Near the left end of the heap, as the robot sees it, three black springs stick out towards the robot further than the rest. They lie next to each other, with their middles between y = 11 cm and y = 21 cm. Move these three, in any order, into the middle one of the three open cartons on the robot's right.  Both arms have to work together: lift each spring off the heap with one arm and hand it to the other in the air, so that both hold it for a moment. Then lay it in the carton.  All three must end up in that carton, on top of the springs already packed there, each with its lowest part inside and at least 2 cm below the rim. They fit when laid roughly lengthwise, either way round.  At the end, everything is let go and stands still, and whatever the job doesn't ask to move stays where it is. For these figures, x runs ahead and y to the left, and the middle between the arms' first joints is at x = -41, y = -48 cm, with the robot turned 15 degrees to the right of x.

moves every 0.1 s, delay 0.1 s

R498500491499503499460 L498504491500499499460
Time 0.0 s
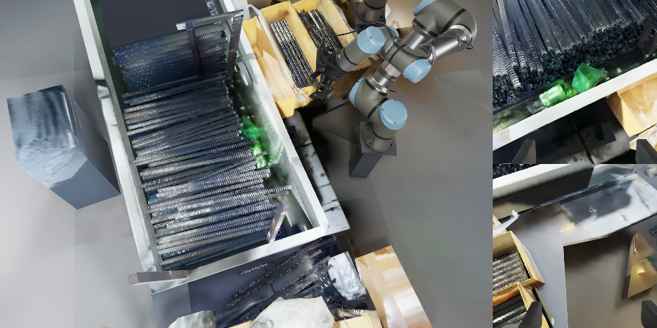C564 R581806695451587504507500600088 L562807475452587505511500599087

R496500481498506498460 L496508481500498497460
R491499464497512495460 L492515463500497494460
R489499454496516494475 L490519453500496493460
R486499441494520492491 L487524441501495491470
R486500436493522492500 L486526437501494491480
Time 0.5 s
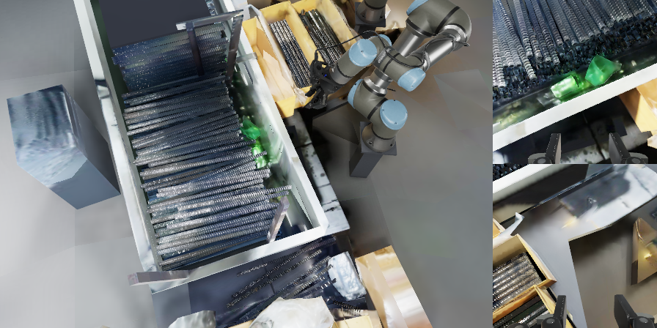C564 R578806684456590507520503598047 L560812464457590504508500600047

R484500433493523491500 L485527433500494490490
R484500433494523492500 L486527433500494490500
R484499433494523492500 L485527433500495490500
R485499432494523491500 L486527434501495490500
R485499432493523491500 L485527434500495490500
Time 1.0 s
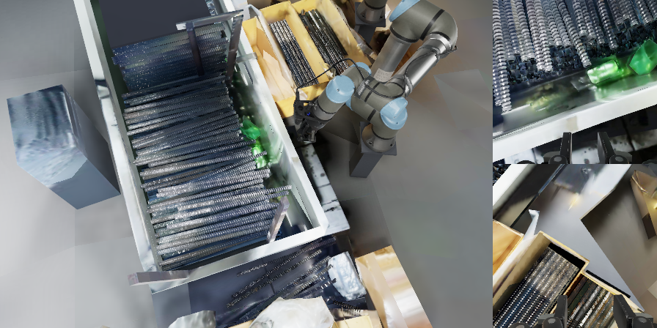C564 R570806651473596510557508582045 L552826432473596501498498600027

R485500432493523491500 L486527433500494490500
R486500432493523492500 L485528433500494490500
R485500432494523491500 L486527433501494490500
R486500438494521492500 L487525438501494491500
R487500443494519492500 L488523443500495491500
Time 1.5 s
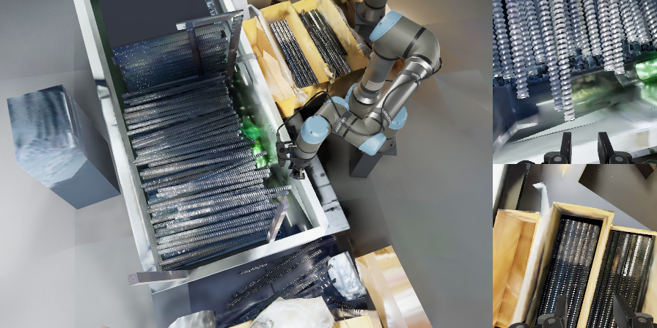C564 R563806620490599506584505554045 L545838402489599500489499599027

R491500455495515494500 L490519455500496493500
R492500462497512495500 L492516463500497494500
R494500472498509497500 L495512473501497496500
R495500476498508497500 L496509478500498496500
R498500487498504499500 L498505488
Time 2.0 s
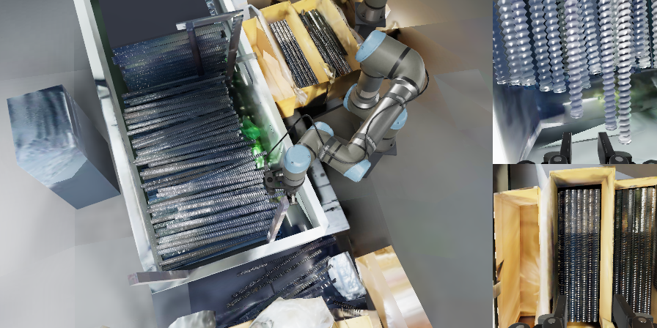C564 R559806602499600501594500535045 L541846383499600500483500599027

R499500494 L499502495
hold
hold
hold
R501502492499499502500 L492512500500498501500
R501504483498497504500 L484523500500496501500
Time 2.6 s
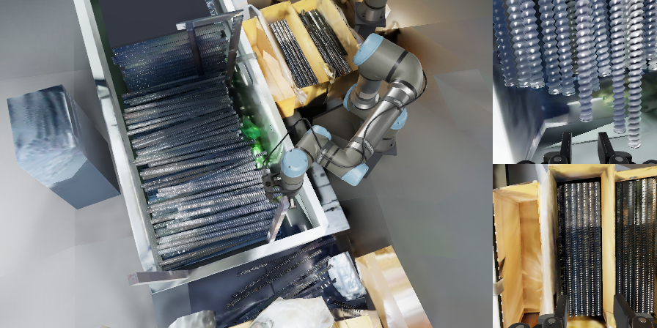C564 R558806599500600500595501533045 L540847381501600500482500598027

R503508471495495507500 L484528501500497500500
R503510465494494509500 L490524501
R505513458493493511500 L497519500
R504514454493492512500 L499516500
R505514452492492512500 L501512500
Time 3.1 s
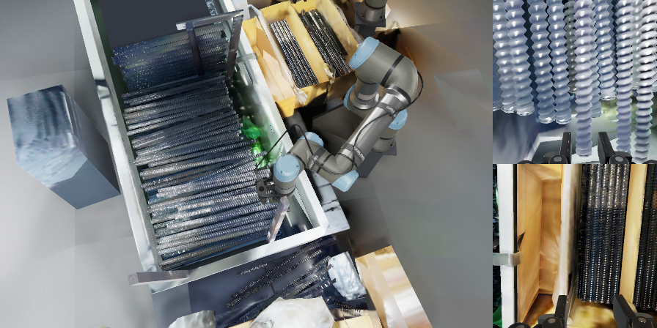C564 R559810584487599491590516540045 L535858381500600500479501598027

R505514452492492512500 L501510500
R505514453492492512500 L501508500
R505514452492492513500 L500507500
R504514453492492513500 L501504500500499500473
R505514452492492513500 L501502500500499500473
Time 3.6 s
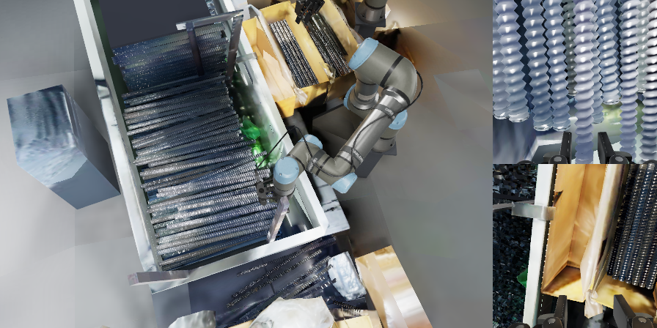C564 R561816562469592476579539548045 L536861382500600500479501598027

R505515453492492512500 L502501500500500500473
R505515452492492512500 L502500500500500500488
R504515453493492512500 L503500500500500500492
R505515453493492512500 L503499500500500500492
R504514459494493510500 L511498502500500500492
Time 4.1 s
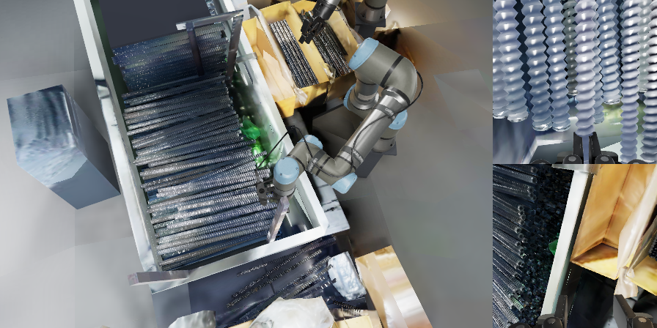C564 R563822540456580460562560550045 L536862382500600500479500598008

R504512465495494509500 L518497504
R502509474496495507500 L529497506
R503508479497496505500 L535497507
R501505489498498502500 L542498509
R501503495 L545498510
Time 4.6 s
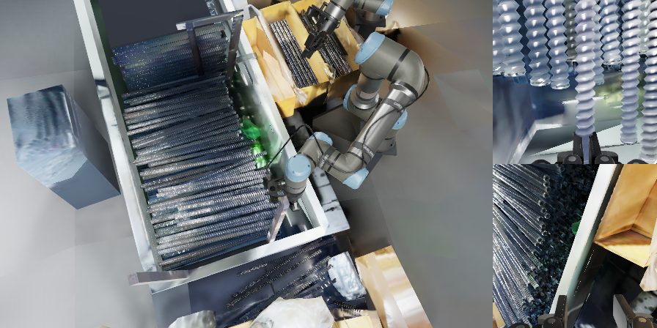C564 R564826526451571450550570550045 L547861384501600500479500598008

L542501509
L538503507500500501492
L528506505500500502492
L523507505500500503492
L511504503499500502519
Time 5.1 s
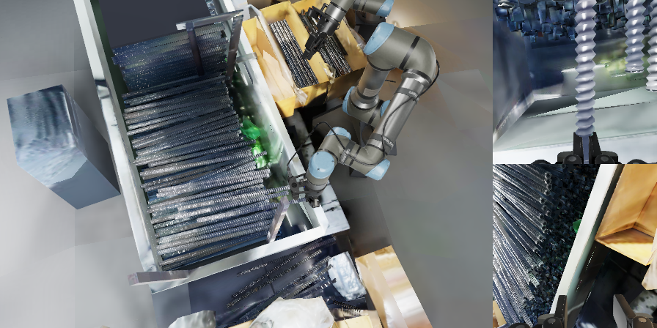C564 R564827525451571449550571550045 L564863388499600500479500598008

L506501501499500501519
L500498499500500500519
L501498500500500500510
L494492498
L488488497500500498500
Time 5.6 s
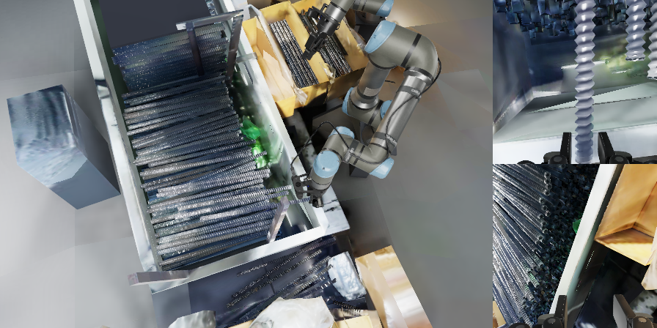C564 R564827525451571450550571550045 L566863388498600500479500598027

L473485494
L464487492
L455491490
L453494489
L456496490
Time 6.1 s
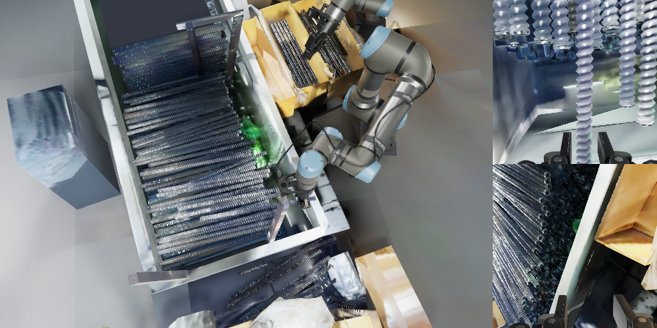C564 R564827525451571450550571550045 L551858385500600499479500598027

L462496491
L472497494
L478498495
L489499498
L495500499
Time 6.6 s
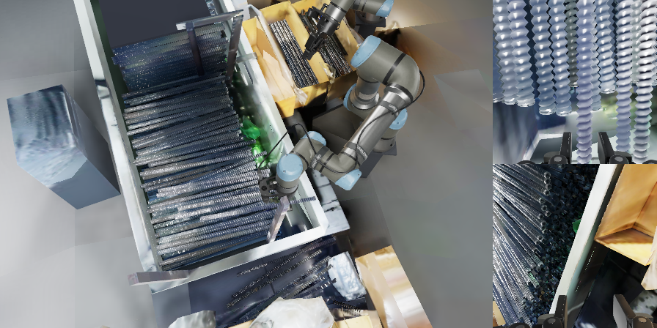C564 R564827525451571450550571550045 L537856382500600500479500598027

hold
hold
L500508500
L500516501500501501500
L500519501
L500516501
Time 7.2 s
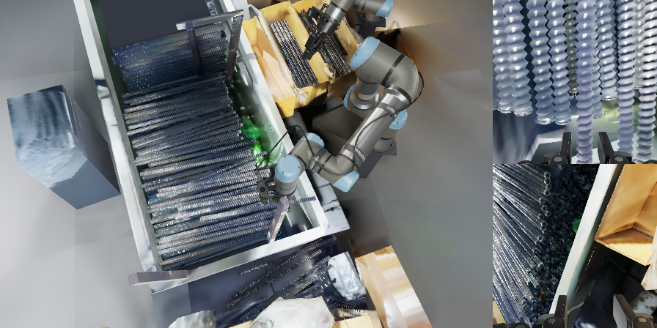C564 R564827525451571450550571550045 L536860382499600499479500598027

L500511499
L501510500
L501508500
L501508500
L500505499500500500473
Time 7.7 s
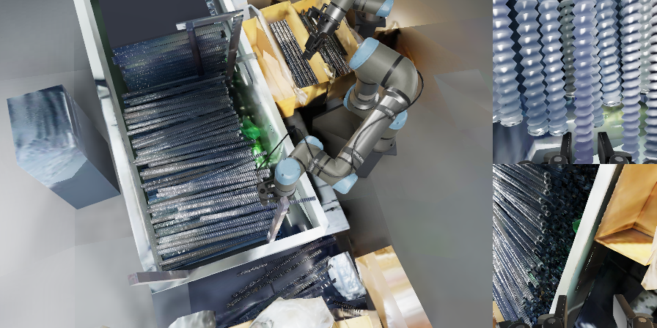C564 R564827525451571450550571550045 L536865382499600499480500598027

L500502499500500500473
L501500500500500500473
L501500500500500500486
L501500500500500500486
L500500500500500500486
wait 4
L501491500
L502483500
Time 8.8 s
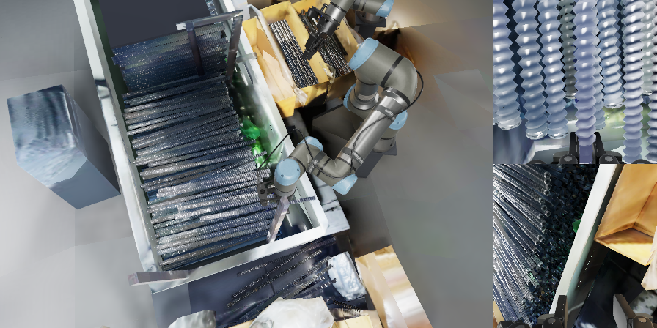C564 R564827525451571450550571550045 L536865382499600500480500598014

L502469500
L503462500
L508457516503503500490
L513457531506507499490
L517470551509511498490
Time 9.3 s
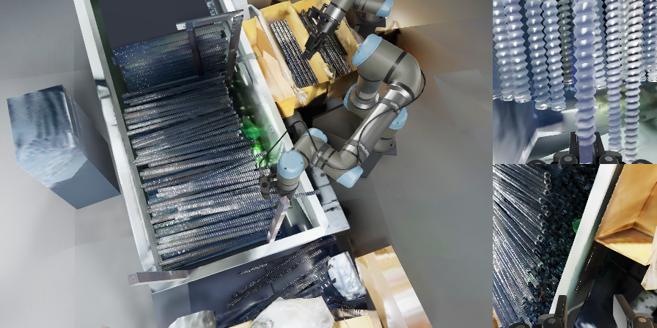C564 R564827525451571450550571550045 L538851385500600502482498598014

L519482560510513497490
L521492568512515496490
L522492567512515496490
L521493568512515497490
L522493567512514497490
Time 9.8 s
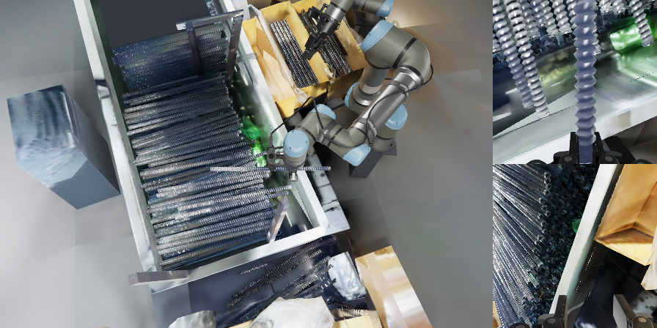C564 R564827525451571450550571550045 L548844413508598519503481598014

L521493568512515497490
L522493567512515496490
L521493568512515496490
L522493567512514496490
L522493567512515497490
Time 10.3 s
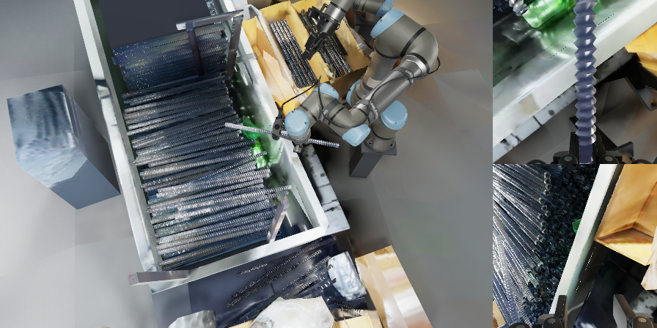C564 R564827525451571450550571550045 L558841444520592534523462589014

L522493567512515497490
L522493567512515497490
L522493567512514496490
L522493566512514496490
L521493565512514496490
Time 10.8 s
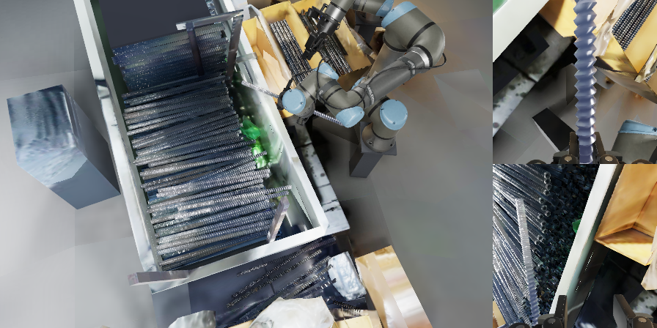C564 R564827525451571450550571550045 L569838475534582545539444573014

L519494557511513497490
L516495550509511498490
L513496539507508498490
L511497533506507499490
L509497524505506499490
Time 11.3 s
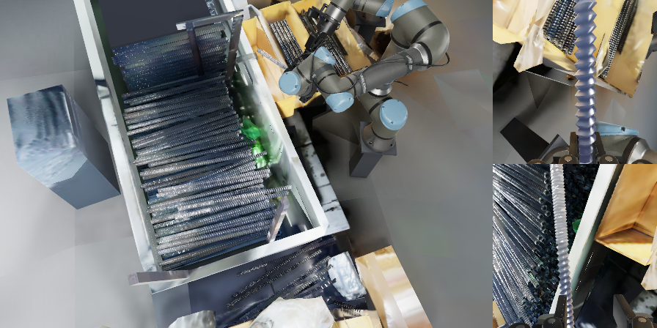C564 R564827525451571450550571550045 L577836498546573550548432556014

L507498521504505499490
L504498512502502499490
L501499505
hold
hold
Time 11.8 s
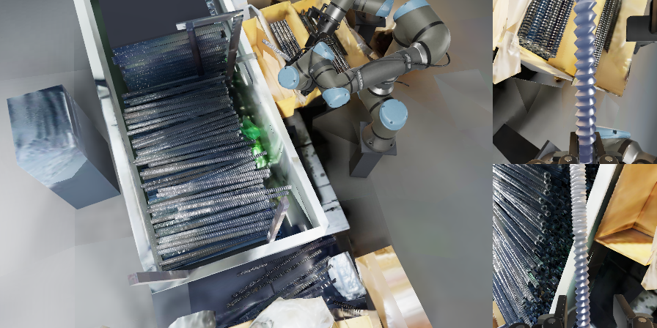C564 R564827525451571450550571550045 L579835505550571550550429550014

R491510490
R481520480500498500500
R479521478
R484515484499497500500
R493507492499499500460
R497502496499499500460
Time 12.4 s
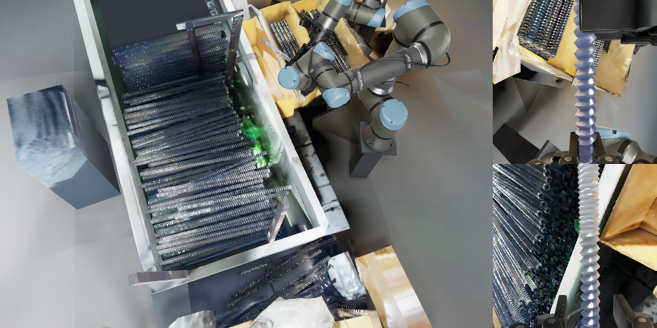C564 R558834519452571448549571551045 L579835505550571550550429550014

R500498499500500500460
R501498499500500500472
R501499499500500500484
R500499499500500500484
R500499499500500500484
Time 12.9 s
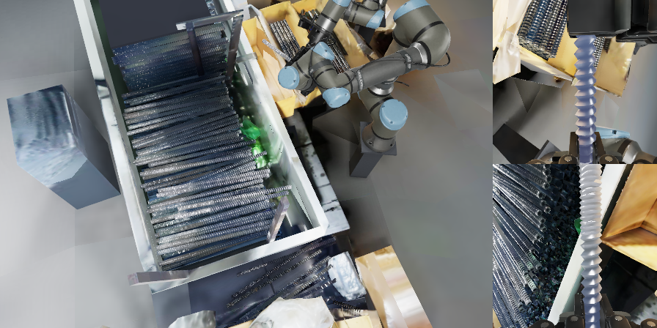C564 R557835518452571448549570551016 L579835504550571550550429550014

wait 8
L500500500500500500514
L500500500500500500513
L499499500500500500513
L499499499500500500508
L494491493
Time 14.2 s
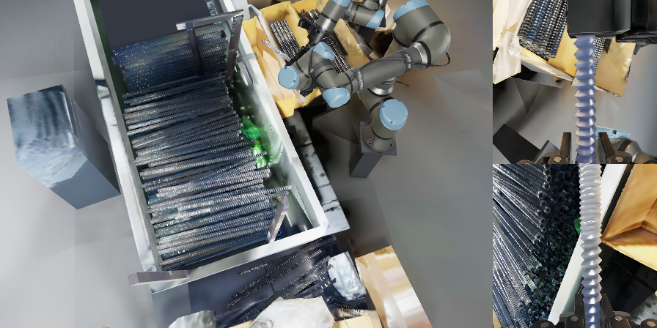C564 R557834518452571448549570551016 L579834504550571550550429551027

L489485488
L479478471497497501500
L474476458495494501500
R500501510501502498490 L475489443489488503500
R499503520502504497490 L480504438486483503500
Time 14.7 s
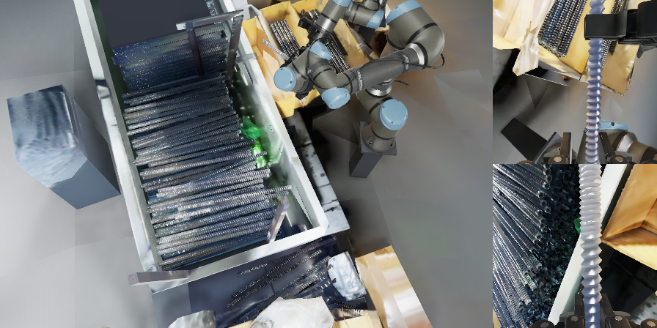C564 R557834518452571448549570551016 L571826493546574549548433556027

R498507538505507493490 L483515435483480505500
R496509548506510492490 L484515435483480504500
R496510560508512489490 L484515436483481505500
R496511564508513488490 L484515435484480504500
R495512568509513487490 L484515435484480505500
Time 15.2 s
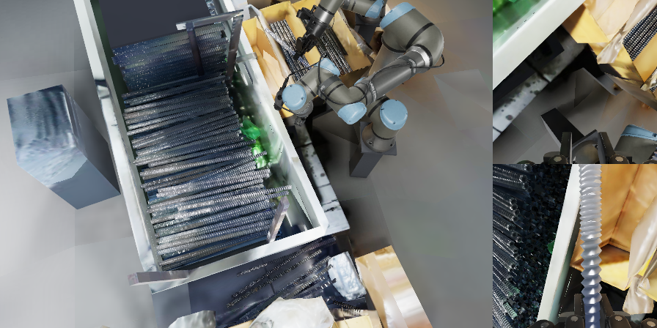C564 R557838537456581461564559549016 L562832464526588539531454583027

R495512568509514488490 L484515435483480504500
R496512568509514488490 L485516435483481504500
R496512568509514488490 L484515435483481504500
R495518566508512488490 L485516435484480505500
R494522564507511489490 L484516435484480505500
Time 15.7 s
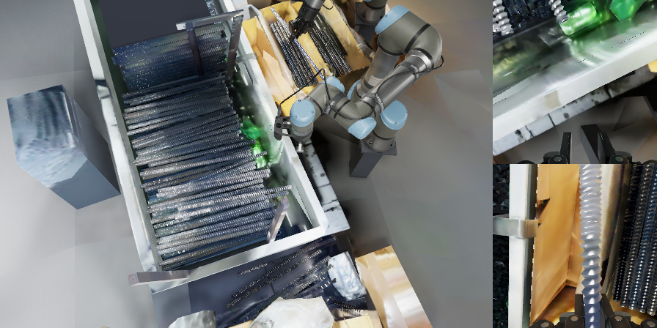C564 R555843565466592480582540541016 L555837437510597521507478597027

R493534555505508493490 L485520436485482504500
R491542548503506496490 L484525436487484503500
R491544534502502498490 L488530448492490502500
R492539526 L491531460497495501500
R494530517 L494527475
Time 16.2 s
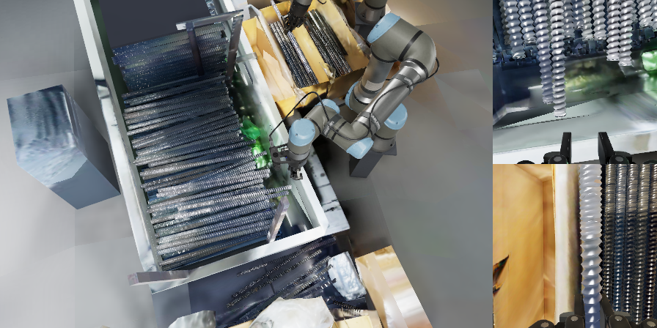C564 R552860589474596490590528533016 L547848406500600500481500598027

R495524515 L495521481
R498513508 L497511490
R500506505 L499505495
R500501502
hold
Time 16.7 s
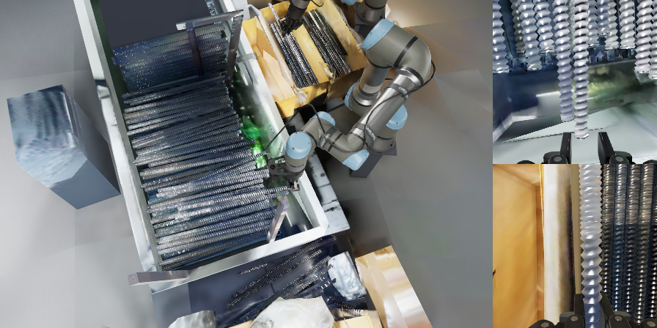C564 R550867594475596491590527534016 L545855400500600500480500598027

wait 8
R502517502 L500509500
R504533503 L500517499
R504545504 L501521500
R503544502 L501518500
R502539501 L501514501
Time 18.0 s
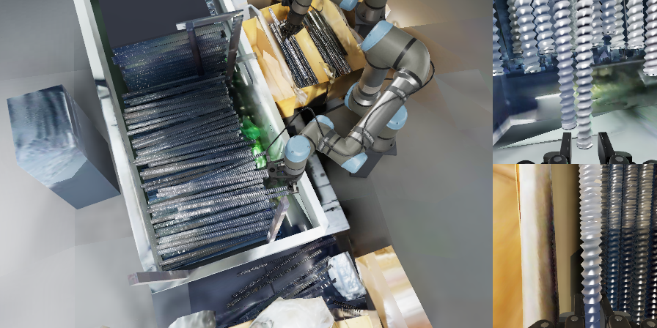C564 R551879595475596491590527534016 L545860400500600500480500598027

R501533500 L501512501
R501525499 L501509501
R501521499 L500508501
R500516499 L501505501500500499473
R500513499 L502503501500500499473
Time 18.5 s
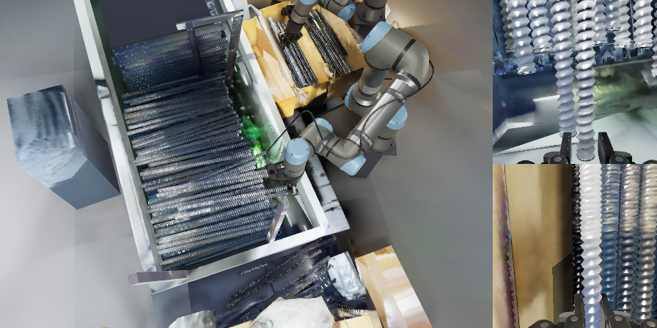C564 R552892596475596491590527534016 L545864400500600500480500598027

R500510499 L502501502500500500473
R500508499 L502501502500500500488
R500507499 L502500502500500500493
R500506499 L502500501500500500493
R500504499500500501514 L509497503500500499493
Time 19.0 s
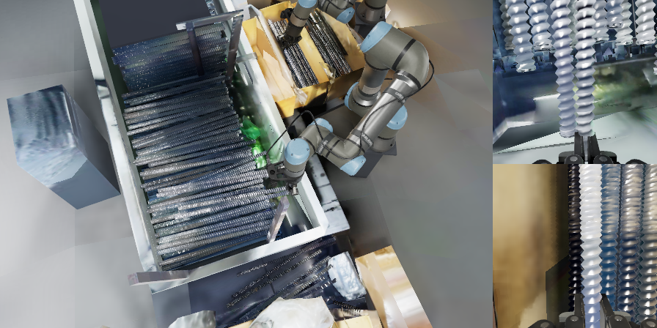C564 R552896595475596491590527534016 L546865400500600500480500598006

R500502499500500501508 L516494505
R500500499500500500508 L525494511501498499493
L528496517501497499493
R503489500 L530499520500497500493
R506478502 L529500520500497500493
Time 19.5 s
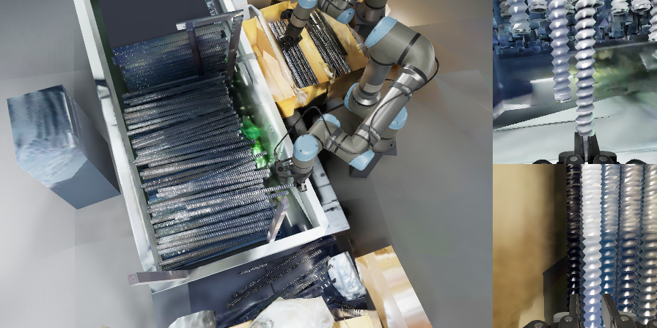C564 R552896595475596491590527534024 L554863404502600500478500598006

R511455503 L525501513
R514442504 L520502509500499501493
R516431498499499502521 L512502504500500501520
R517432493498498503521 L505500503500500501520
R513440470496495506520 L500499501500500500520
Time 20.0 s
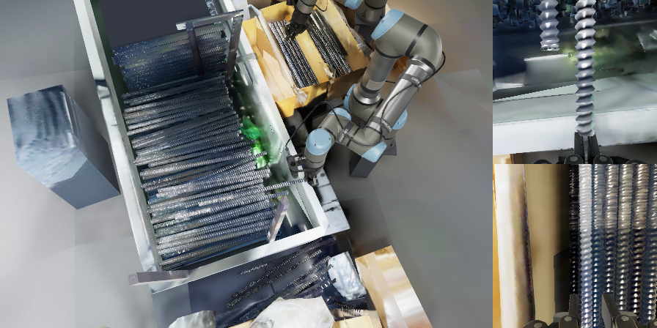C564 R558874597474596490590528534031 L564863408501600500476500597011

R509450452494492508507 L500498501500500500511
R506460437493489511500 L493493499
R505462435493489511500 L486487497
R504464434493489511500 L471487494
R504464434493489511500 L462490492
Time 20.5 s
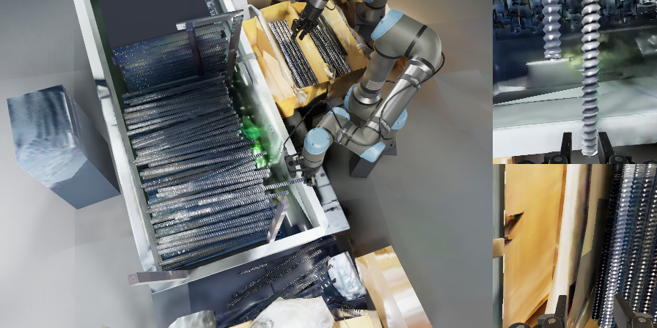C564 R561855577464591479581542542045 L562861408501600500476500597026

R505465435492489511500 L453495490
R505464434492489511500 L451496489
R505465434493489511500 L455499490
R505465435493489511500 L460499491
R505470444494491509500 L470500494
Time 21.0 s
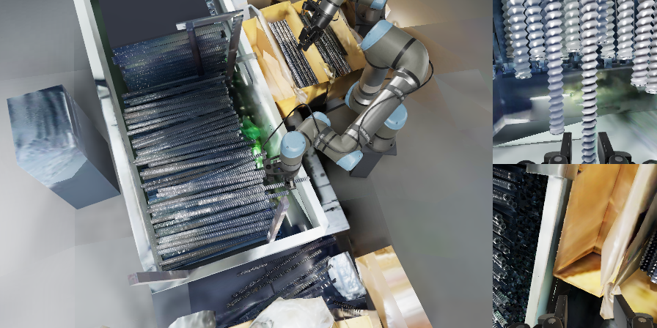C564 R563837544454579460562561549045 L540858402501600500476500597026

R504474453495492508500 L476499496
R503482466496495506500 L489500499
R502486474497496505500 L495500500
R501493486498498502500
R501496493
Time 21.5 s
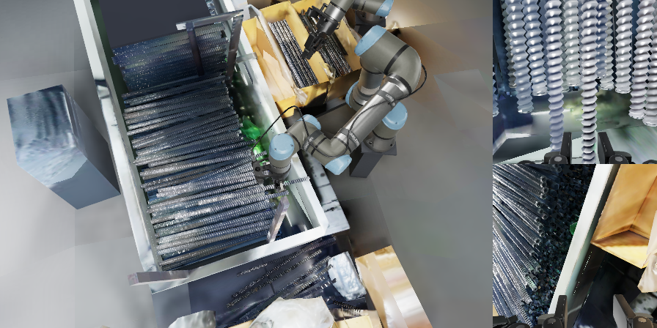C564 R564828526450571450550570550045 L533858400501600500476500597026

R501499498
hold
hold
hold
hold
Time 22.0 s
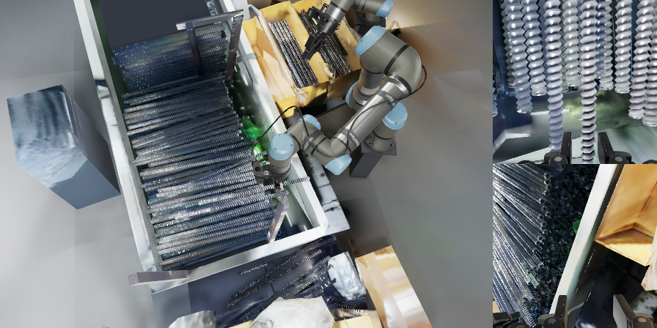C564 R564827526450571450550571550045 L533858401501600500476500597026

hold
L500509503
L500518505500500498500
L500522504
L500519502
L500515500
L500512500
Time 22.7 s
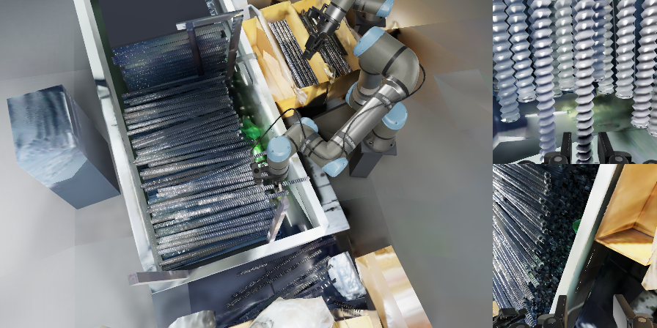C564 R564827525450571449550571550045 L532865402502600500476500597026

L500509500
L501508500
L501505500500500500473
L500503500500500500473
L500501500500500500474
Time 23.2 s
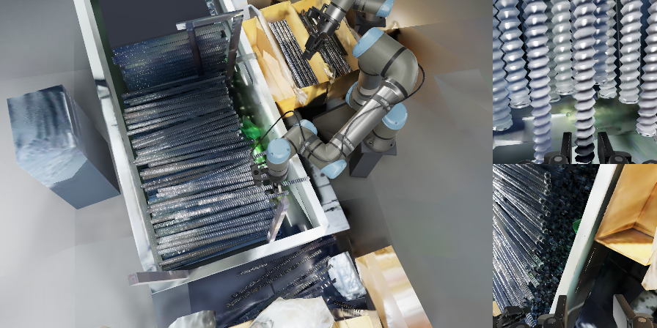C564 R564827525450571449550571550045 L532868402502600500476500597020

L500501500500500500486
L500501500500500500486
L500501500500500500486
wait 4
L502492500
L502482500
L503467501
L503458501
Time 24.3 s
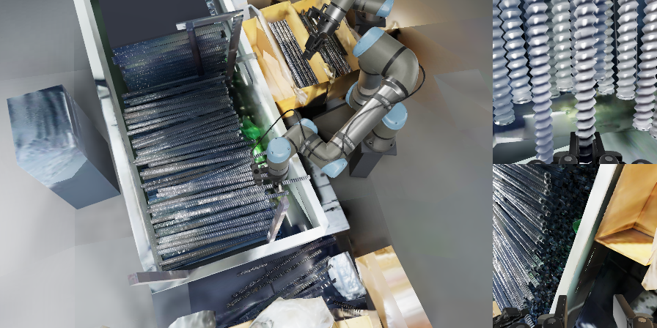C564 R564827525450571449550571550045 L533865402503600500476500597014

L511455519504505499490
L518457536508510498490
L525469556513515497490
L527480564514517497490
L529488569515518497490
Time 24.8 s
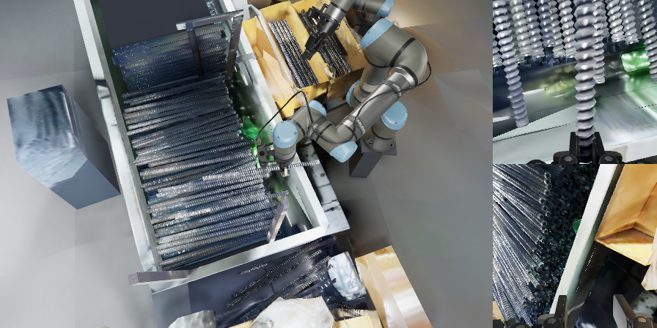C564 R564827525450571449550571550045 L540848417507599511489489599014

L529489569515518497490
L529489568515518497490
L529489568515519497490
L530489568515519497490
L530489568515518497490
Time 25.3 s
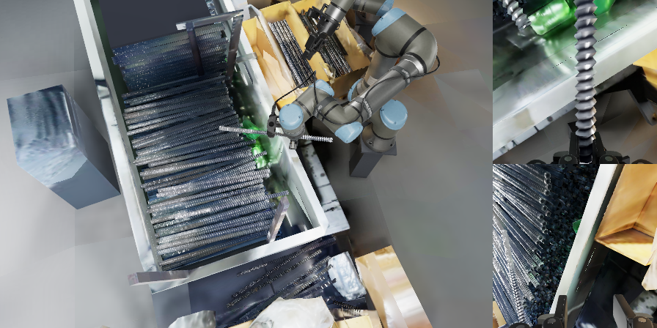C564 R564827525450571449550571550045 L554843448518593532516466592014

L530489568515518497490
L529489568515518497490
L529489568515518497490
L529489567515518497490
L526490560513516497490
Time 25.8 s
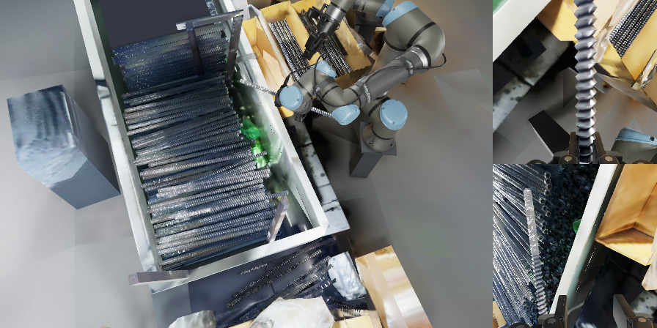C564 R564827525450571449550571550045 L568839480535582545538443573014

L523492552511515497490
L519493541509511498490
L516494535508509499490
L512495526506507499490
L510496522505506499490
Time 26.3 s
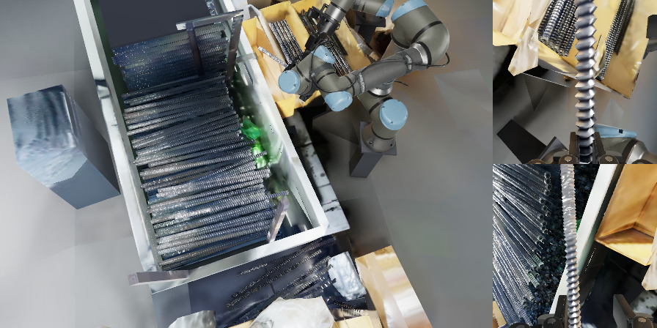C564 R564827525450571449550571550045 L577836500547573550548431555014

L505498511502503500490
L502499505
hold
hold
hold
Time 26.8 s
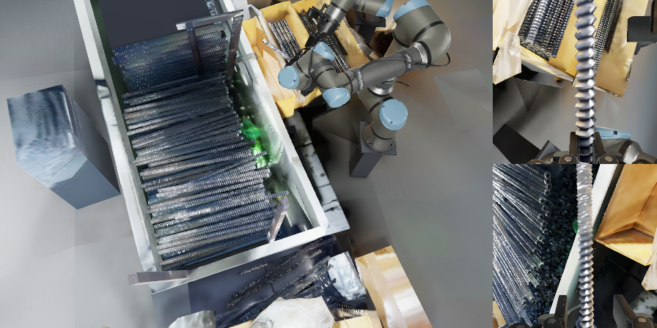C564 R564827525450571449550571550045 L579835505549571550550430551014

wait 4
R491511491
R482523482500498499500
R480525481
R485518487499498499500
R493508494499499500460
R496504498499500500460
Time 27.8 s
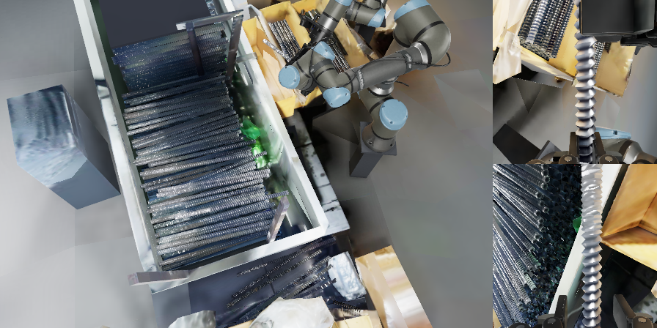C564 R558835519452571448549571551045 L579835505549571550550430551014

R499500500500500500460
R499500501500500500472
R500501501500500500483
R500501501500500500483
R500501501500500500483
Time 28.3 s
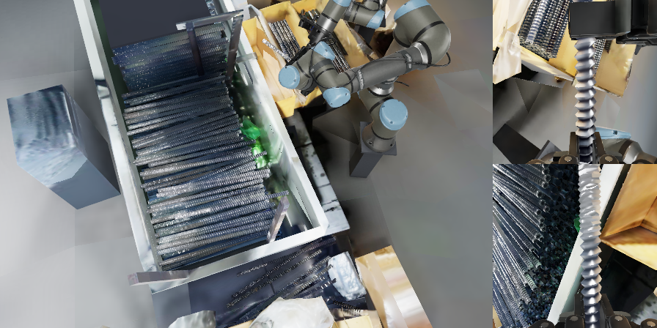C564 R558835519452570448549571551016 L579835505549571550550430551014

hold
hold
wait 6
L500499499500500500514
L499499499500500500513
L499499499500500500513
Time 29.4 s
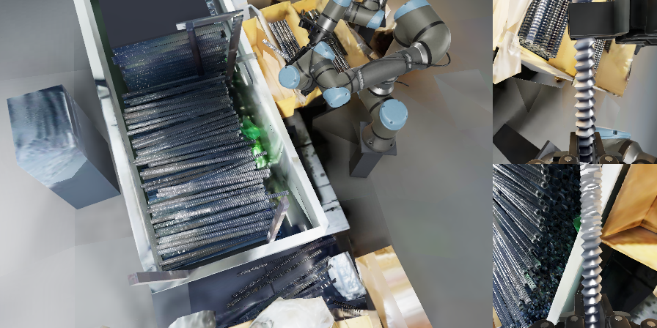C564 R558835519452571448549571551016 L579835505549571550550430551016

L499499499500500500507
L493491493
L488483487
L477477469498497500500
L472477455495494501500
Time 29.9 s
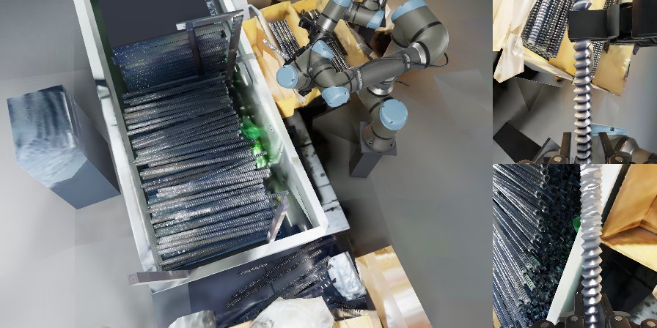C564 R558836519452571448549571551016 L576831501549571550550430551027

R501500509502502496490 L471491440489487503500
R503502518505504493490 L476506435485482504500
R506504533508506488490 L479516431483479504500
R509506540510506486490 L479516431483479504500
R510507548511508483490 L479516431483480504500
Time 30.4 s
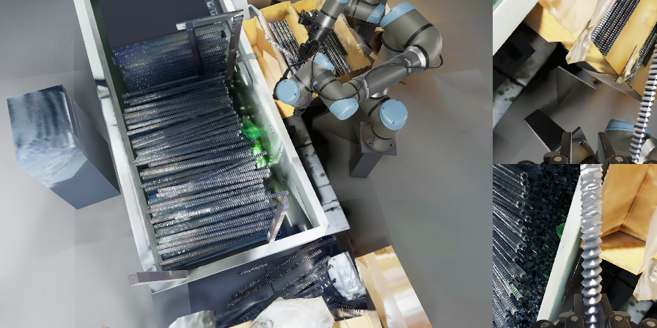C564 R559837527458579455559561553016 L564830474534583545538445574027

R510508549512508483490 L479517431483479504500
R510508551512509482490 L480517431484479504500
R510507550512508482490 L480518431484479505500
R511507550512508482490 L480517431483480505500
R511507550512508482490 L480517431483480504500
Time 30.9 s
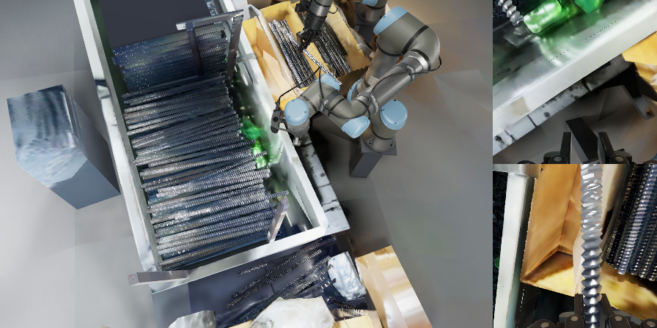C564 R564841550478595477579531553016 L554837442514595529513470594027

R511507550512509482490 L480517431483479504500
R510507550512509482490 L480518431484479504500
R510507550512508483490 L480521432485481504500
R511508550513508482490 L481525433487483503500
R509514552512508483490 L485530445492490502500
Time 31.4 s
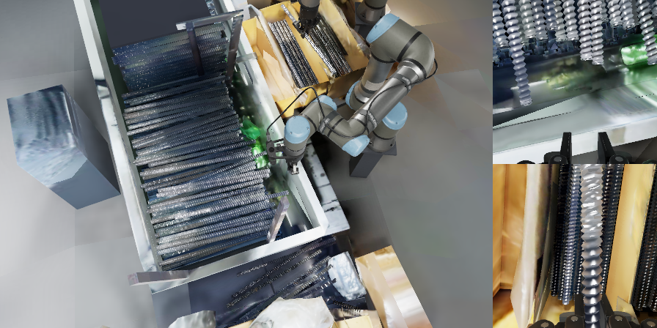C564 R569844574504600497590498544016 L544845411502600505483495598027

R507520553512508483490 L489532457496495501500
R501534548508505488490 L493527472
R497544541505503492490 L495521479
R494544530501501497490 L498511490
R494538523 L499505495
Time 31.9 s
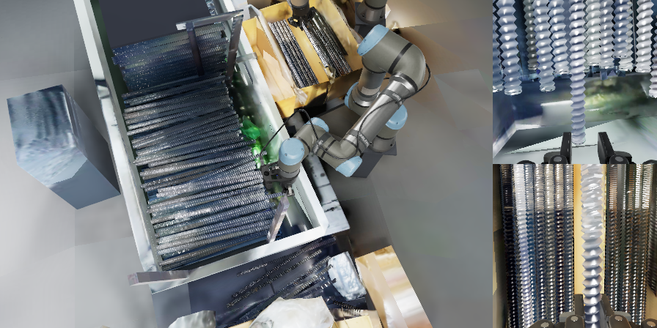C564 R571857595524597509591475534016 L539857395500600500476500597027

R495528515
R496523512
R498513506
R499506503
hold
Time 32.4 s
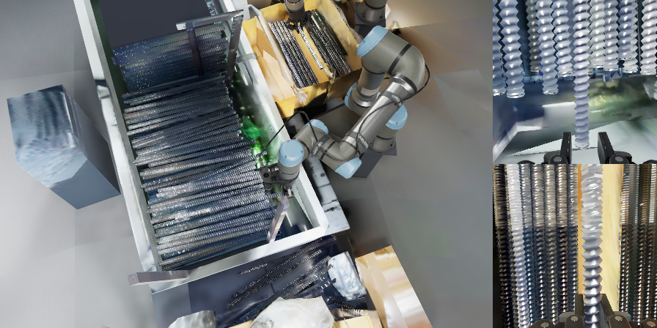C564 R569867601524597508591474534016 L539858395500600500476500597027

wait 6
R500516500 L500508500
R500533500 L500517499
R501545500 L500521500
R501544500 L500518500
R501538500 L500513500
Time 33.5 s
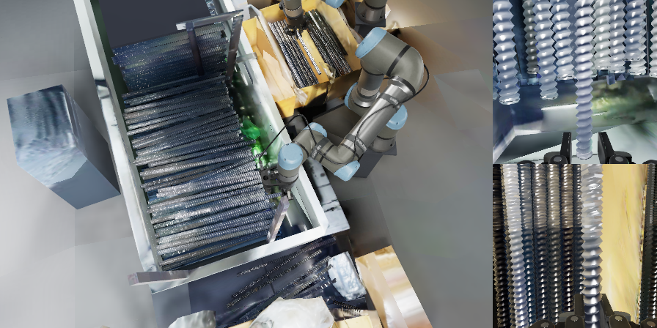C564 R568879601525597509590474534016 L539863394500600500476500597027

R501533500 L500511500
R501525500 L500509500
R501522500 L500508501
R501516500 L501504501500500500473
R501514500 L501502501500500500473
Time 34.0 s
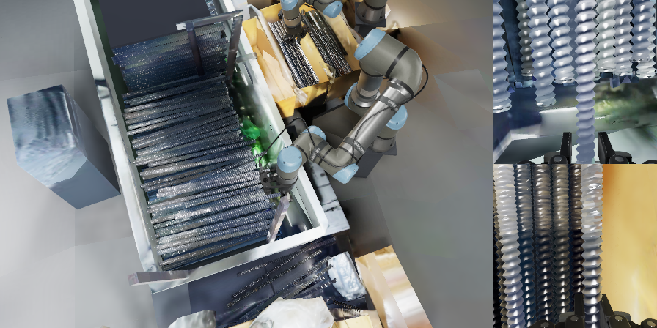C564 R568892601525597509590474534016 L539867394500600500476500597027

R501510500 L502500501500500500473
R501509500 L502499501500500500488
R501507500 L502499501500500500490
R501506500 L502499501500500500490
R501504500501500500514 L506494502500500498490
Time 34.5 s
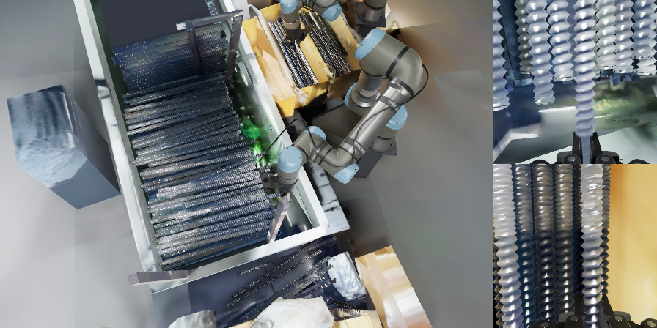C564 R568896601525597509590474534016 L540868395500600500476500597009

R501503500501500500508 L511489503501500497490
R501501500500500500508 L519486505501500496490
L523486506
R498489499 L531491508
R496479498 L536495510500500499490
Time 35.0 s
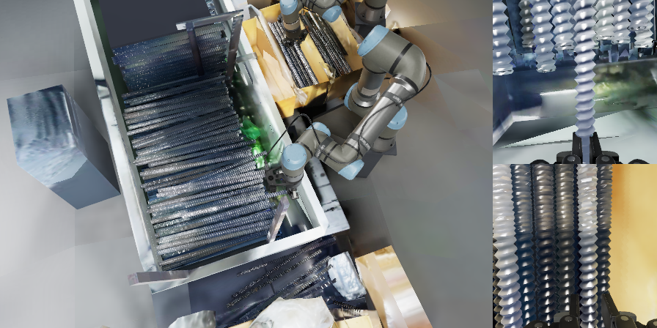C564 R568896601525596509590474534024 L547864396504600501476500597009

R490459496 L535499510
R488448495 L530500508
R485437491499500502521 L523502506
R486436487499499503521 L519502505500500501490
R490443471495496509520 L510500503500500501517
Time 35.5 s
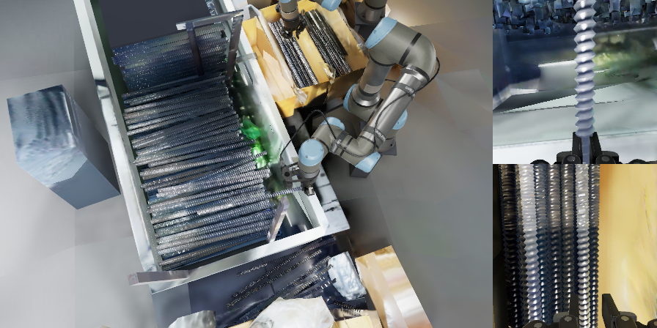C564 R563876599524597509591475534031 L561864400505600501476500597009

R496451458491494513507 L504498502500499501517
R501462447488492518500 L499497500500500501517
R503466445487492519500 L499497500500500500510
R504470443487491520500 L490490498499500502500
R505469443487491519500 L482484496499500504500
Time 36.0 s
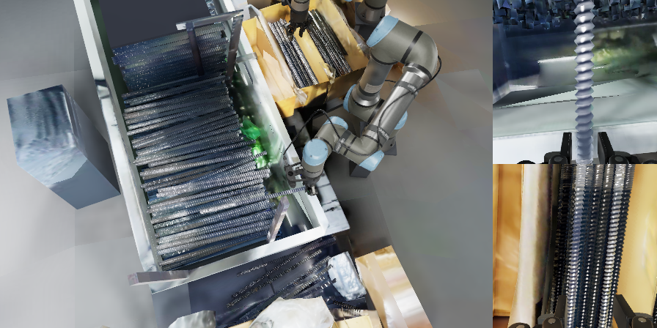C564 R561857581503600497590499544045 L563864400504600501476500597026

R505470444487491519500 L463484491499500504500
R505469444487491519500 L451489488
R504469444487491520500 L444493487
R505469443487491520500 L448495488
R505470444487491520500 L459497491
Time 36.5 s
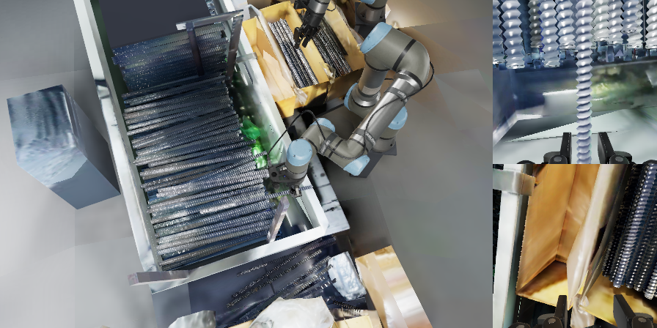C564 R562842552471592473576539552045 L544858395501600500476500597027

R505470444488491519500 L469498493
R504474452490492516500 L485499497
R504479459491493514500 L494499500
R503484470493495510500
R503488476495496508500
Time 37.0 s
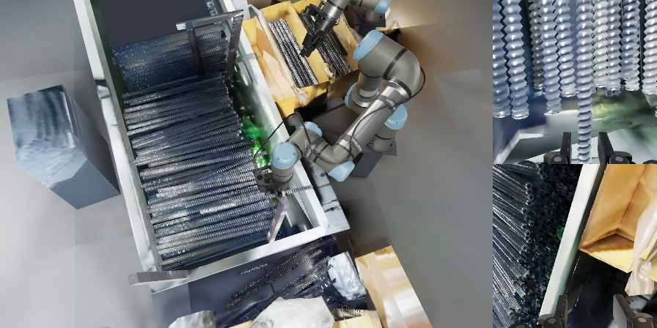C564 R564829530453575453554566551045 L534857393501600500476500597027

R502495488498498504500
R502497494
hold
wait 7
L500510500
L500520500500500499500
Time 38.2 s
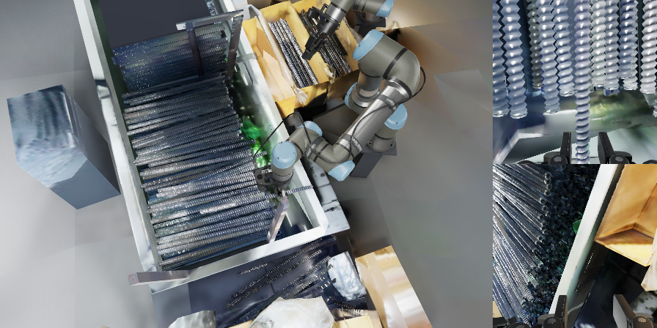C564 R564827525450571450549571551045 L534857393501600500476500597027

L500524499
L500521499
L500516499
L500514499
L500511499
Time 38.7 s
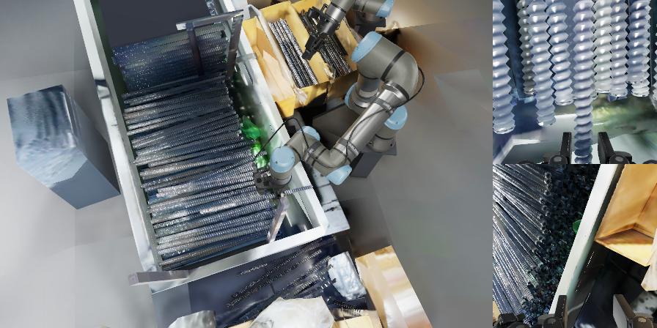C564 R564827525450571450549571551045 L534866393501600500476500597027

L500510499
L500506499500500499473
L500503499500500499473
L500501499500500499473
L499500499500500500486
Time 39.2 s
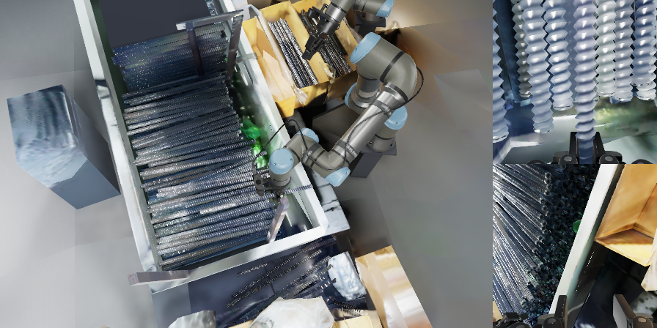C564 R564827525450571450549571551045 L534869393502600500476500597014

L499500499500500500486
L500500499500500500486
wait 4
L500492500
L501483500
L502469501
L503461502
L509456518504504500490
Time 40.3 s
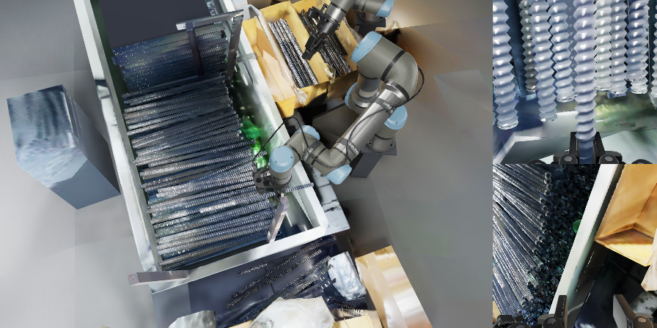C564 R564827525450571450549571551045 L535862393503600500476500597014

L515457533507508499490
L521469553511513498490
L523481562512515497490
L525490569513517497490
L525490568513517497490
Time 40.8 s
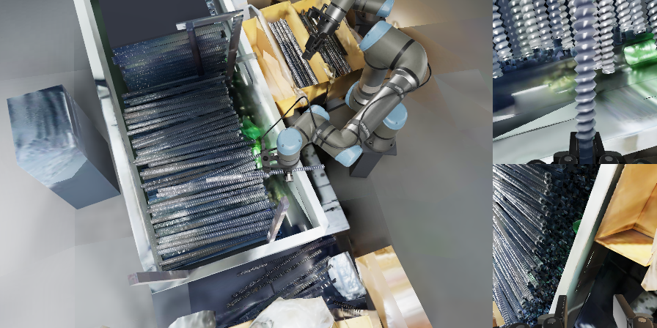C564 R564827525450571450549571551045 L543848413507599514492487599014

L525491568514517497490
L525491568514516497490
L525491568514516497490
L525490568513516497490
L525491568513517497490
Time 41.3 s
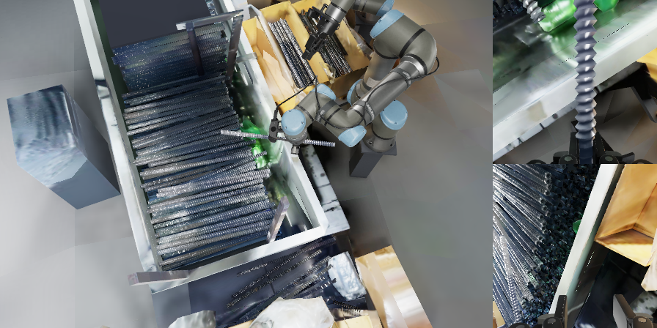C564 R564827525450571450549571551045 L555843443518593532516465592014

L525491568513517497490
L526491568514517497490
L526490568514516497490
L526491567514516497490
L525491567513516497490
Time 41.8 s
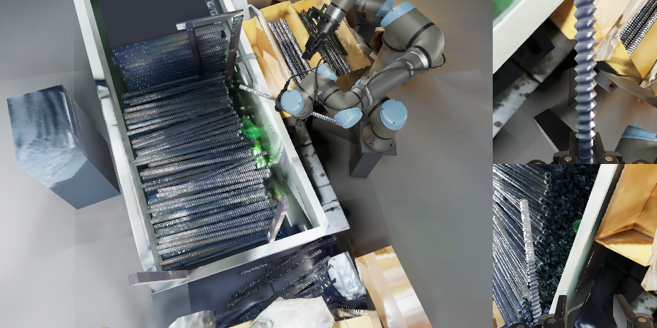C564 R564827525450571450549571551045 L567839474533583544537445575014

L522492559512514497490
L519493551510512498490
L515495539508510498490
L514496534507509499490
L511496526505506499490
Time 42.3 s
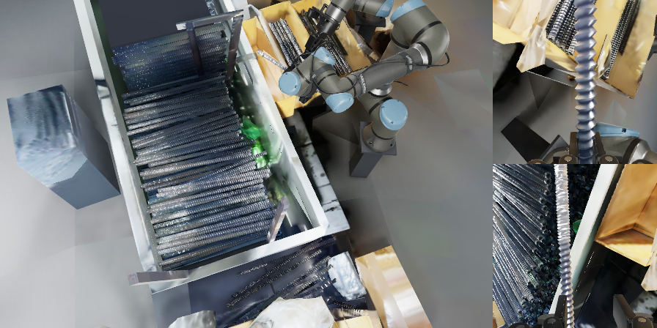C564 R564827525450571450549571551045 L576836498546574549548433556014

L509497522504505499490
L505498512502503499490
L502500506
hold
hold
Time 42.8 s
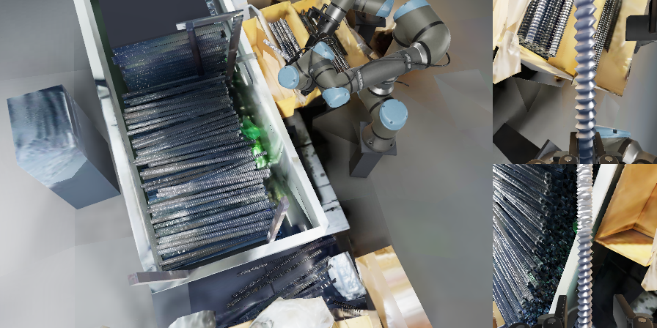C564 R564827525450571450549571551045 L579835505550571550550429550014

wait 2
R491511491499500499500
R483521482
R480524481499500498500
R485518486
R492509493499500499460
R496504497500500500460
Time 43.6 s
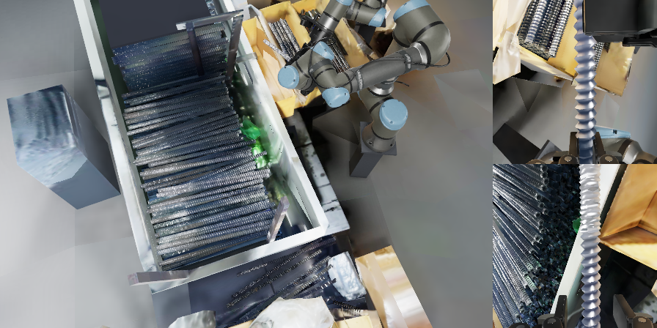C564 R559834519452571449551570550045 L579835505550571550550429550014

R498500500500500500460
R498501500500500500472
R498500500500500500484
R499500500500500500484
R499500500500500500484
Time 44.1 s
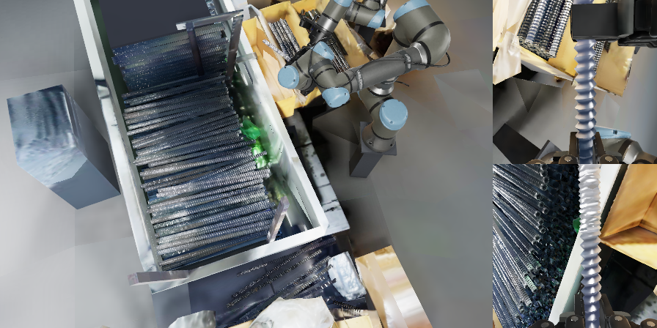C564 R558835519452571449551570550016 L579835505550571550550430550014

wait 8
L500499499500500500514
L500499499500500500513
L500499499500500500513
L498499499500500500507
L493492494
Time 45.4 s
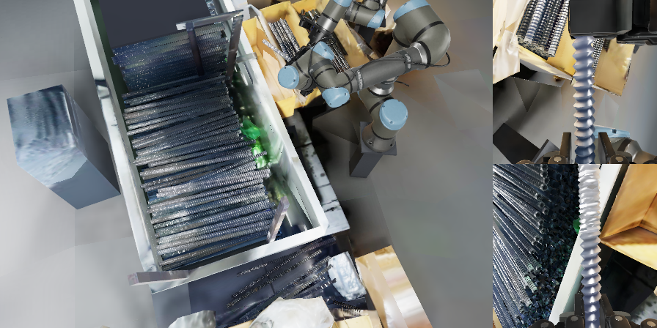C564 R558835519452571449551570550016 L579835505550571550550429550027

L489486489
L482475481500500501540
L477468476500500500540
R501502509502502498490 L476468476500499500540
R502504518503503495490 L479473479500499500540
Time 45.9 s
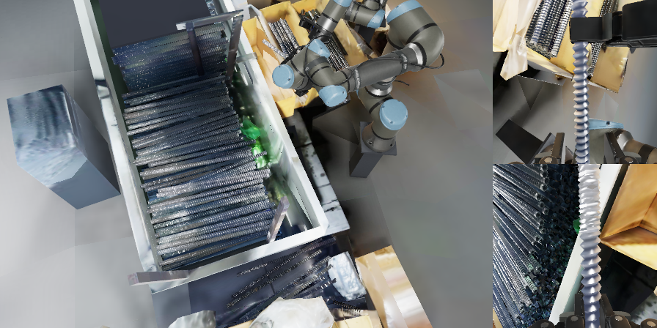C564 R558835519452571449551570550016 L573827499550571550550430550038

R503506534506506491490 L485480485500500500536
R504508543508507488490 L488484487500500500524
R505510553510509486490 L494492493500500500511
R505511557511510484490 L497497497
R505511561511511484490
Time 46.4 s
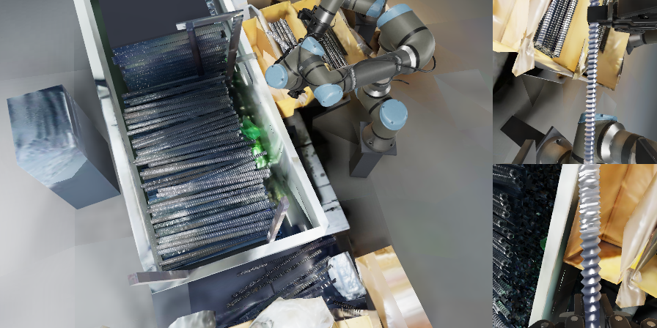C564 R559839536460584463567555551016 L567817492550571550550429551087

R505511561511511483490
R506510560511510484490
R506511560511510483490
R506509560511510484490
R506510560511511484490
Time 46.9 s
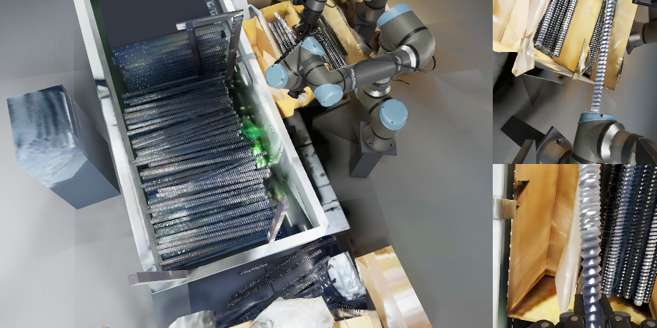C564 R562844564480597484586525545016 L567817492550571550550429551087

R504516558510510485490
R502523557509509486490
R497535548506505491490
R495544541504503495490
R493543529
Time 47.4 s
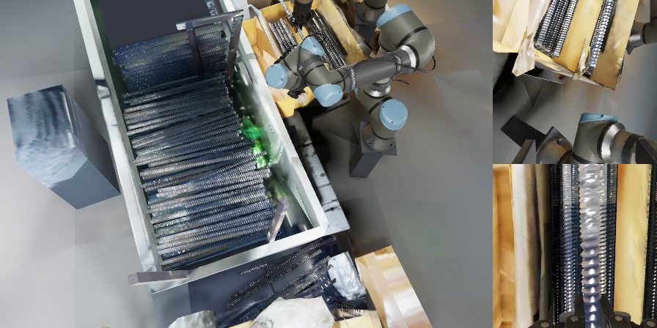C564 R563855589499600499594501535016 L566817492550571550550429551087

R494536523
R495526514
R496521512
R498512506
R500506504
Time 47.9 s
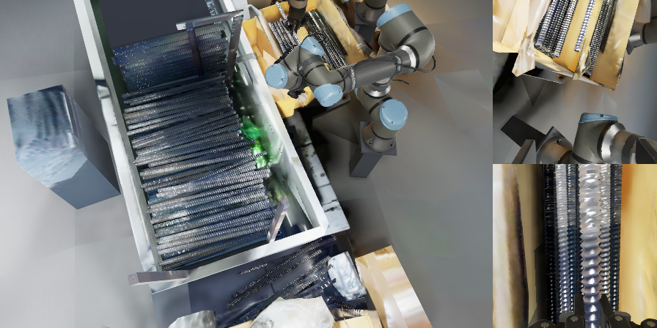C564 R560868597500600500594500534016 L566817492550571550550429551087

hold
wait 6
R499516499
R498532499
R498545499
R499544500
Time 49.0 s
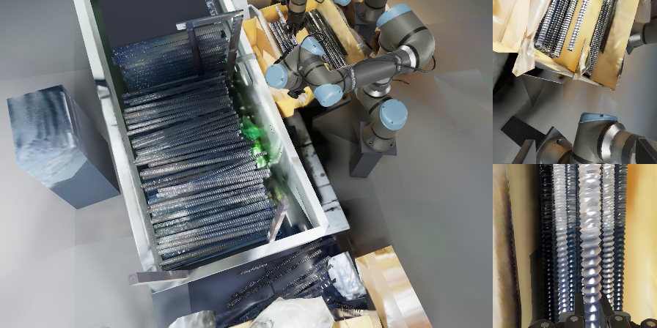C564 R560876598500600500594500534016 L566817492550571550550429551087

R500539500
R500533500
R500526500
R500522500
R500516500
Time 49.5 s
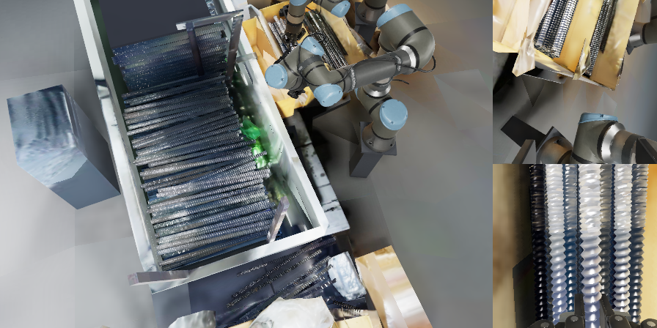C564 R560891598500600500594500534016 L566817492550571550550429551087

R500514500
R500510500
R500509500
R500507500
R500507500
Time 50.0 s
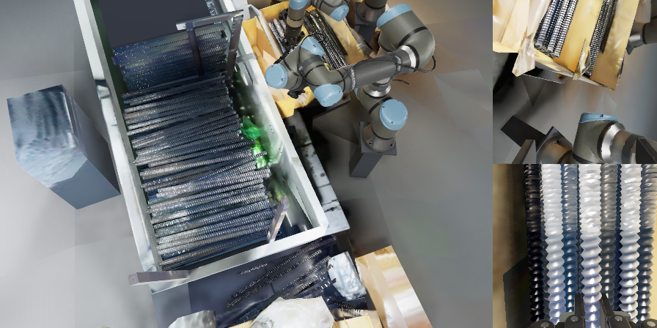C564 R560896598500600500594500534016 L566817492550571550550429551087

R500504500
R500502500
hold
hold
R500502500500500500514
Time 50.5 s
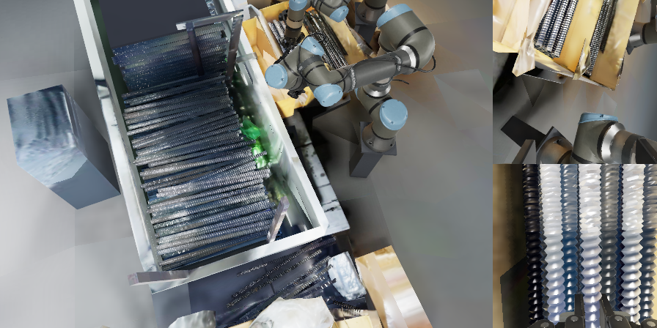C564 R560897598500600500594500534016 L566817492550571550550429551087

R500502500500500500508
R500501500500500500508
hold
R500490500
R500480500
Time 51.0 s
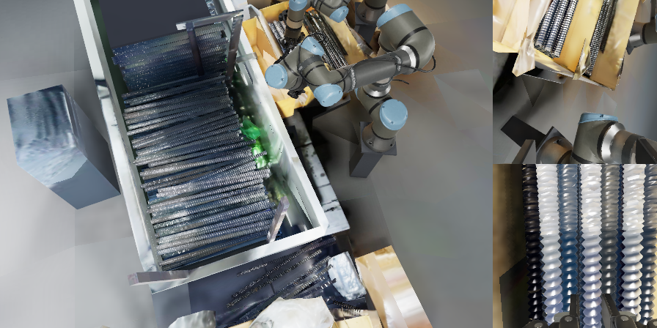C564 R560898598500600500594500534024 L566817492550571550550429551087

R499460499
R499449499
R499437499
R500434500
R500433500500500500540
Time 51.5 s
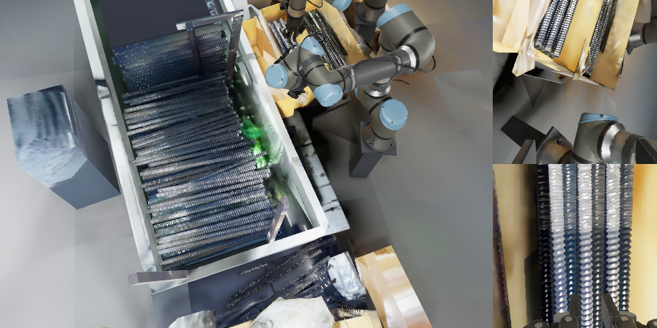C564 R560878598500600500594500534024 L566817492550571550550429551087

R500435500500500500540
R499446499500500500540
R499456499499500500540
R500469499500500500536
R500475500500500500523
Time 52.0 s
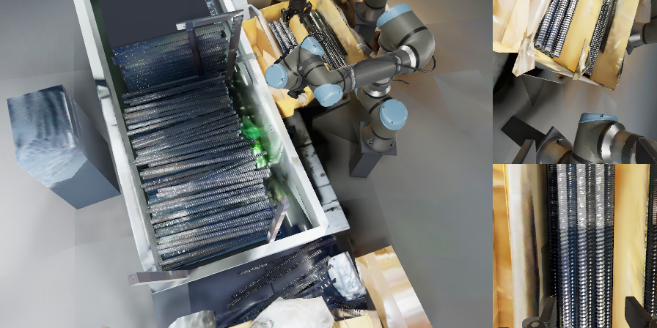C564 R560853598500600500594500534071 L566817492550571550550429551087

R500486500500500500510
R500493499
R500499500
hold
hold
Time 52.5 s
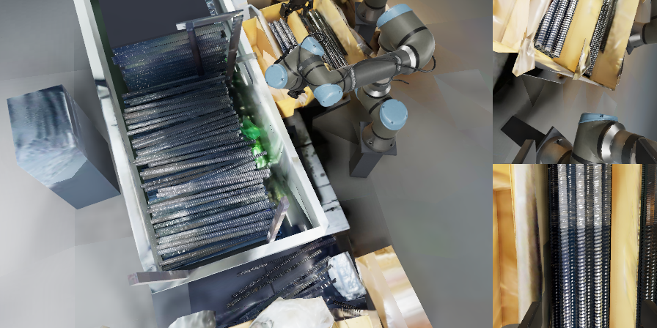C564 R560848598501600500594499534087 L566817492550571550550429551087

hold
hold
hold
hold
hold
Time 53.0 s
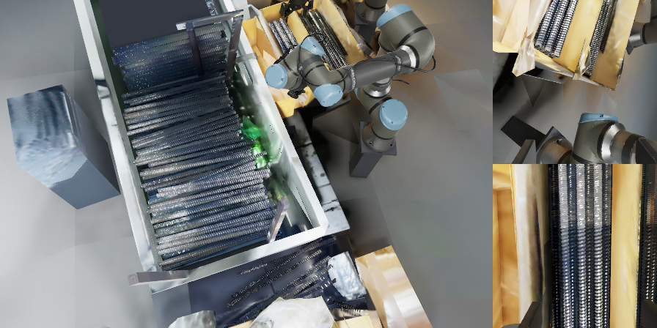C564 R560848598500600500594500534087 L566817492550571550550429551087

hold
hold
hold
hold
hold
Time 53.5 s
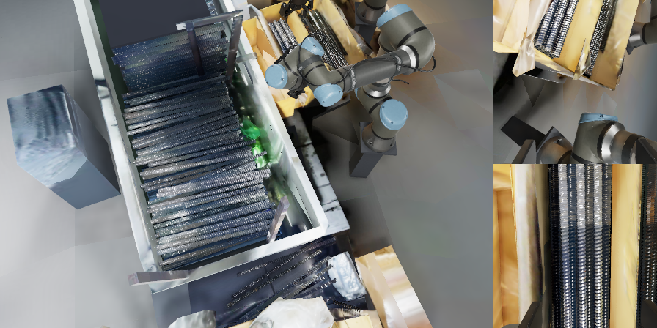C564 R560848598500600500594500534087 L566817492550571550550429551087

done
